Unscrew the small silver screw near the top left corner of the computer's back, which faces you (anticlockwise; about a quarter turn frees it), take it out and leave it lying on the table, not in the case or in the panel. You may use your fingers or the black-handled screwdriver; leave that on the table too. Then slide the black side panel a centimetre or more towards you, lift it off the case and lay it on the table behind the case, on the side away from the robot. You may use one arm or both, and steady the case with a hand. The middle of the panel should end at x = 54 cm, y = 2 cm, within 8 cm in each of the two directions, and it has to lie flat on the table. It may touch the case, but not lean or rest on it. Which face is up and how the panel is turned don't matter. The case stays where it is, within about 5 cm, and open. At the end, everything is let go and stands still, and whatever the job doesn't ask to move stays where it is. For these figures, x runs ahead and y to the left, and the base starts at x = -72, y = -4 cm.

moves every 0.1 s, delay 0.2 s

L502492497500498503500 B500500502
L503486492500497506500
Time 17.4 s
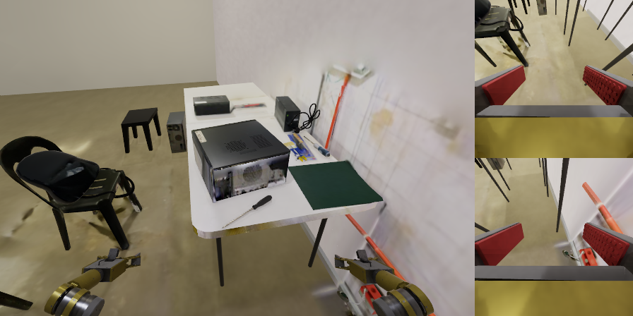C535 R605704377502568573600498500085e609647236 L392704380498567575600502501085e392647238 E500534

L508469487501494510494
L510455482501491515493
L515448480501490517491e539498496
L516446479501489518495e526498503
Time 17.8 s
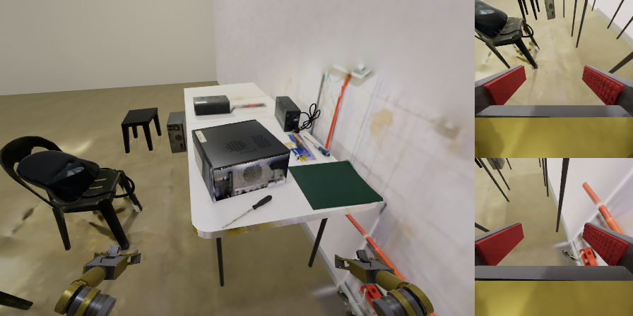C535 R605704377502568573600498500085e609647236 L393689376479563575597520510079e403647236 E500534

L516444480502490519495
L517445481502490519495
L516449482501490519493e518496520
L520454482501491518500e509497528
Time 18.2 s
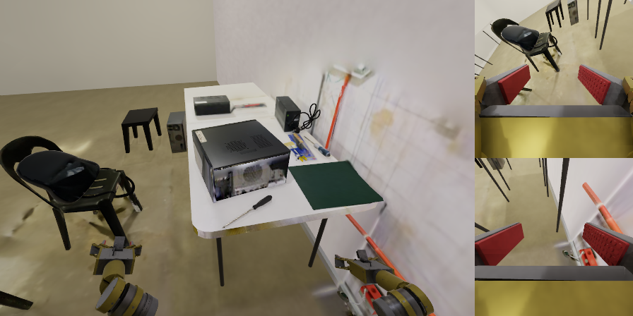C535 R605704377502568573600498500085e609647236 L397665366449551570584547527071e418646239 E500534

L521454485502491520493
L523459484502490520494
L525464485502490519491e503490547
L526465486502490520495e500485557
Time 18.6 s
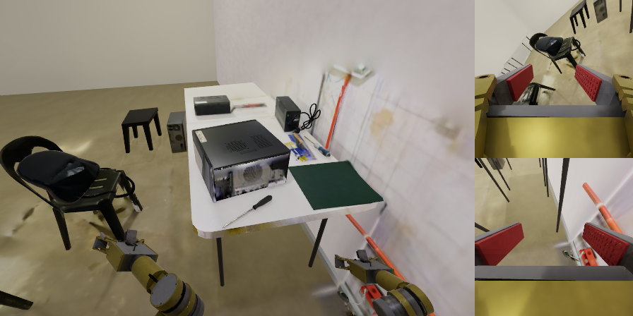C535 R605704377502568573600498500085e609647236 L405645358426532560562567541062e426642251 E500534

L525465488502491520492
L525468489501492519495
L518476492501494514500
L510484498501497509500
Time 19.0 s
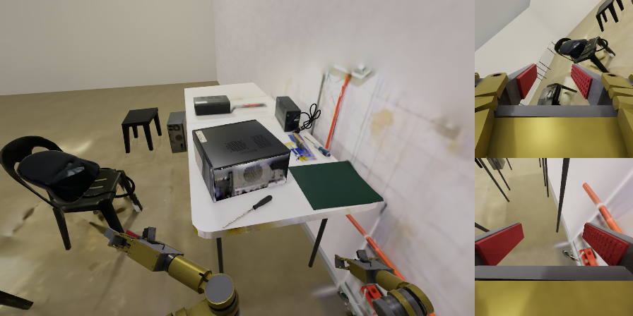C534 R605704377502568573600498500085e609647236 L416631350412508547534580550052e428635271 E500534

L504494499500498504500
hold
L500502501
L500503500
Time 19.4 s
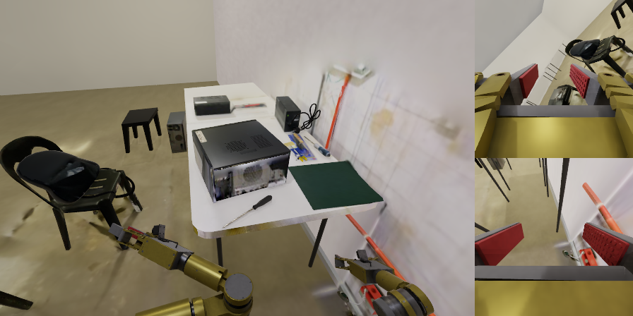C534 R605704377502568573600498500085e609647236 L419626349410500544526582552052e430629281 E500534

L499502500
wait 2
B502502494
B503504488
B504506483
B504508481
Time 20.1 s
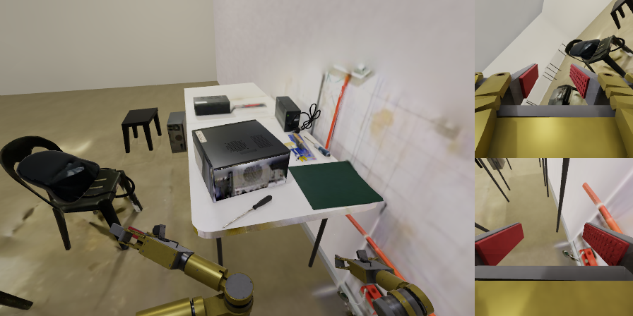C534 R605704377502568573600498500085e609647236 L419626350410500544526582552052e430629282 E500534

B505509480
B505509479
B505509479
B505509479
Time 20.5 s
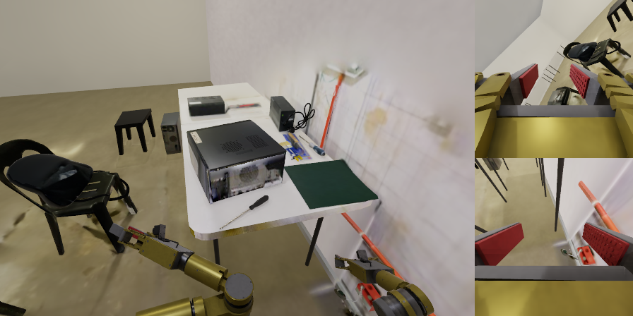C534 R606704376502568573600498499085e608647235 L420626351411500545526582551052e430629282 E500534

B505509478
B505509478
B505509478
B505509478
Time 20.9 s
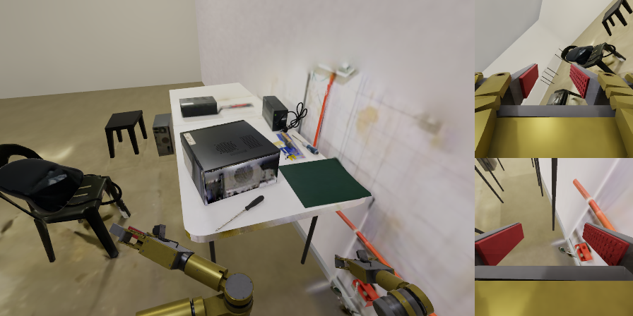C534 R606702380502568573600498499085e610645239 L420624353411500545526582551052e431626285 E500534

B505509478
B505509478
B505509479
B505509478
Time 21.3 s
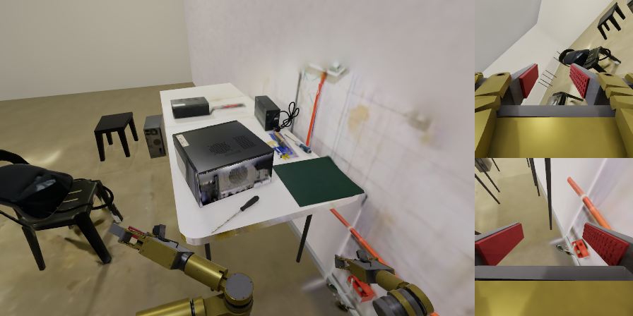C534 R608708377502568573600498499085e611651236 L422630350411500545526582551052e432633282 E500534

B505509479
B505509478
B505509478
B505510478
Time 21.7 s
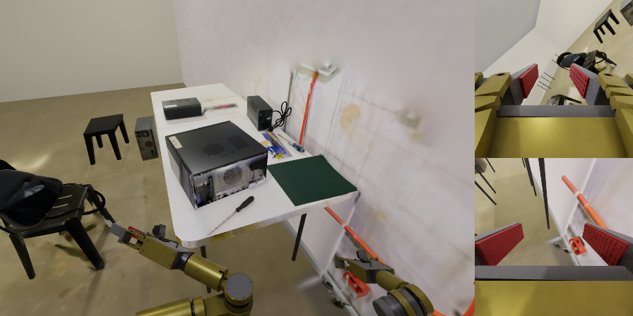C534 R606704382502568573600498499085e609647241 L420626355411500545526582551052e431629287 E500534

B505510478
B505510478
B505509478
B504509479
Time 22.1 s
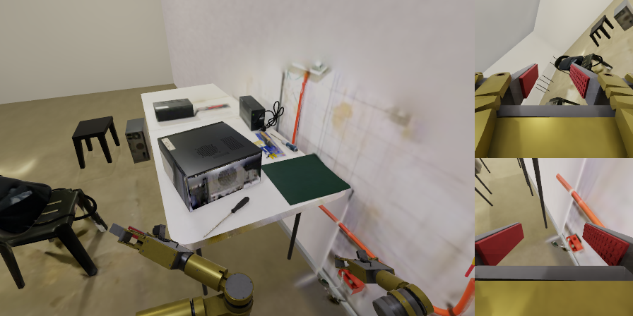C535 R611703377502568573600498499085e615646236 L425625350411500545526582551052e436628281 E500534

B504509479
B504509479
B505509478
B505509478
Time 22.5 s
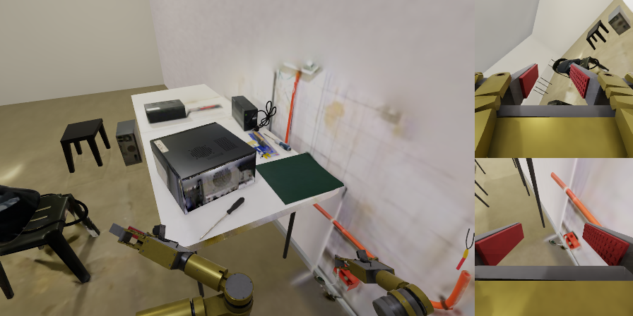C534 R606703379502568573600498500085e610646238 L420626351410500544526582552052e431628283 E500534

B505509478
B505509478
B505509478
B505509478
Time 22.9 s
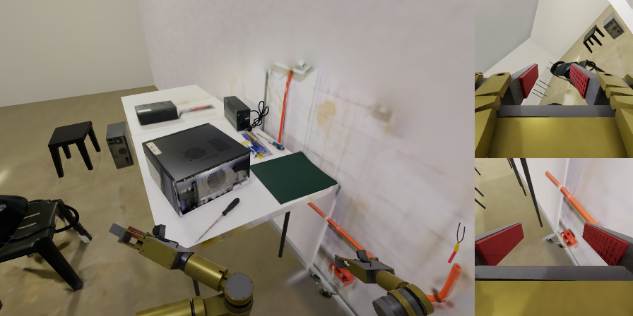C534 R608704378502568573600498500085e612647237 L422626351410500544526582552052e433629282 E500534

B505509479
B504509479
B504509478
B504510478
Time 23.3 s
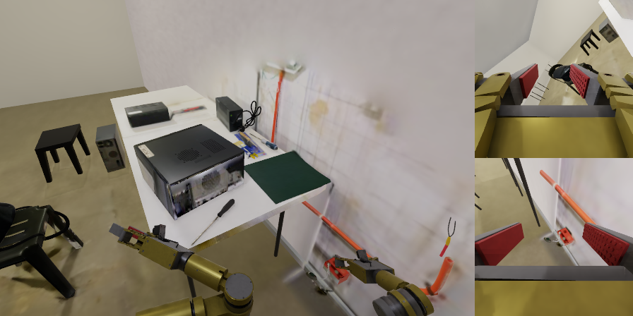C534 R607703378502568573600498499085e609647237 L421626352411500545526582551052e431628284 E500534

B505510478
B505510478
B505509479
B505509479
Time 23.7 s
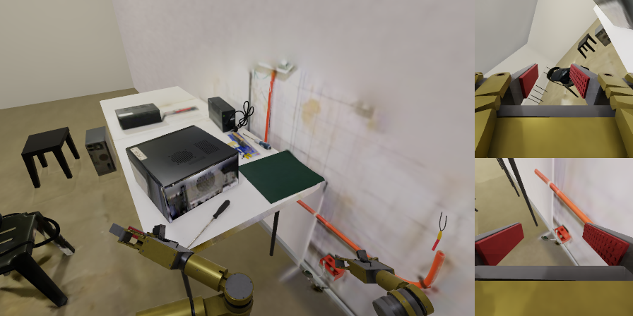C534 R605703376502568573600498499085e607646235 L418625351411500545527582551052e428628283 E500534

B504509479
B504509478
B504509478
B505509478
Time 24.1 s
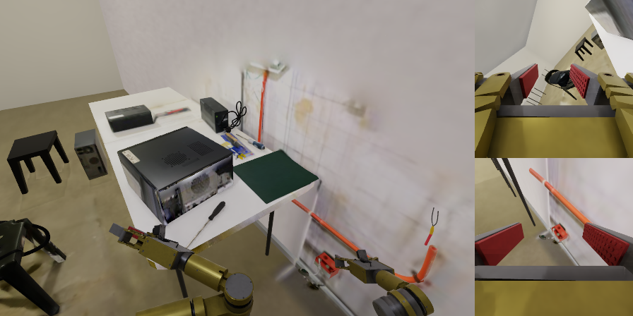C534 R607704378502568573600498499085e610647237 L421626352411500545526582551052e431629284 E500534

B505509478
B505509478
B504509478
B504510478
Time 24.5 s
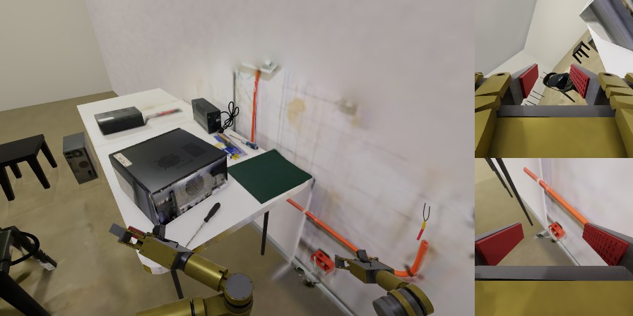C534 R607704378502568573600498499085e610647237 L421626352411500545526582551052e431629284 E500534

B504510479
B505510479
B505509478
B505509478
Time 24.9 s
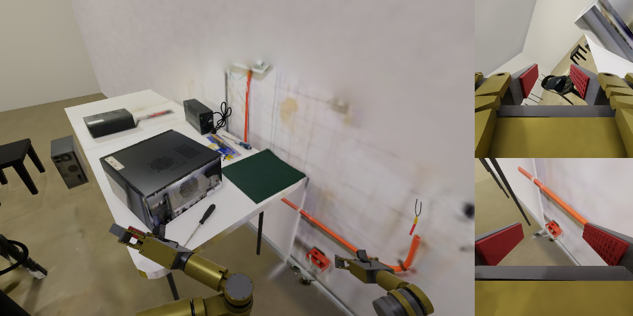C534 R607702379503568573600498498085e609645238 L421624354411500546527582551052e430627286 E500534

B504509478
B504509478
B504509479
B504509479
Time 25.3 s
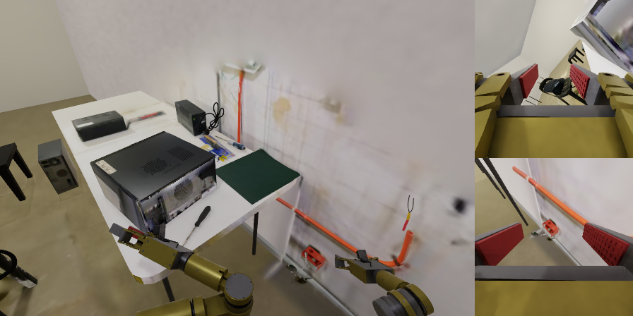C534 R606702378502568573600498499085e609645237 L420625351411500545526582551052e430627283 E500534

B505509478
B505509478
B505510478
B504510478
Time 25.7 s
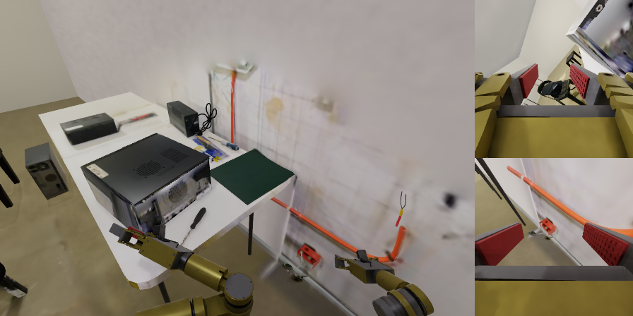C534 R606702378502568573600498499085e609645237 L420625351411500545526582551052e430627283 E500534

B504510478
B504509479
B504509479
B504509479
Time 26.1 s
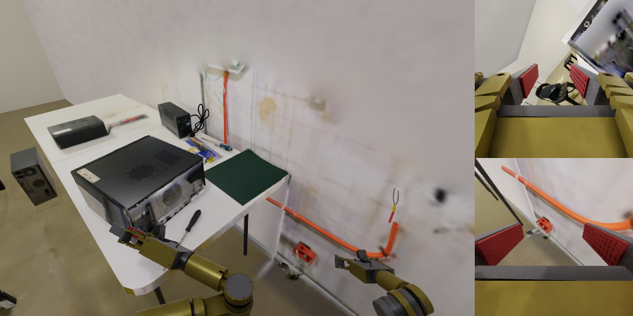C535 R604707379502568573600498499085e607650238 L418629353411500545527582551052e428632285 E500534

B504509478
B504509478
B504509478
B504509478
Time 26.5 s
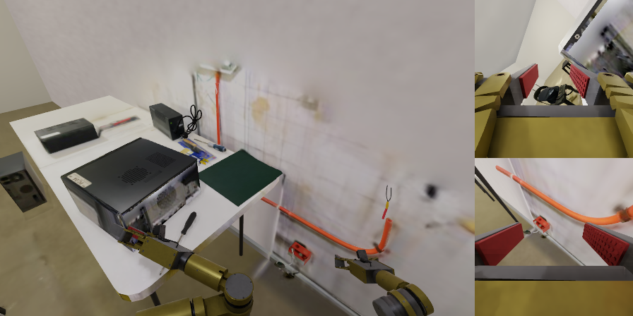C534 R604703381502568573600498499085e607646240 L418625354411500545526582551052e428628285 E500534

B504509478
B504509478
B505510478
B505510479
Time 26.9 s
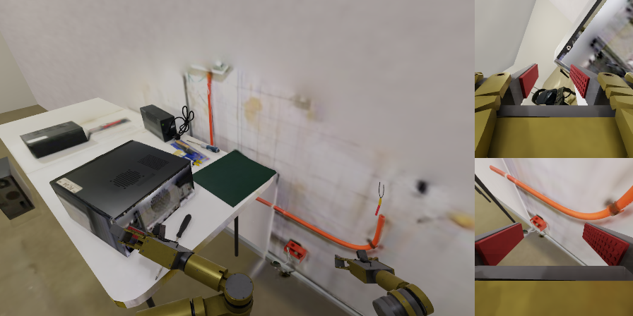C534 R609705379501568573600498500085e614648238 L424627350410500544526582552052e435630281 E500534

B505510479
B504509479
B504509478
B502507484
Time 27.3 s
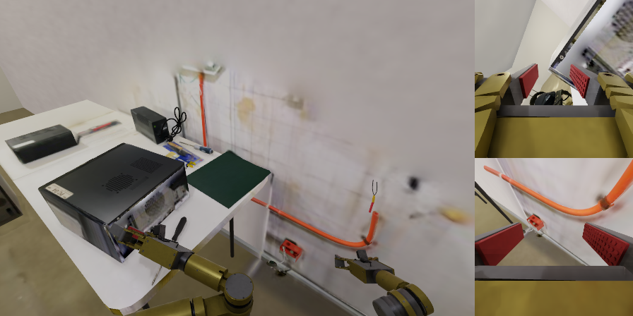C534 R603704378502568573600498500085e607647237 L418626351410500544526582552052e428628282 E500534

B501505490
B500503494
hold
hold
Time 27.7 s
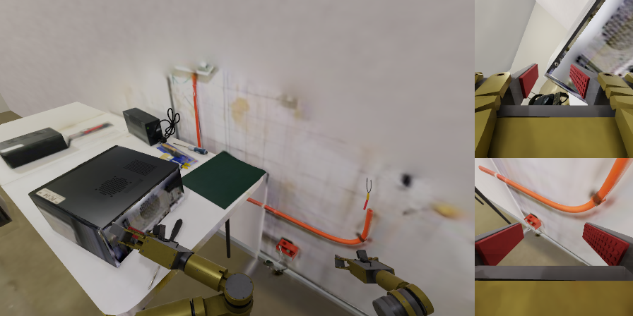C534 R608697377502568573600498500085e612640236 L422620350410500544526582552052e432622282 E500534

hold
hold
hold
L496502503500500500482
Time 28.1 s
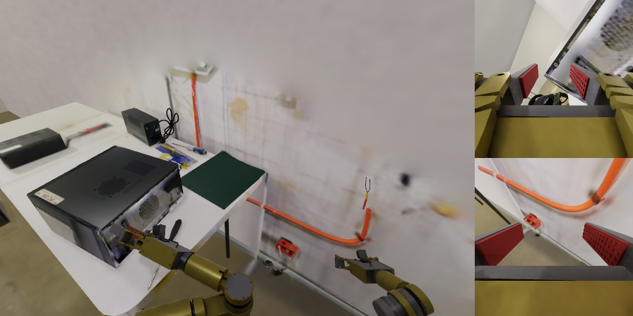C534 R608697378501568573600498500085e612640237 L422620350410500544526582552052e432622282 E500534

L492503506500501500482
L488502508500501500474
L486502508500500500490e495507492
L490501505500499500491e499507490
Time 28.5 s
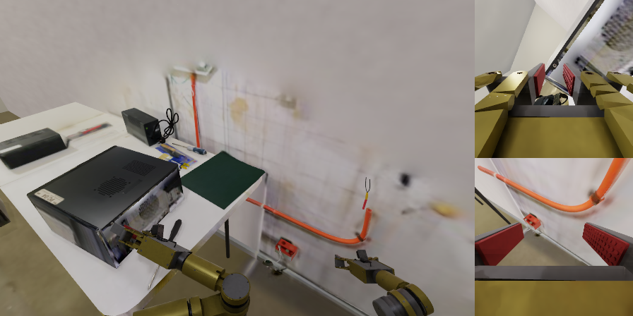C534 R608697378501568573600498500085e612640237 L419620352411500545526582551027e430623281 E500534

L494501501
L497500501
hold
hold
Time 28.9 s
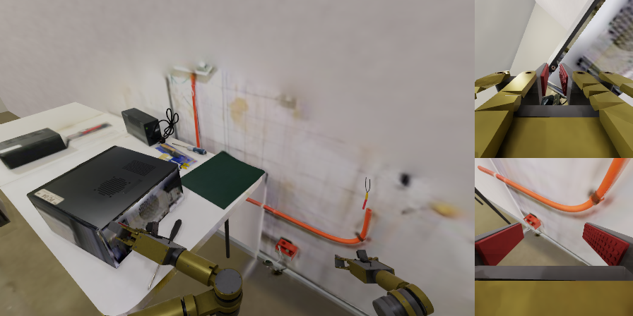C534 R608697378501568573600498500085e612640237 L416621353410500544526582552018e429625280 E500534

hold
L499500501
L498499501
L498499501
L499499502
L499499502
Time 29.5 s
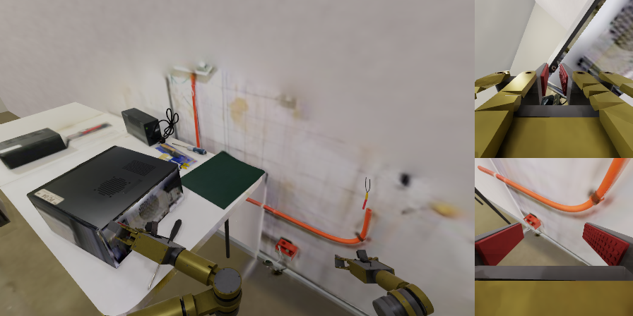C534 R608697378501568573600498500085e612640237 L415620354410500544526582552018e429625280 E500534

Le501503495
L498500501e501503494
L497501500
L498501501
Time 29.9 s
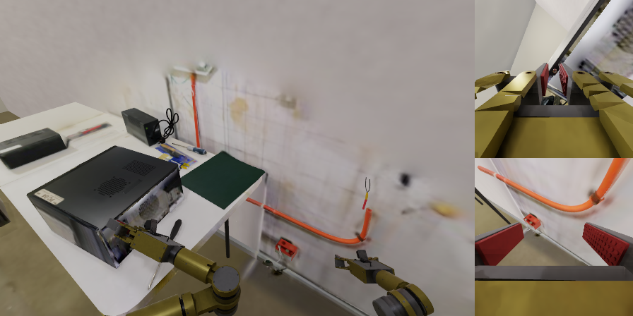C534 R608697378501568573600498500085e612640237 L414620354410500544525582552018e429625280 E500534

L498500501
L498500501
L498500501
L500500500
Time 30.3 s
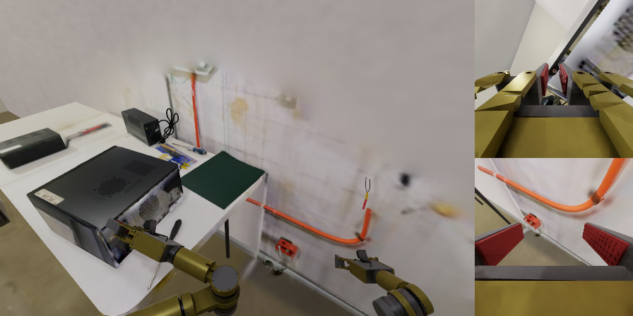C534 R608697378501568573600498500085e612640237 L414620355410500544526582552018e429625279 E500534

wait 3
L500501500500500500494
L500501501500500500494
L500501500500500500483
L500500500500500500488
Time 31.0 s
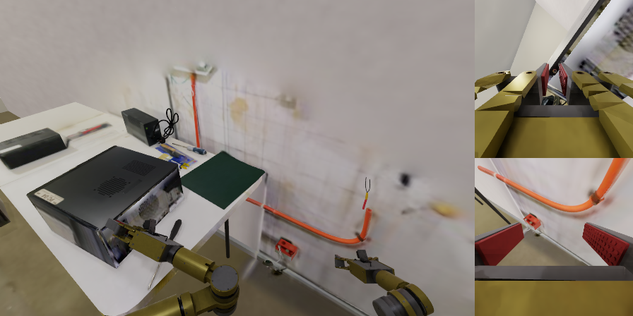C534 R608697378501568573600498500085e612640237 L414620355410500544526582552012e428625279 E500534

L500500500500500500494
L500500500500500500494
L500500500500500500494
L500500500513500494494
L500500500526500487494
L500500500537500482494
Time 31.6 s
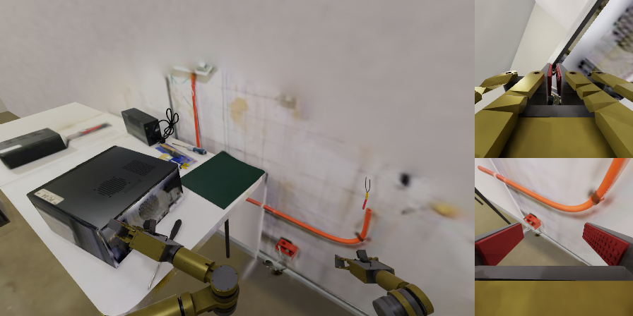C534 R608697378501568573600498500085e612640237 L414620355410500544529576559006e429626279 E500534

L500501500545500478494
L500501500548500476494
L500500499550500476494
L500500499549500476494
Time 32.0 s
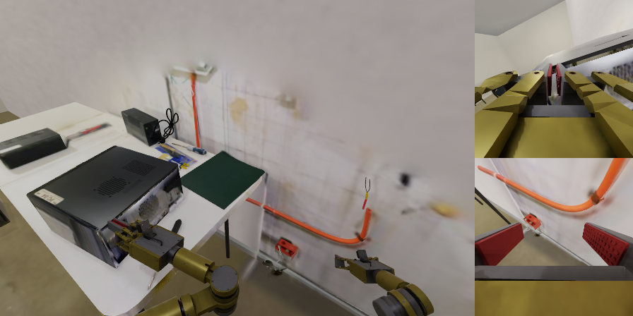C534 R608697378501568573600498500085e612640237 L414620355410500544544511589006e430626276 E500534

L501500500549500476494
L501500500546500478494
L500500501543500480494
L500500500531500485494
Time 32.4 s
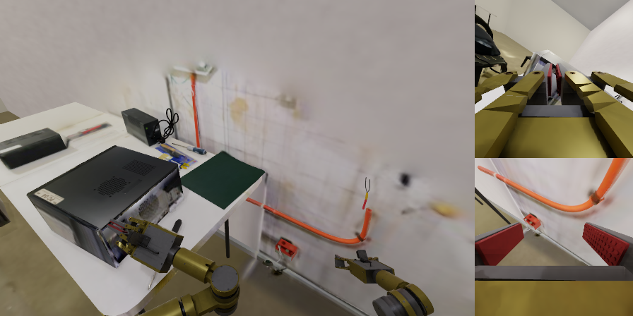C534 R608697378501568573600498500085e612640237 L414620354410500544532432566006e431626276 E500534

L500500500520500490494
L501500500511500495494
L503500499
L506500497
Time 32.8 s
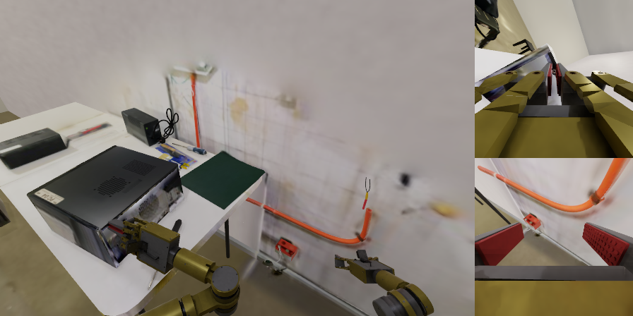C534 R608697378501568573600498500085e612640237 L414620354410500544518409538006e431626276 E500534

L509500496
L508499497
L508498497
L505499499
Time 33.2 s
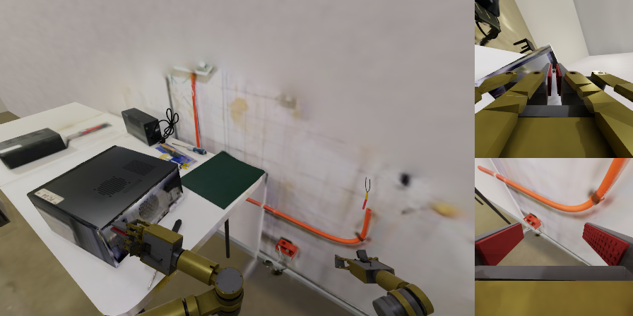C534 R608697378501568573600498500085e612640237 L417621353410500544518409538006e431625278 E500534

hold
hold
hold
hold
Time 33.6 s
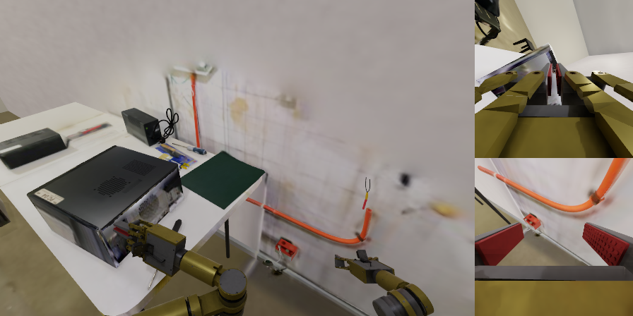C534 R608697378501568573600498500085e612640237 L418621353410500544519409538006e431625279 E500534

L501504499495503500494
L503507498491505500494
L506514496484509501494
L509519495478512502494e492518472
L509523494476513502494e493518469
L508525492475512502494
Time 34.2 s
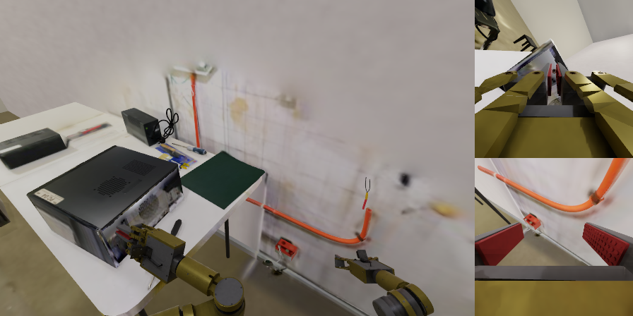C534 R608697378501568573600498500085e612640237 L421625352417509555528421555006e427628275 E500534

L506525495475513502494
L504525497475514502494
L503525498476513502494e494509480
L503526498475513502494e498507480
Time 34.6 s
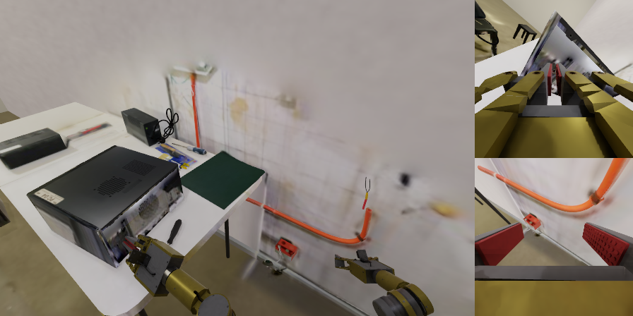C534 R608697378501568573600498500085e612640237 L423636350428529562543448574006e424634266 E500534

L502528496474512501494
L502526497475513501494
L502524499477513502494
L502523499478511502494
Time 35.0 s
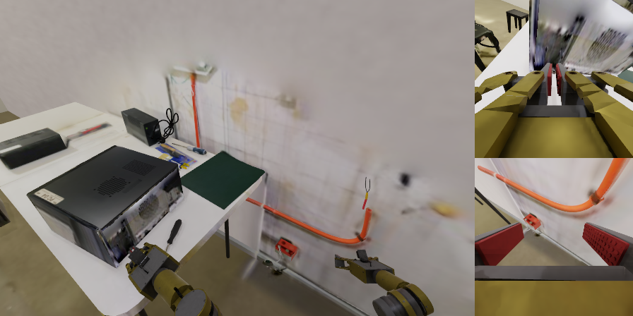C534 R608697378501568573600498500085e612640237 L425648349439552560560480577006e422635262 E500534

L501521499485507501494
L500518500492504500494
L500513499496502500494
L500509499
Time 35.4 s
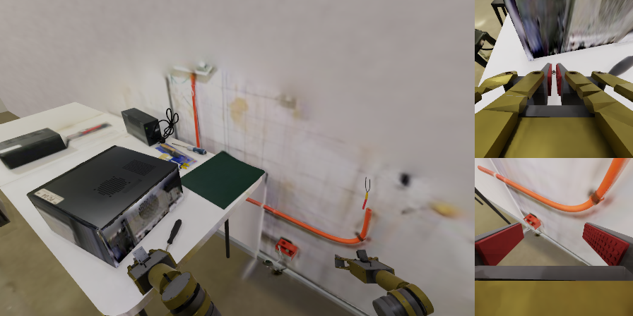C534 R608697378501568573600498500085e612640237 L426656349445564554570499572006e421635263 E500534

L500505500500500500514
L499502500500500500511
L500500500500500500510
hold
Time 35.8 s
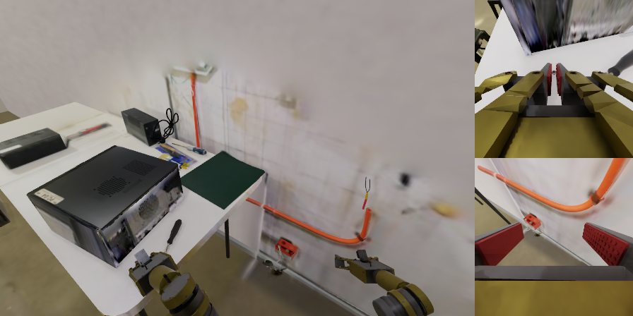C534 R608697378501568573600498500085e612640237 L426659349446564554570499572014e420636262 E500534

hold
hold
hold
hold
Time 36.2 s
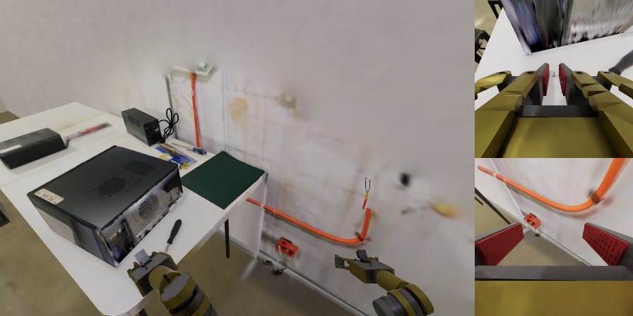C534 R608697378501568573600498500085e612640237 L426659349446564554570499572016e420635263 E500534

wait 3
L501491499498503503500
L501482499496506505500
L504468506492511509500
L505457511488515513500
L504455519487517514495
L504456525486519515495
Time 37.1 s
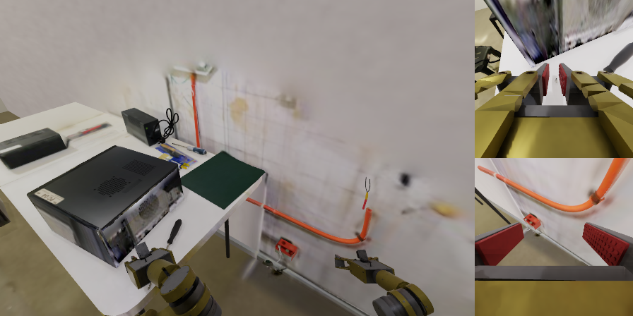C534 R608697378501568573600498500085e612640237 L426647350445564554579519558016e421632271 E500534

L504455527486519516494
L503455527487518516500
L503456526487518516500
L503456526486518516500e505468532
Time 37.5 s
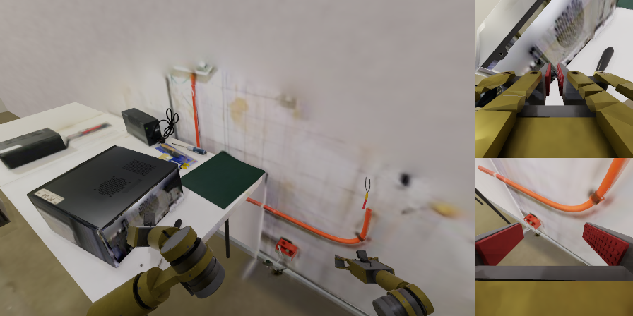C534 R608697378501568573600498500085e612640237 L428628360446563556583549526009e423620288 E500534

L500459528486519515491e501467530
L497463529486519515491
L484477532486518516500
L474488536486518516500
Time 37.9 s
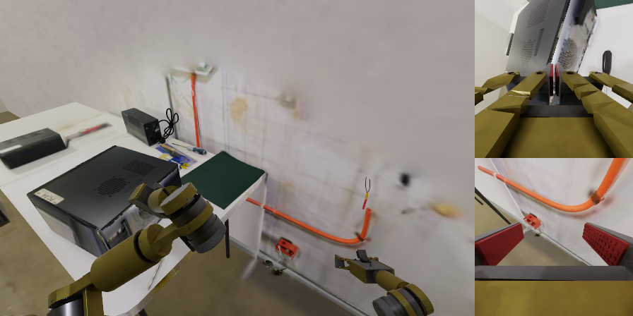C534 R608697378501568573600498500085e612640237 L429612372447562558570570488000e421608302 E500534

L470496534487516514500
L469501533488515513500
L477509522493509509500
L483514512498503504500
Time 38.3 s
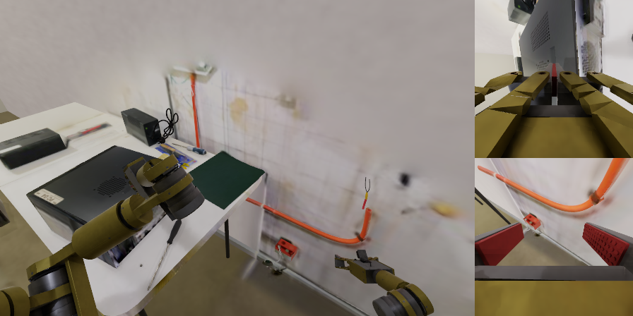C534 R608697378501568573600498500085e612640237 L418610387449562559545578457000e411601309 E500534

L490514505
L494509501
L498504501
Le504503498
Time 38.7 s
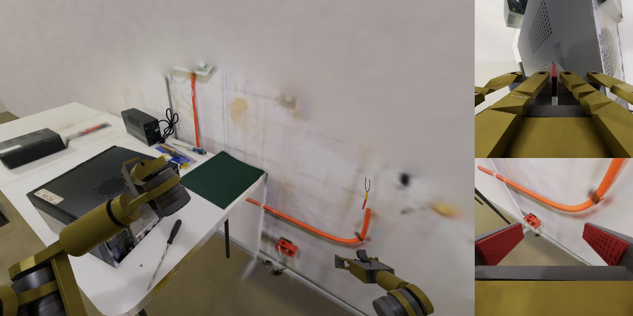C534 R608697378501568573600498500085e612640237 L413614390448561559541579454000e404602309 E500534

Le504503498
hold
hold
hold
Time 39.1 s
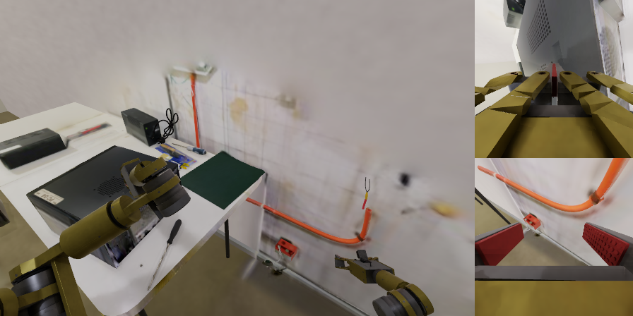C534 R608697378501568573600498500085e612640237 L413615390448561559541579454000e404603308 E500534

L500501500
L500502500
L500503500
L500503500
L500503500
L500502500
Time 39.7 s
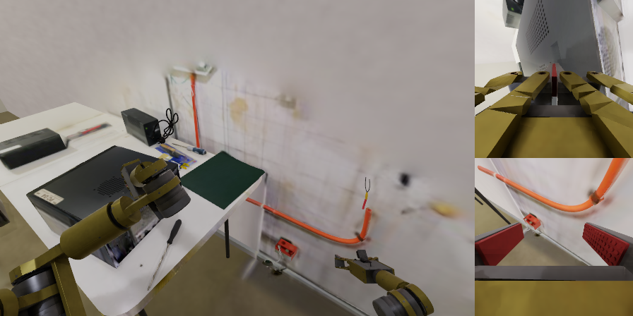C534 R608697378501568573600498500085e612640237 L413616390448561559541579454000e404603308 E500534

L500502500
L500502500
L500503500e504505496
L500503500e505505496
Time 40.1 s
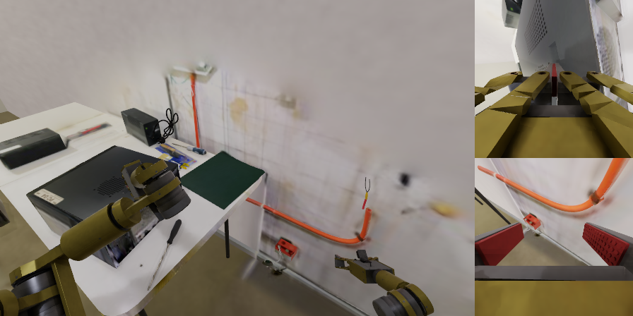C534 R608697378501568573600498500085e612640237 L413616390448562559541579454000e404604308 E500534

L500503499
L500502500
L500502500
L500500500
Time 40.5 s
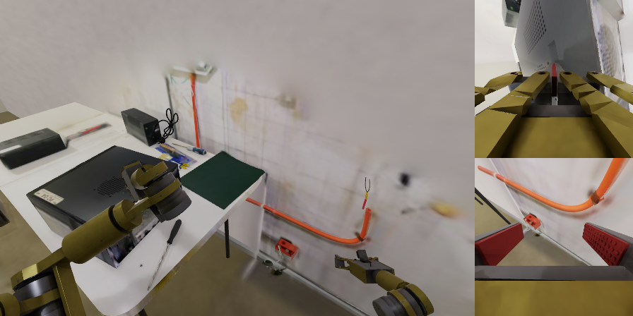C534 R608697378501568573600498500085e612640237 L412617390448561559541579455000e405605307 E500534

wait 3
L502500499
L505500498
L509500496
L512500494
L513500494
L513500494
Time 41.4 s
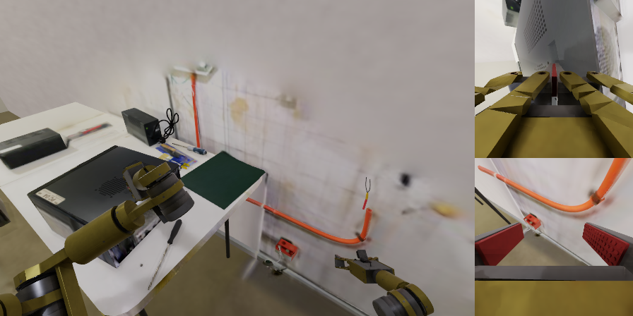C534 R608697378501568573600498500085e612640237 L416617389448561559541579455000e407605307 E500534

L511500495
L510500496
L507493494503501502500
L500500500500500500500 B500500500
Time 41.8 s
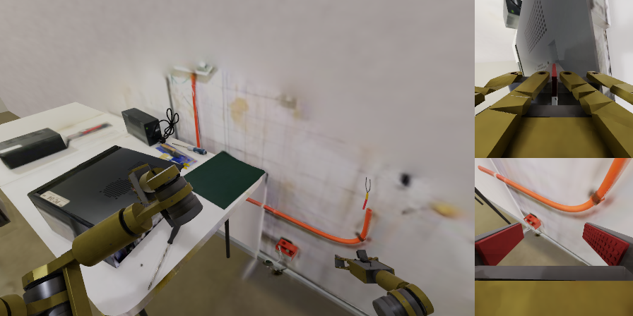C534 R608697378501568573600498500085e612640237 L419616387448561560541579456000e410605306 E500534

L500500500500500500500 B500500500
L502499497
L502500499
hold
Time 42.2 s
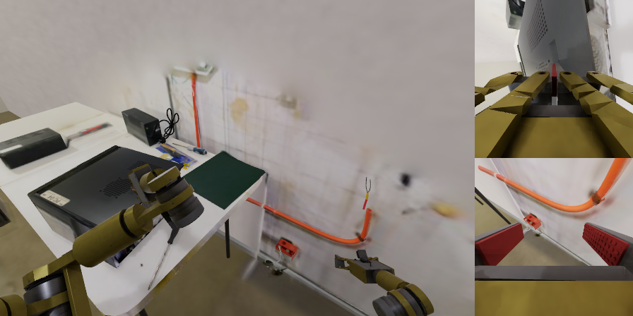C534 R608697378501568573600498500085e612640237 L420615386447559561540581456000e411605306 E500534

hold
L498500502499500499500
L495500504497500499500
L495501505
L496502505
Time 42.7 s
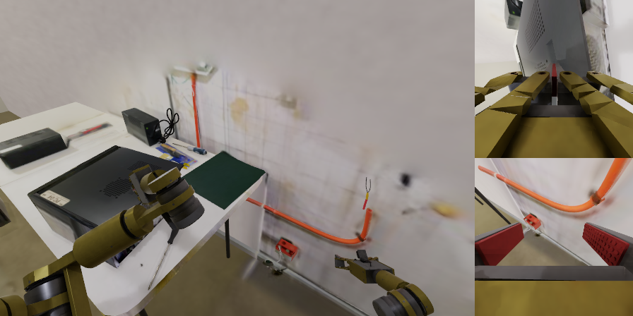C534 R608697378501568573600498500085e612640237 L419616387448561560541579454000e411605306 E500534

L497502502
hold
hold
hold
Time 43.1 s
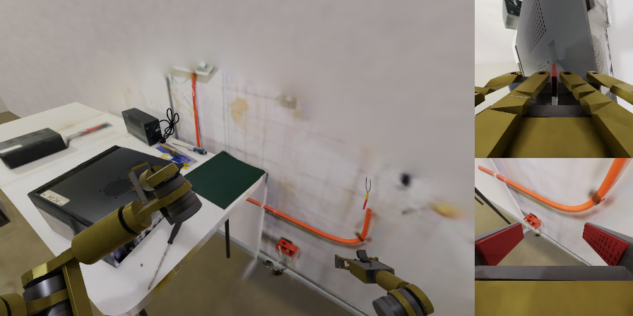C534 R608697378501568573600498500085e612640237 L419616388448561559541579454000e410605307 E500534

hold
L500502500
L500502500
L500502500
L500502500
L500500500
hold
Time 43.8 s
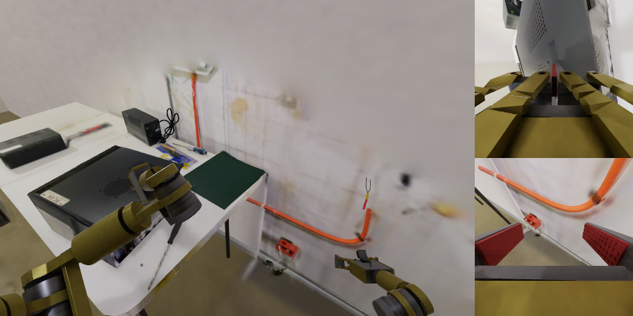C534 R608697378501568573600498500085e612640237 L418616388448561560541579455000e410605307 E500534

L500500500
L499499501
L499498501
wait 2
L501500499
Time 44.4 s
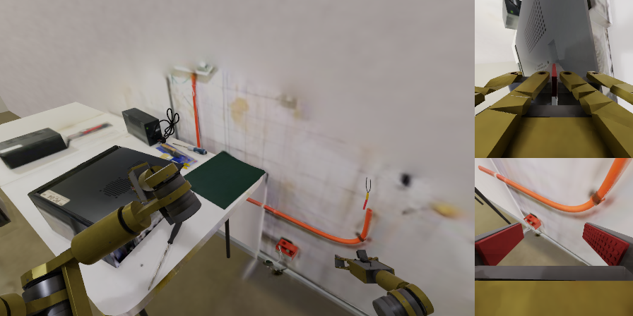C534 R608697378501568573600498500085e612640237 L418616388448561559541579454000e410605307 E500534

L502500499
L504500498
L505500497
L506500497
L507500497
L506500497
L505499498
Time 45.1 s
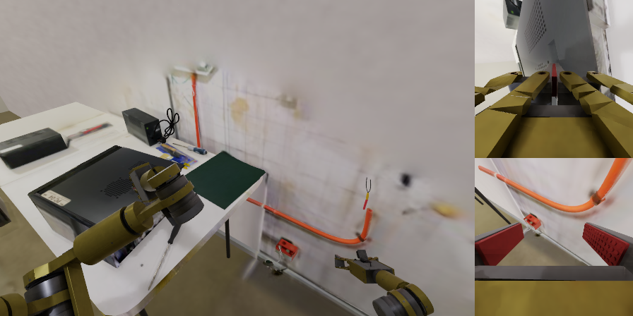C534 R607697378501568573600498500085e612640237 L420616387448561560541579455000e411605307 E500534

L504492495503501502500
L504485492505501504500
L508487473511502509514
L512489453516503513511
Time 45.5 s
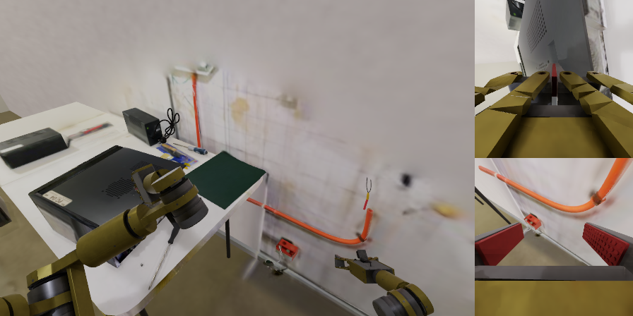C534 R608697378501568573600498500085e612640237 L422613385446557562538582457000e413608304 E500534

L514498446516504514523e521561437
L515503445517504514514
L507518453517504514519e509565395
L500526464519503515512e482546414
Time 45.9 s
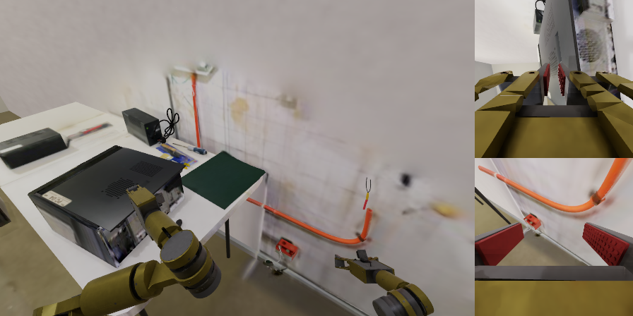C534 R608697378502568573600498500085e612640237 L426608366441527576519596480020e415623287 E500534

L497527479512502512512
L498518490507502509507
L499507496504501504500e494505483
L500502499e503503487
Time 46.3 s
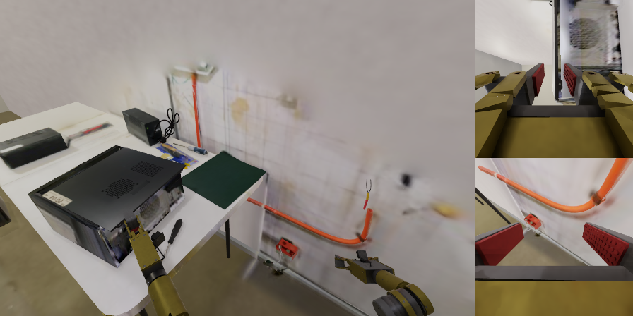C534 R608697378501568573600498500085e612640237 L426617356441501581502600500034e412638261 E500534

L499501499
hold
hold
hold
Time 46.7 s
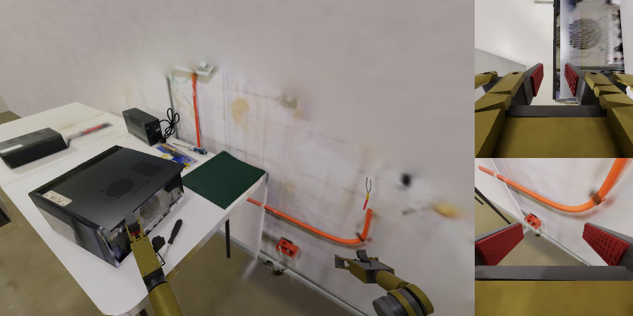C534 R608697378501568573600498500085e612640237 L427618356442500581500600500035e411639258 E500534

hold
L497500504
L495500508
L491499514500500500495e503502490
L488499519500500500495e503502489
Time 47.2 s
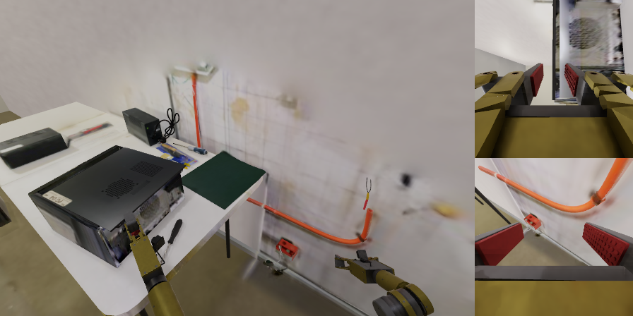C534 R608697378501568573600498500085e612640237 L426618357442500581500600500035e411639258 E500534

L487502516500499500488
L490500513500500500492
L493499509500500500492e502501496
L495499505e505501492
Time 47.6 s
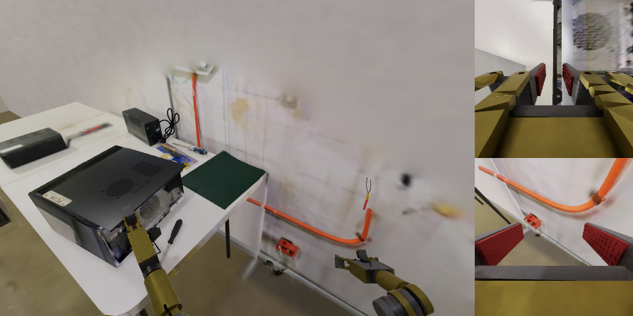C534 R608697378501568573600498500085e612640237 L422618364442500582500600500022e410639256 E500534

L498501502500500500479
L500501500500500500480
L500500500500500500491
L500500500500500499494
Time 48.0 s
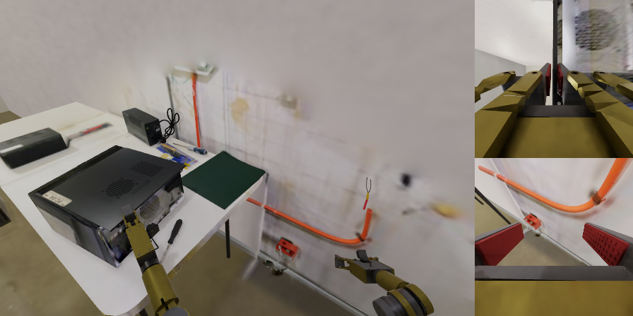C534 R608697378501568573600498500085e612640237 L420618366442499582499600500006e411639255 E500534

L500500500500500499494
L500500500500500500494
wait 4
L500495500
L500490500
L500480500
L500471500
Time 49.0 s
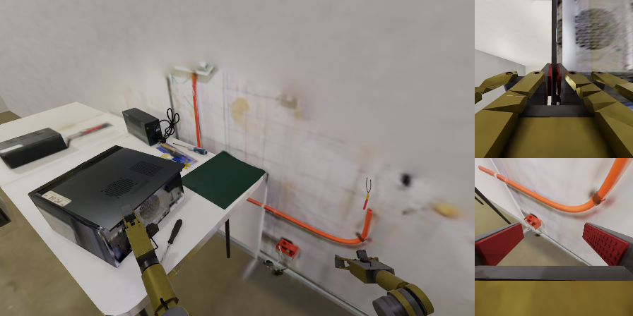C534 R608697378501568573600498500085e612640237 L420616366442500581500600500006e411639256 E500534

L500466500
L500464501e515496506
L501467501e515496506
L500471500
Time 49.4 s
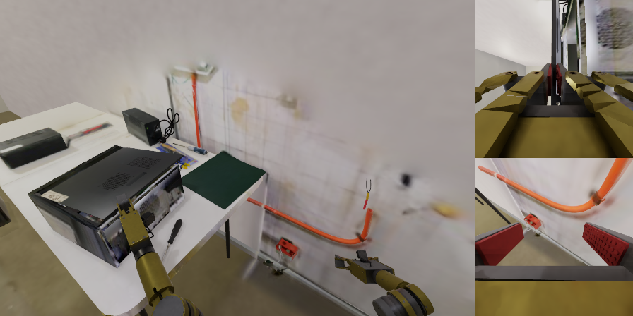C534 R608697378501568573600498500085e612640237 L420603366442500581500600499007e415638259 E500534

L500478500
L500485500
L500493500
L500498500
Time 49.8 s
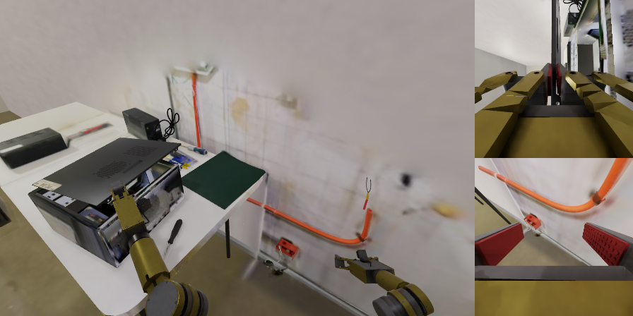C534 R608697378501568573600498500085e612640237 L420593366442500581500600500007e419636261 E500534

hold
hold
L496500502
L491500505
L479500511500503500494
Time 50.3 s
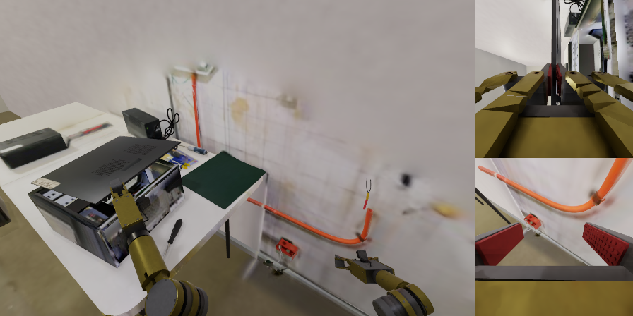C534 R608697378501568573600498500085e612640237 L420593366442501582500600500007e417637262 E500534

L468501516500504500494
L457502520500504500494
L448501525500506500494
L444501527500506500494
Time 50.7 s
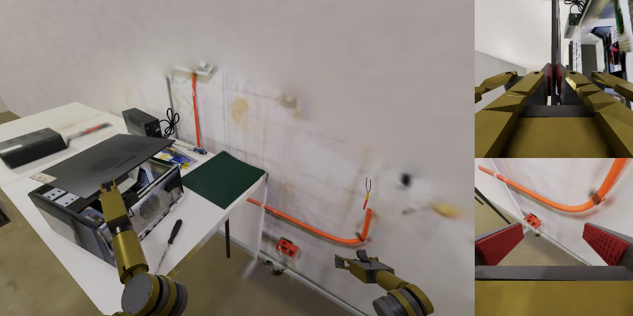C534 R608697378501568573600498500085e612640237 L407594373447501585501600499007e405637262 E500534

L442501527500506500494
L442501527500506500494
L443501527500506501494
L442500527500506501494
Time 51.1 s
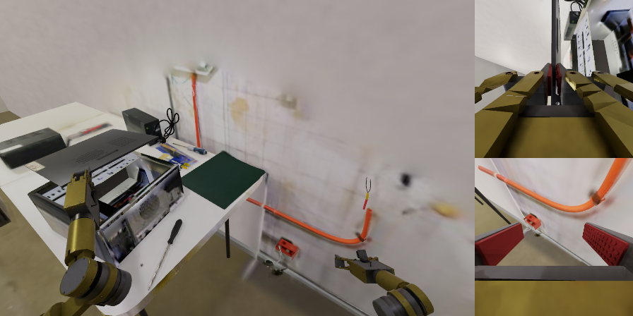C534 R608697378501568573600498500085e612640237 L384595385456502590502600499007e381635260 E500534

L441501526500505501494
L441500526500505501494
L442502527499505500494
L443501527500506501494
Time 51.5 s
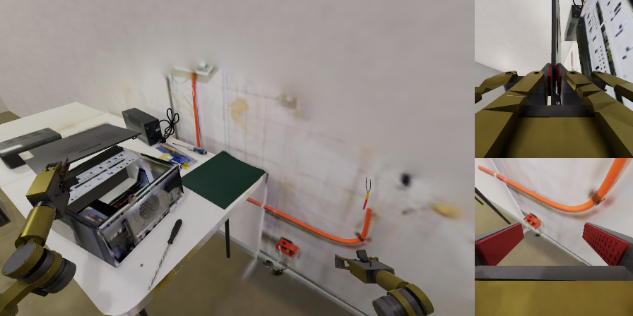C534 R608697378501568573600498500085e612640237 L360596398465501594502600499007e356626256 E500534

L439501527500506501494
L438502527499505501494
L439501527499505501494
L443503525500505500494
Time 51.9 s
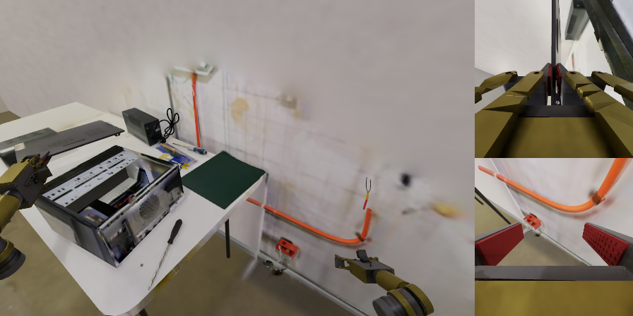C534 R608697378501568573600498500085e612640237 L336597410475502597501600498007e342614254 E500534

L445502525500505500494
L454513520499503499494
L466518515499502498494
L481532508497501497494
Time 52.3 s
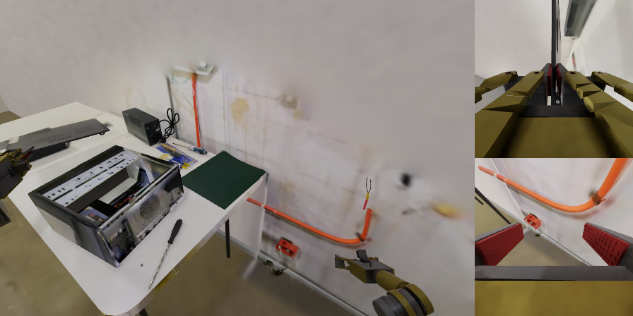C534 R608697378501568573600498500085e612640237 L315600421483503598501600497007e340610258 E500534

L490539503496500497494
L497544501496500497494
L499546500496500496494
L500540500497500496494
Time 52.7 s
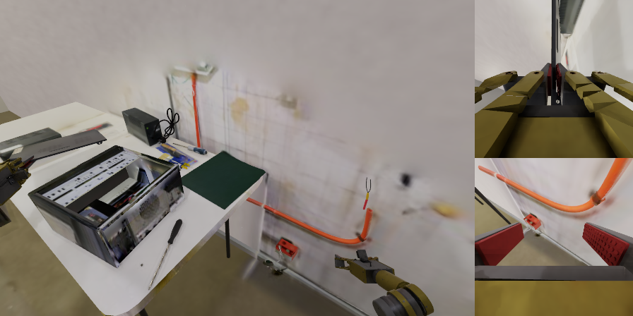C534 R608697378501568573600498500085e612640237 L310616423484509598505600492007e345613263 E500534

L499533500497500497494
L500522500
L500513500
L499505500
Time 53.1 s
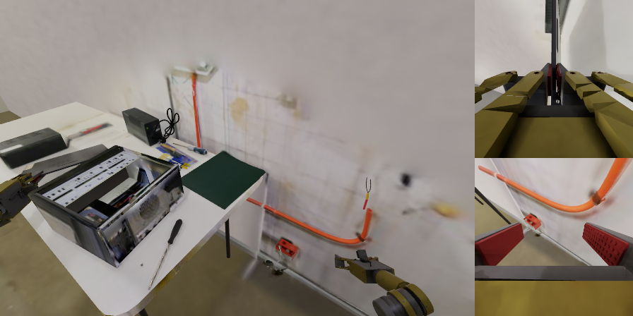C534 R608697378501568573600498500085e612640237 L310631423485514598509599487007e351617265 E500534

L499501500
hold
hold
hold
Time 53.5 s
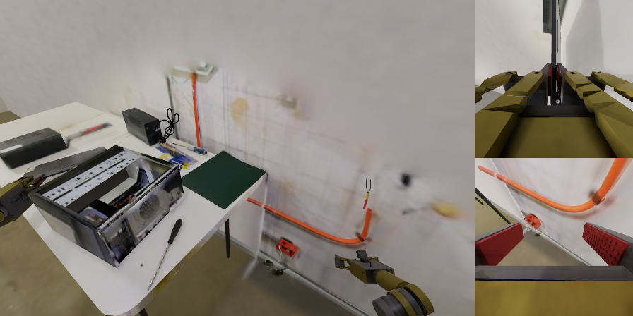C534 R608697378501568573600498500085e612640237 L310632423485514598509599487007e352618266 E500534

L499501500
L498503499
L497507498
L495511497
L496513497499500499494
L498515498
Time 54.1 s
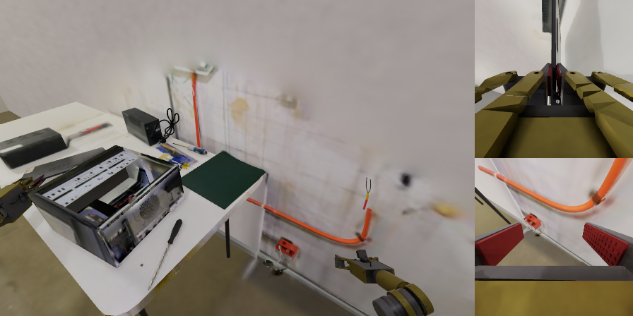C534 R608697378501568573600498500085e612640237 L309635422485514598508599487007e353619266 E500534

L500517498499501499494
L502519497498500498494
L502520496497500499494
L503520496497500498494
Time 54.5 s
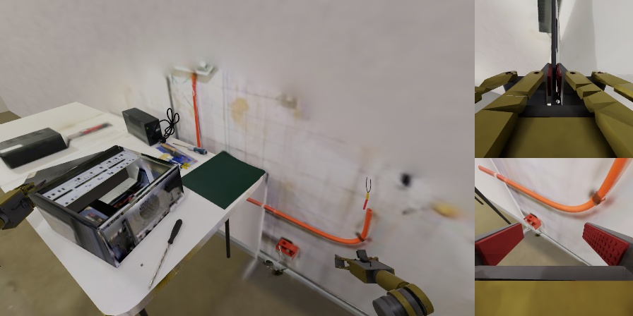C534 R608697378501568573600498500085e612640237 L308641422486515598511598486007e355620267 E500534

L502518497495500497517
L501514498494500496517
L500512498493500496519
L501512499493501495508
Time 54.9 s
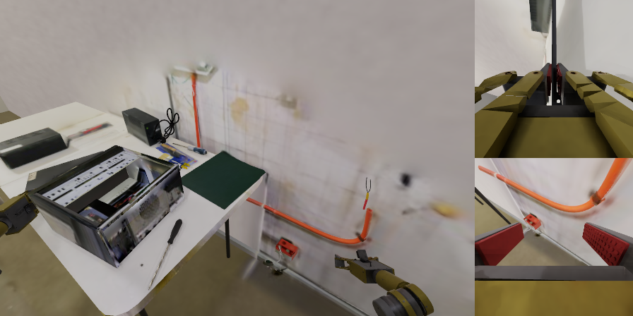C534 R608697378501568573600498500085e612640237 L310649420487523596516596479019e352618266 E500534

L501511499493501495505
L499509499493500496500
L499508499493500496505
L499508500493500496500
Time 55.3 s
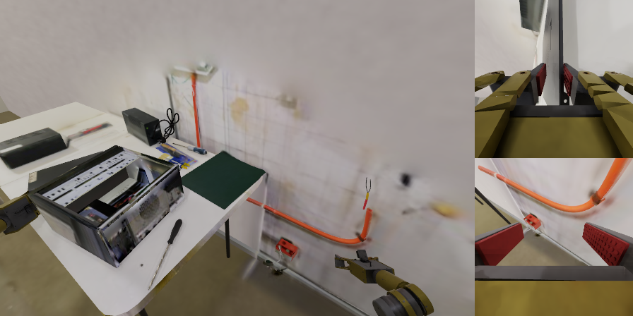C534 R608697378501568573600498500085e612640237 L310653420490534594524592469027e342609266 E500534

L499506500494501497500
L499504500496501498500
L499502500
hold
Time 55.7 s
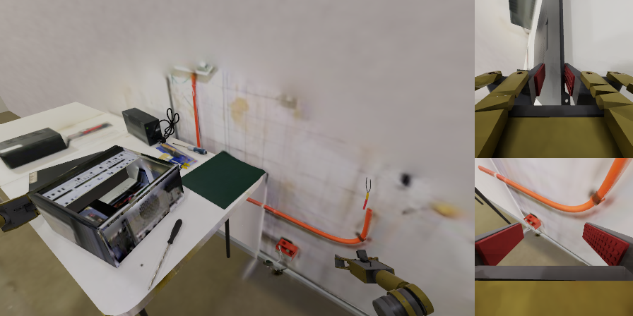C534 R608697378501568573600498500085e612640237 L310656420492542590529588462029e335601268 E500534

hold
hold
L500500497
L500500494
L501501490
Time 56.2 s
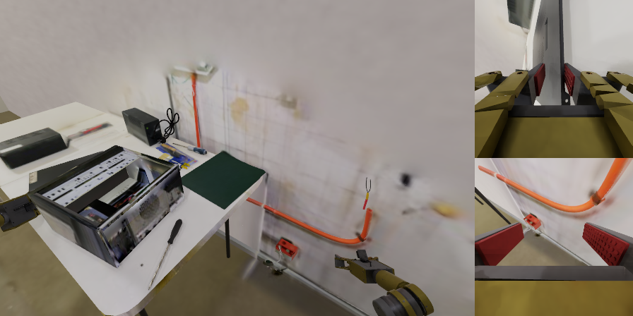C534 R608697378501568573600498500085e612640237 L310656420493542590529588461029e334600267 E500534

L501500488
L501501488
L501501488
L499498484
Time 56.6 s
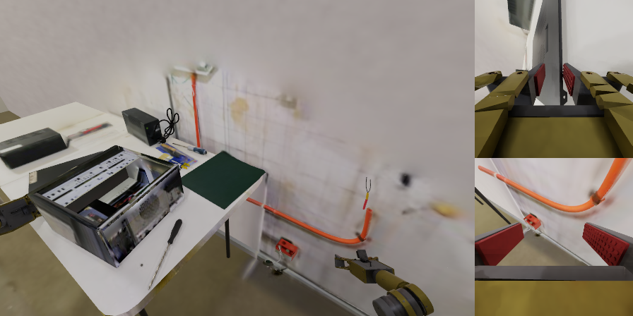C534 R608697378501568573600498500085e612640237 L311656415493542590529588461029e332599262 E500534

L497493482
L493485476
L491479471
L491479471
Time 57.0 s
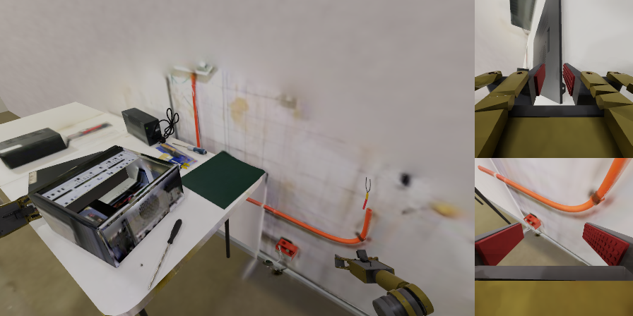C534 R608697377502568573600498500085e612640237 L310652408493542590529588462029e328596254 E500534

L492481473
L494487481
L496496486
L498497494
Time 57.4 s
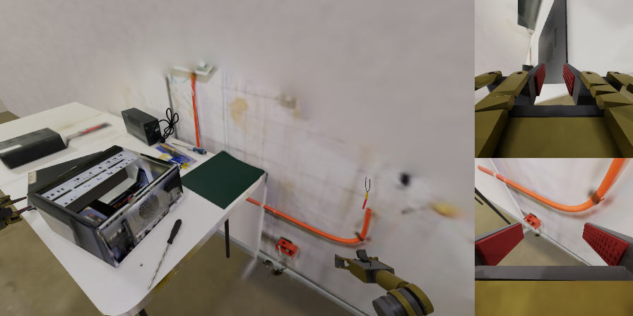C534 R607697378501568573600498500085e612640237 L305643397492542590529588462029e323588244 E500534

hold
hold
hold
hold
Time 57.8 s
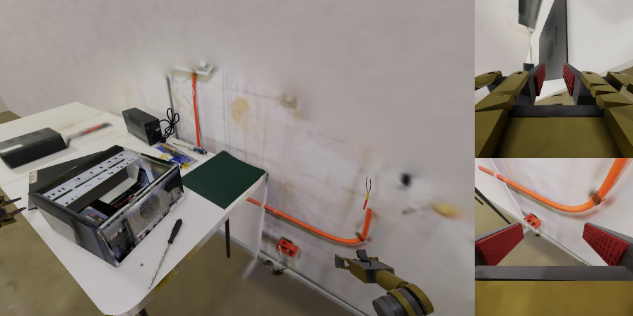C534 R608697378501568573600498500085e612640237 L305642395492542590529588461029e322587242 E500534

hold
hold
hold
hold
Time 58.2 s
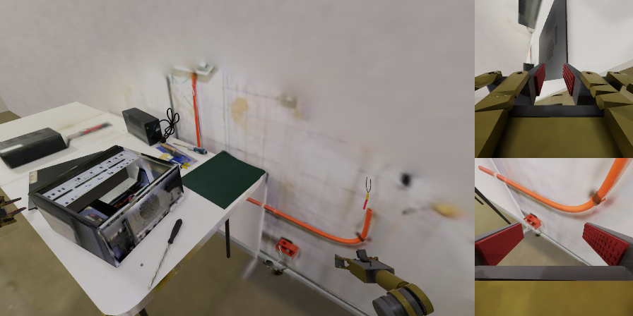C534 R608697378501568573600498500085e612640237 L305642395492542590529588461029e322587242 E500534

hold
hold
hold
hold
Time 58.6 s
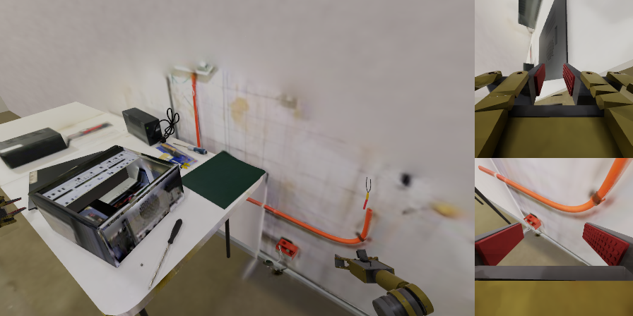C534 R608697378501568573600498500085e612640237 L305642395492542590529588461029e322587242 E500534

hold
hold
hold
hold
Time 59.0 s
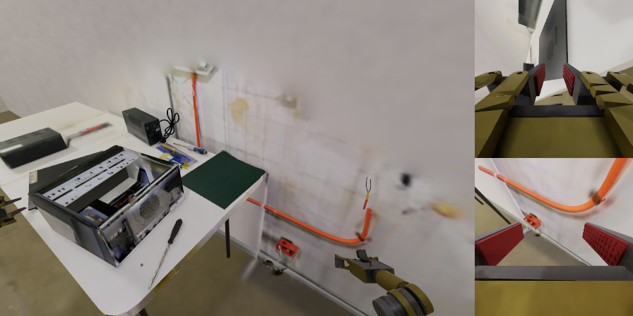C534 R608697378501568573600498500085e612640237 L305642395492542590529588461029e322587242 E500534

done
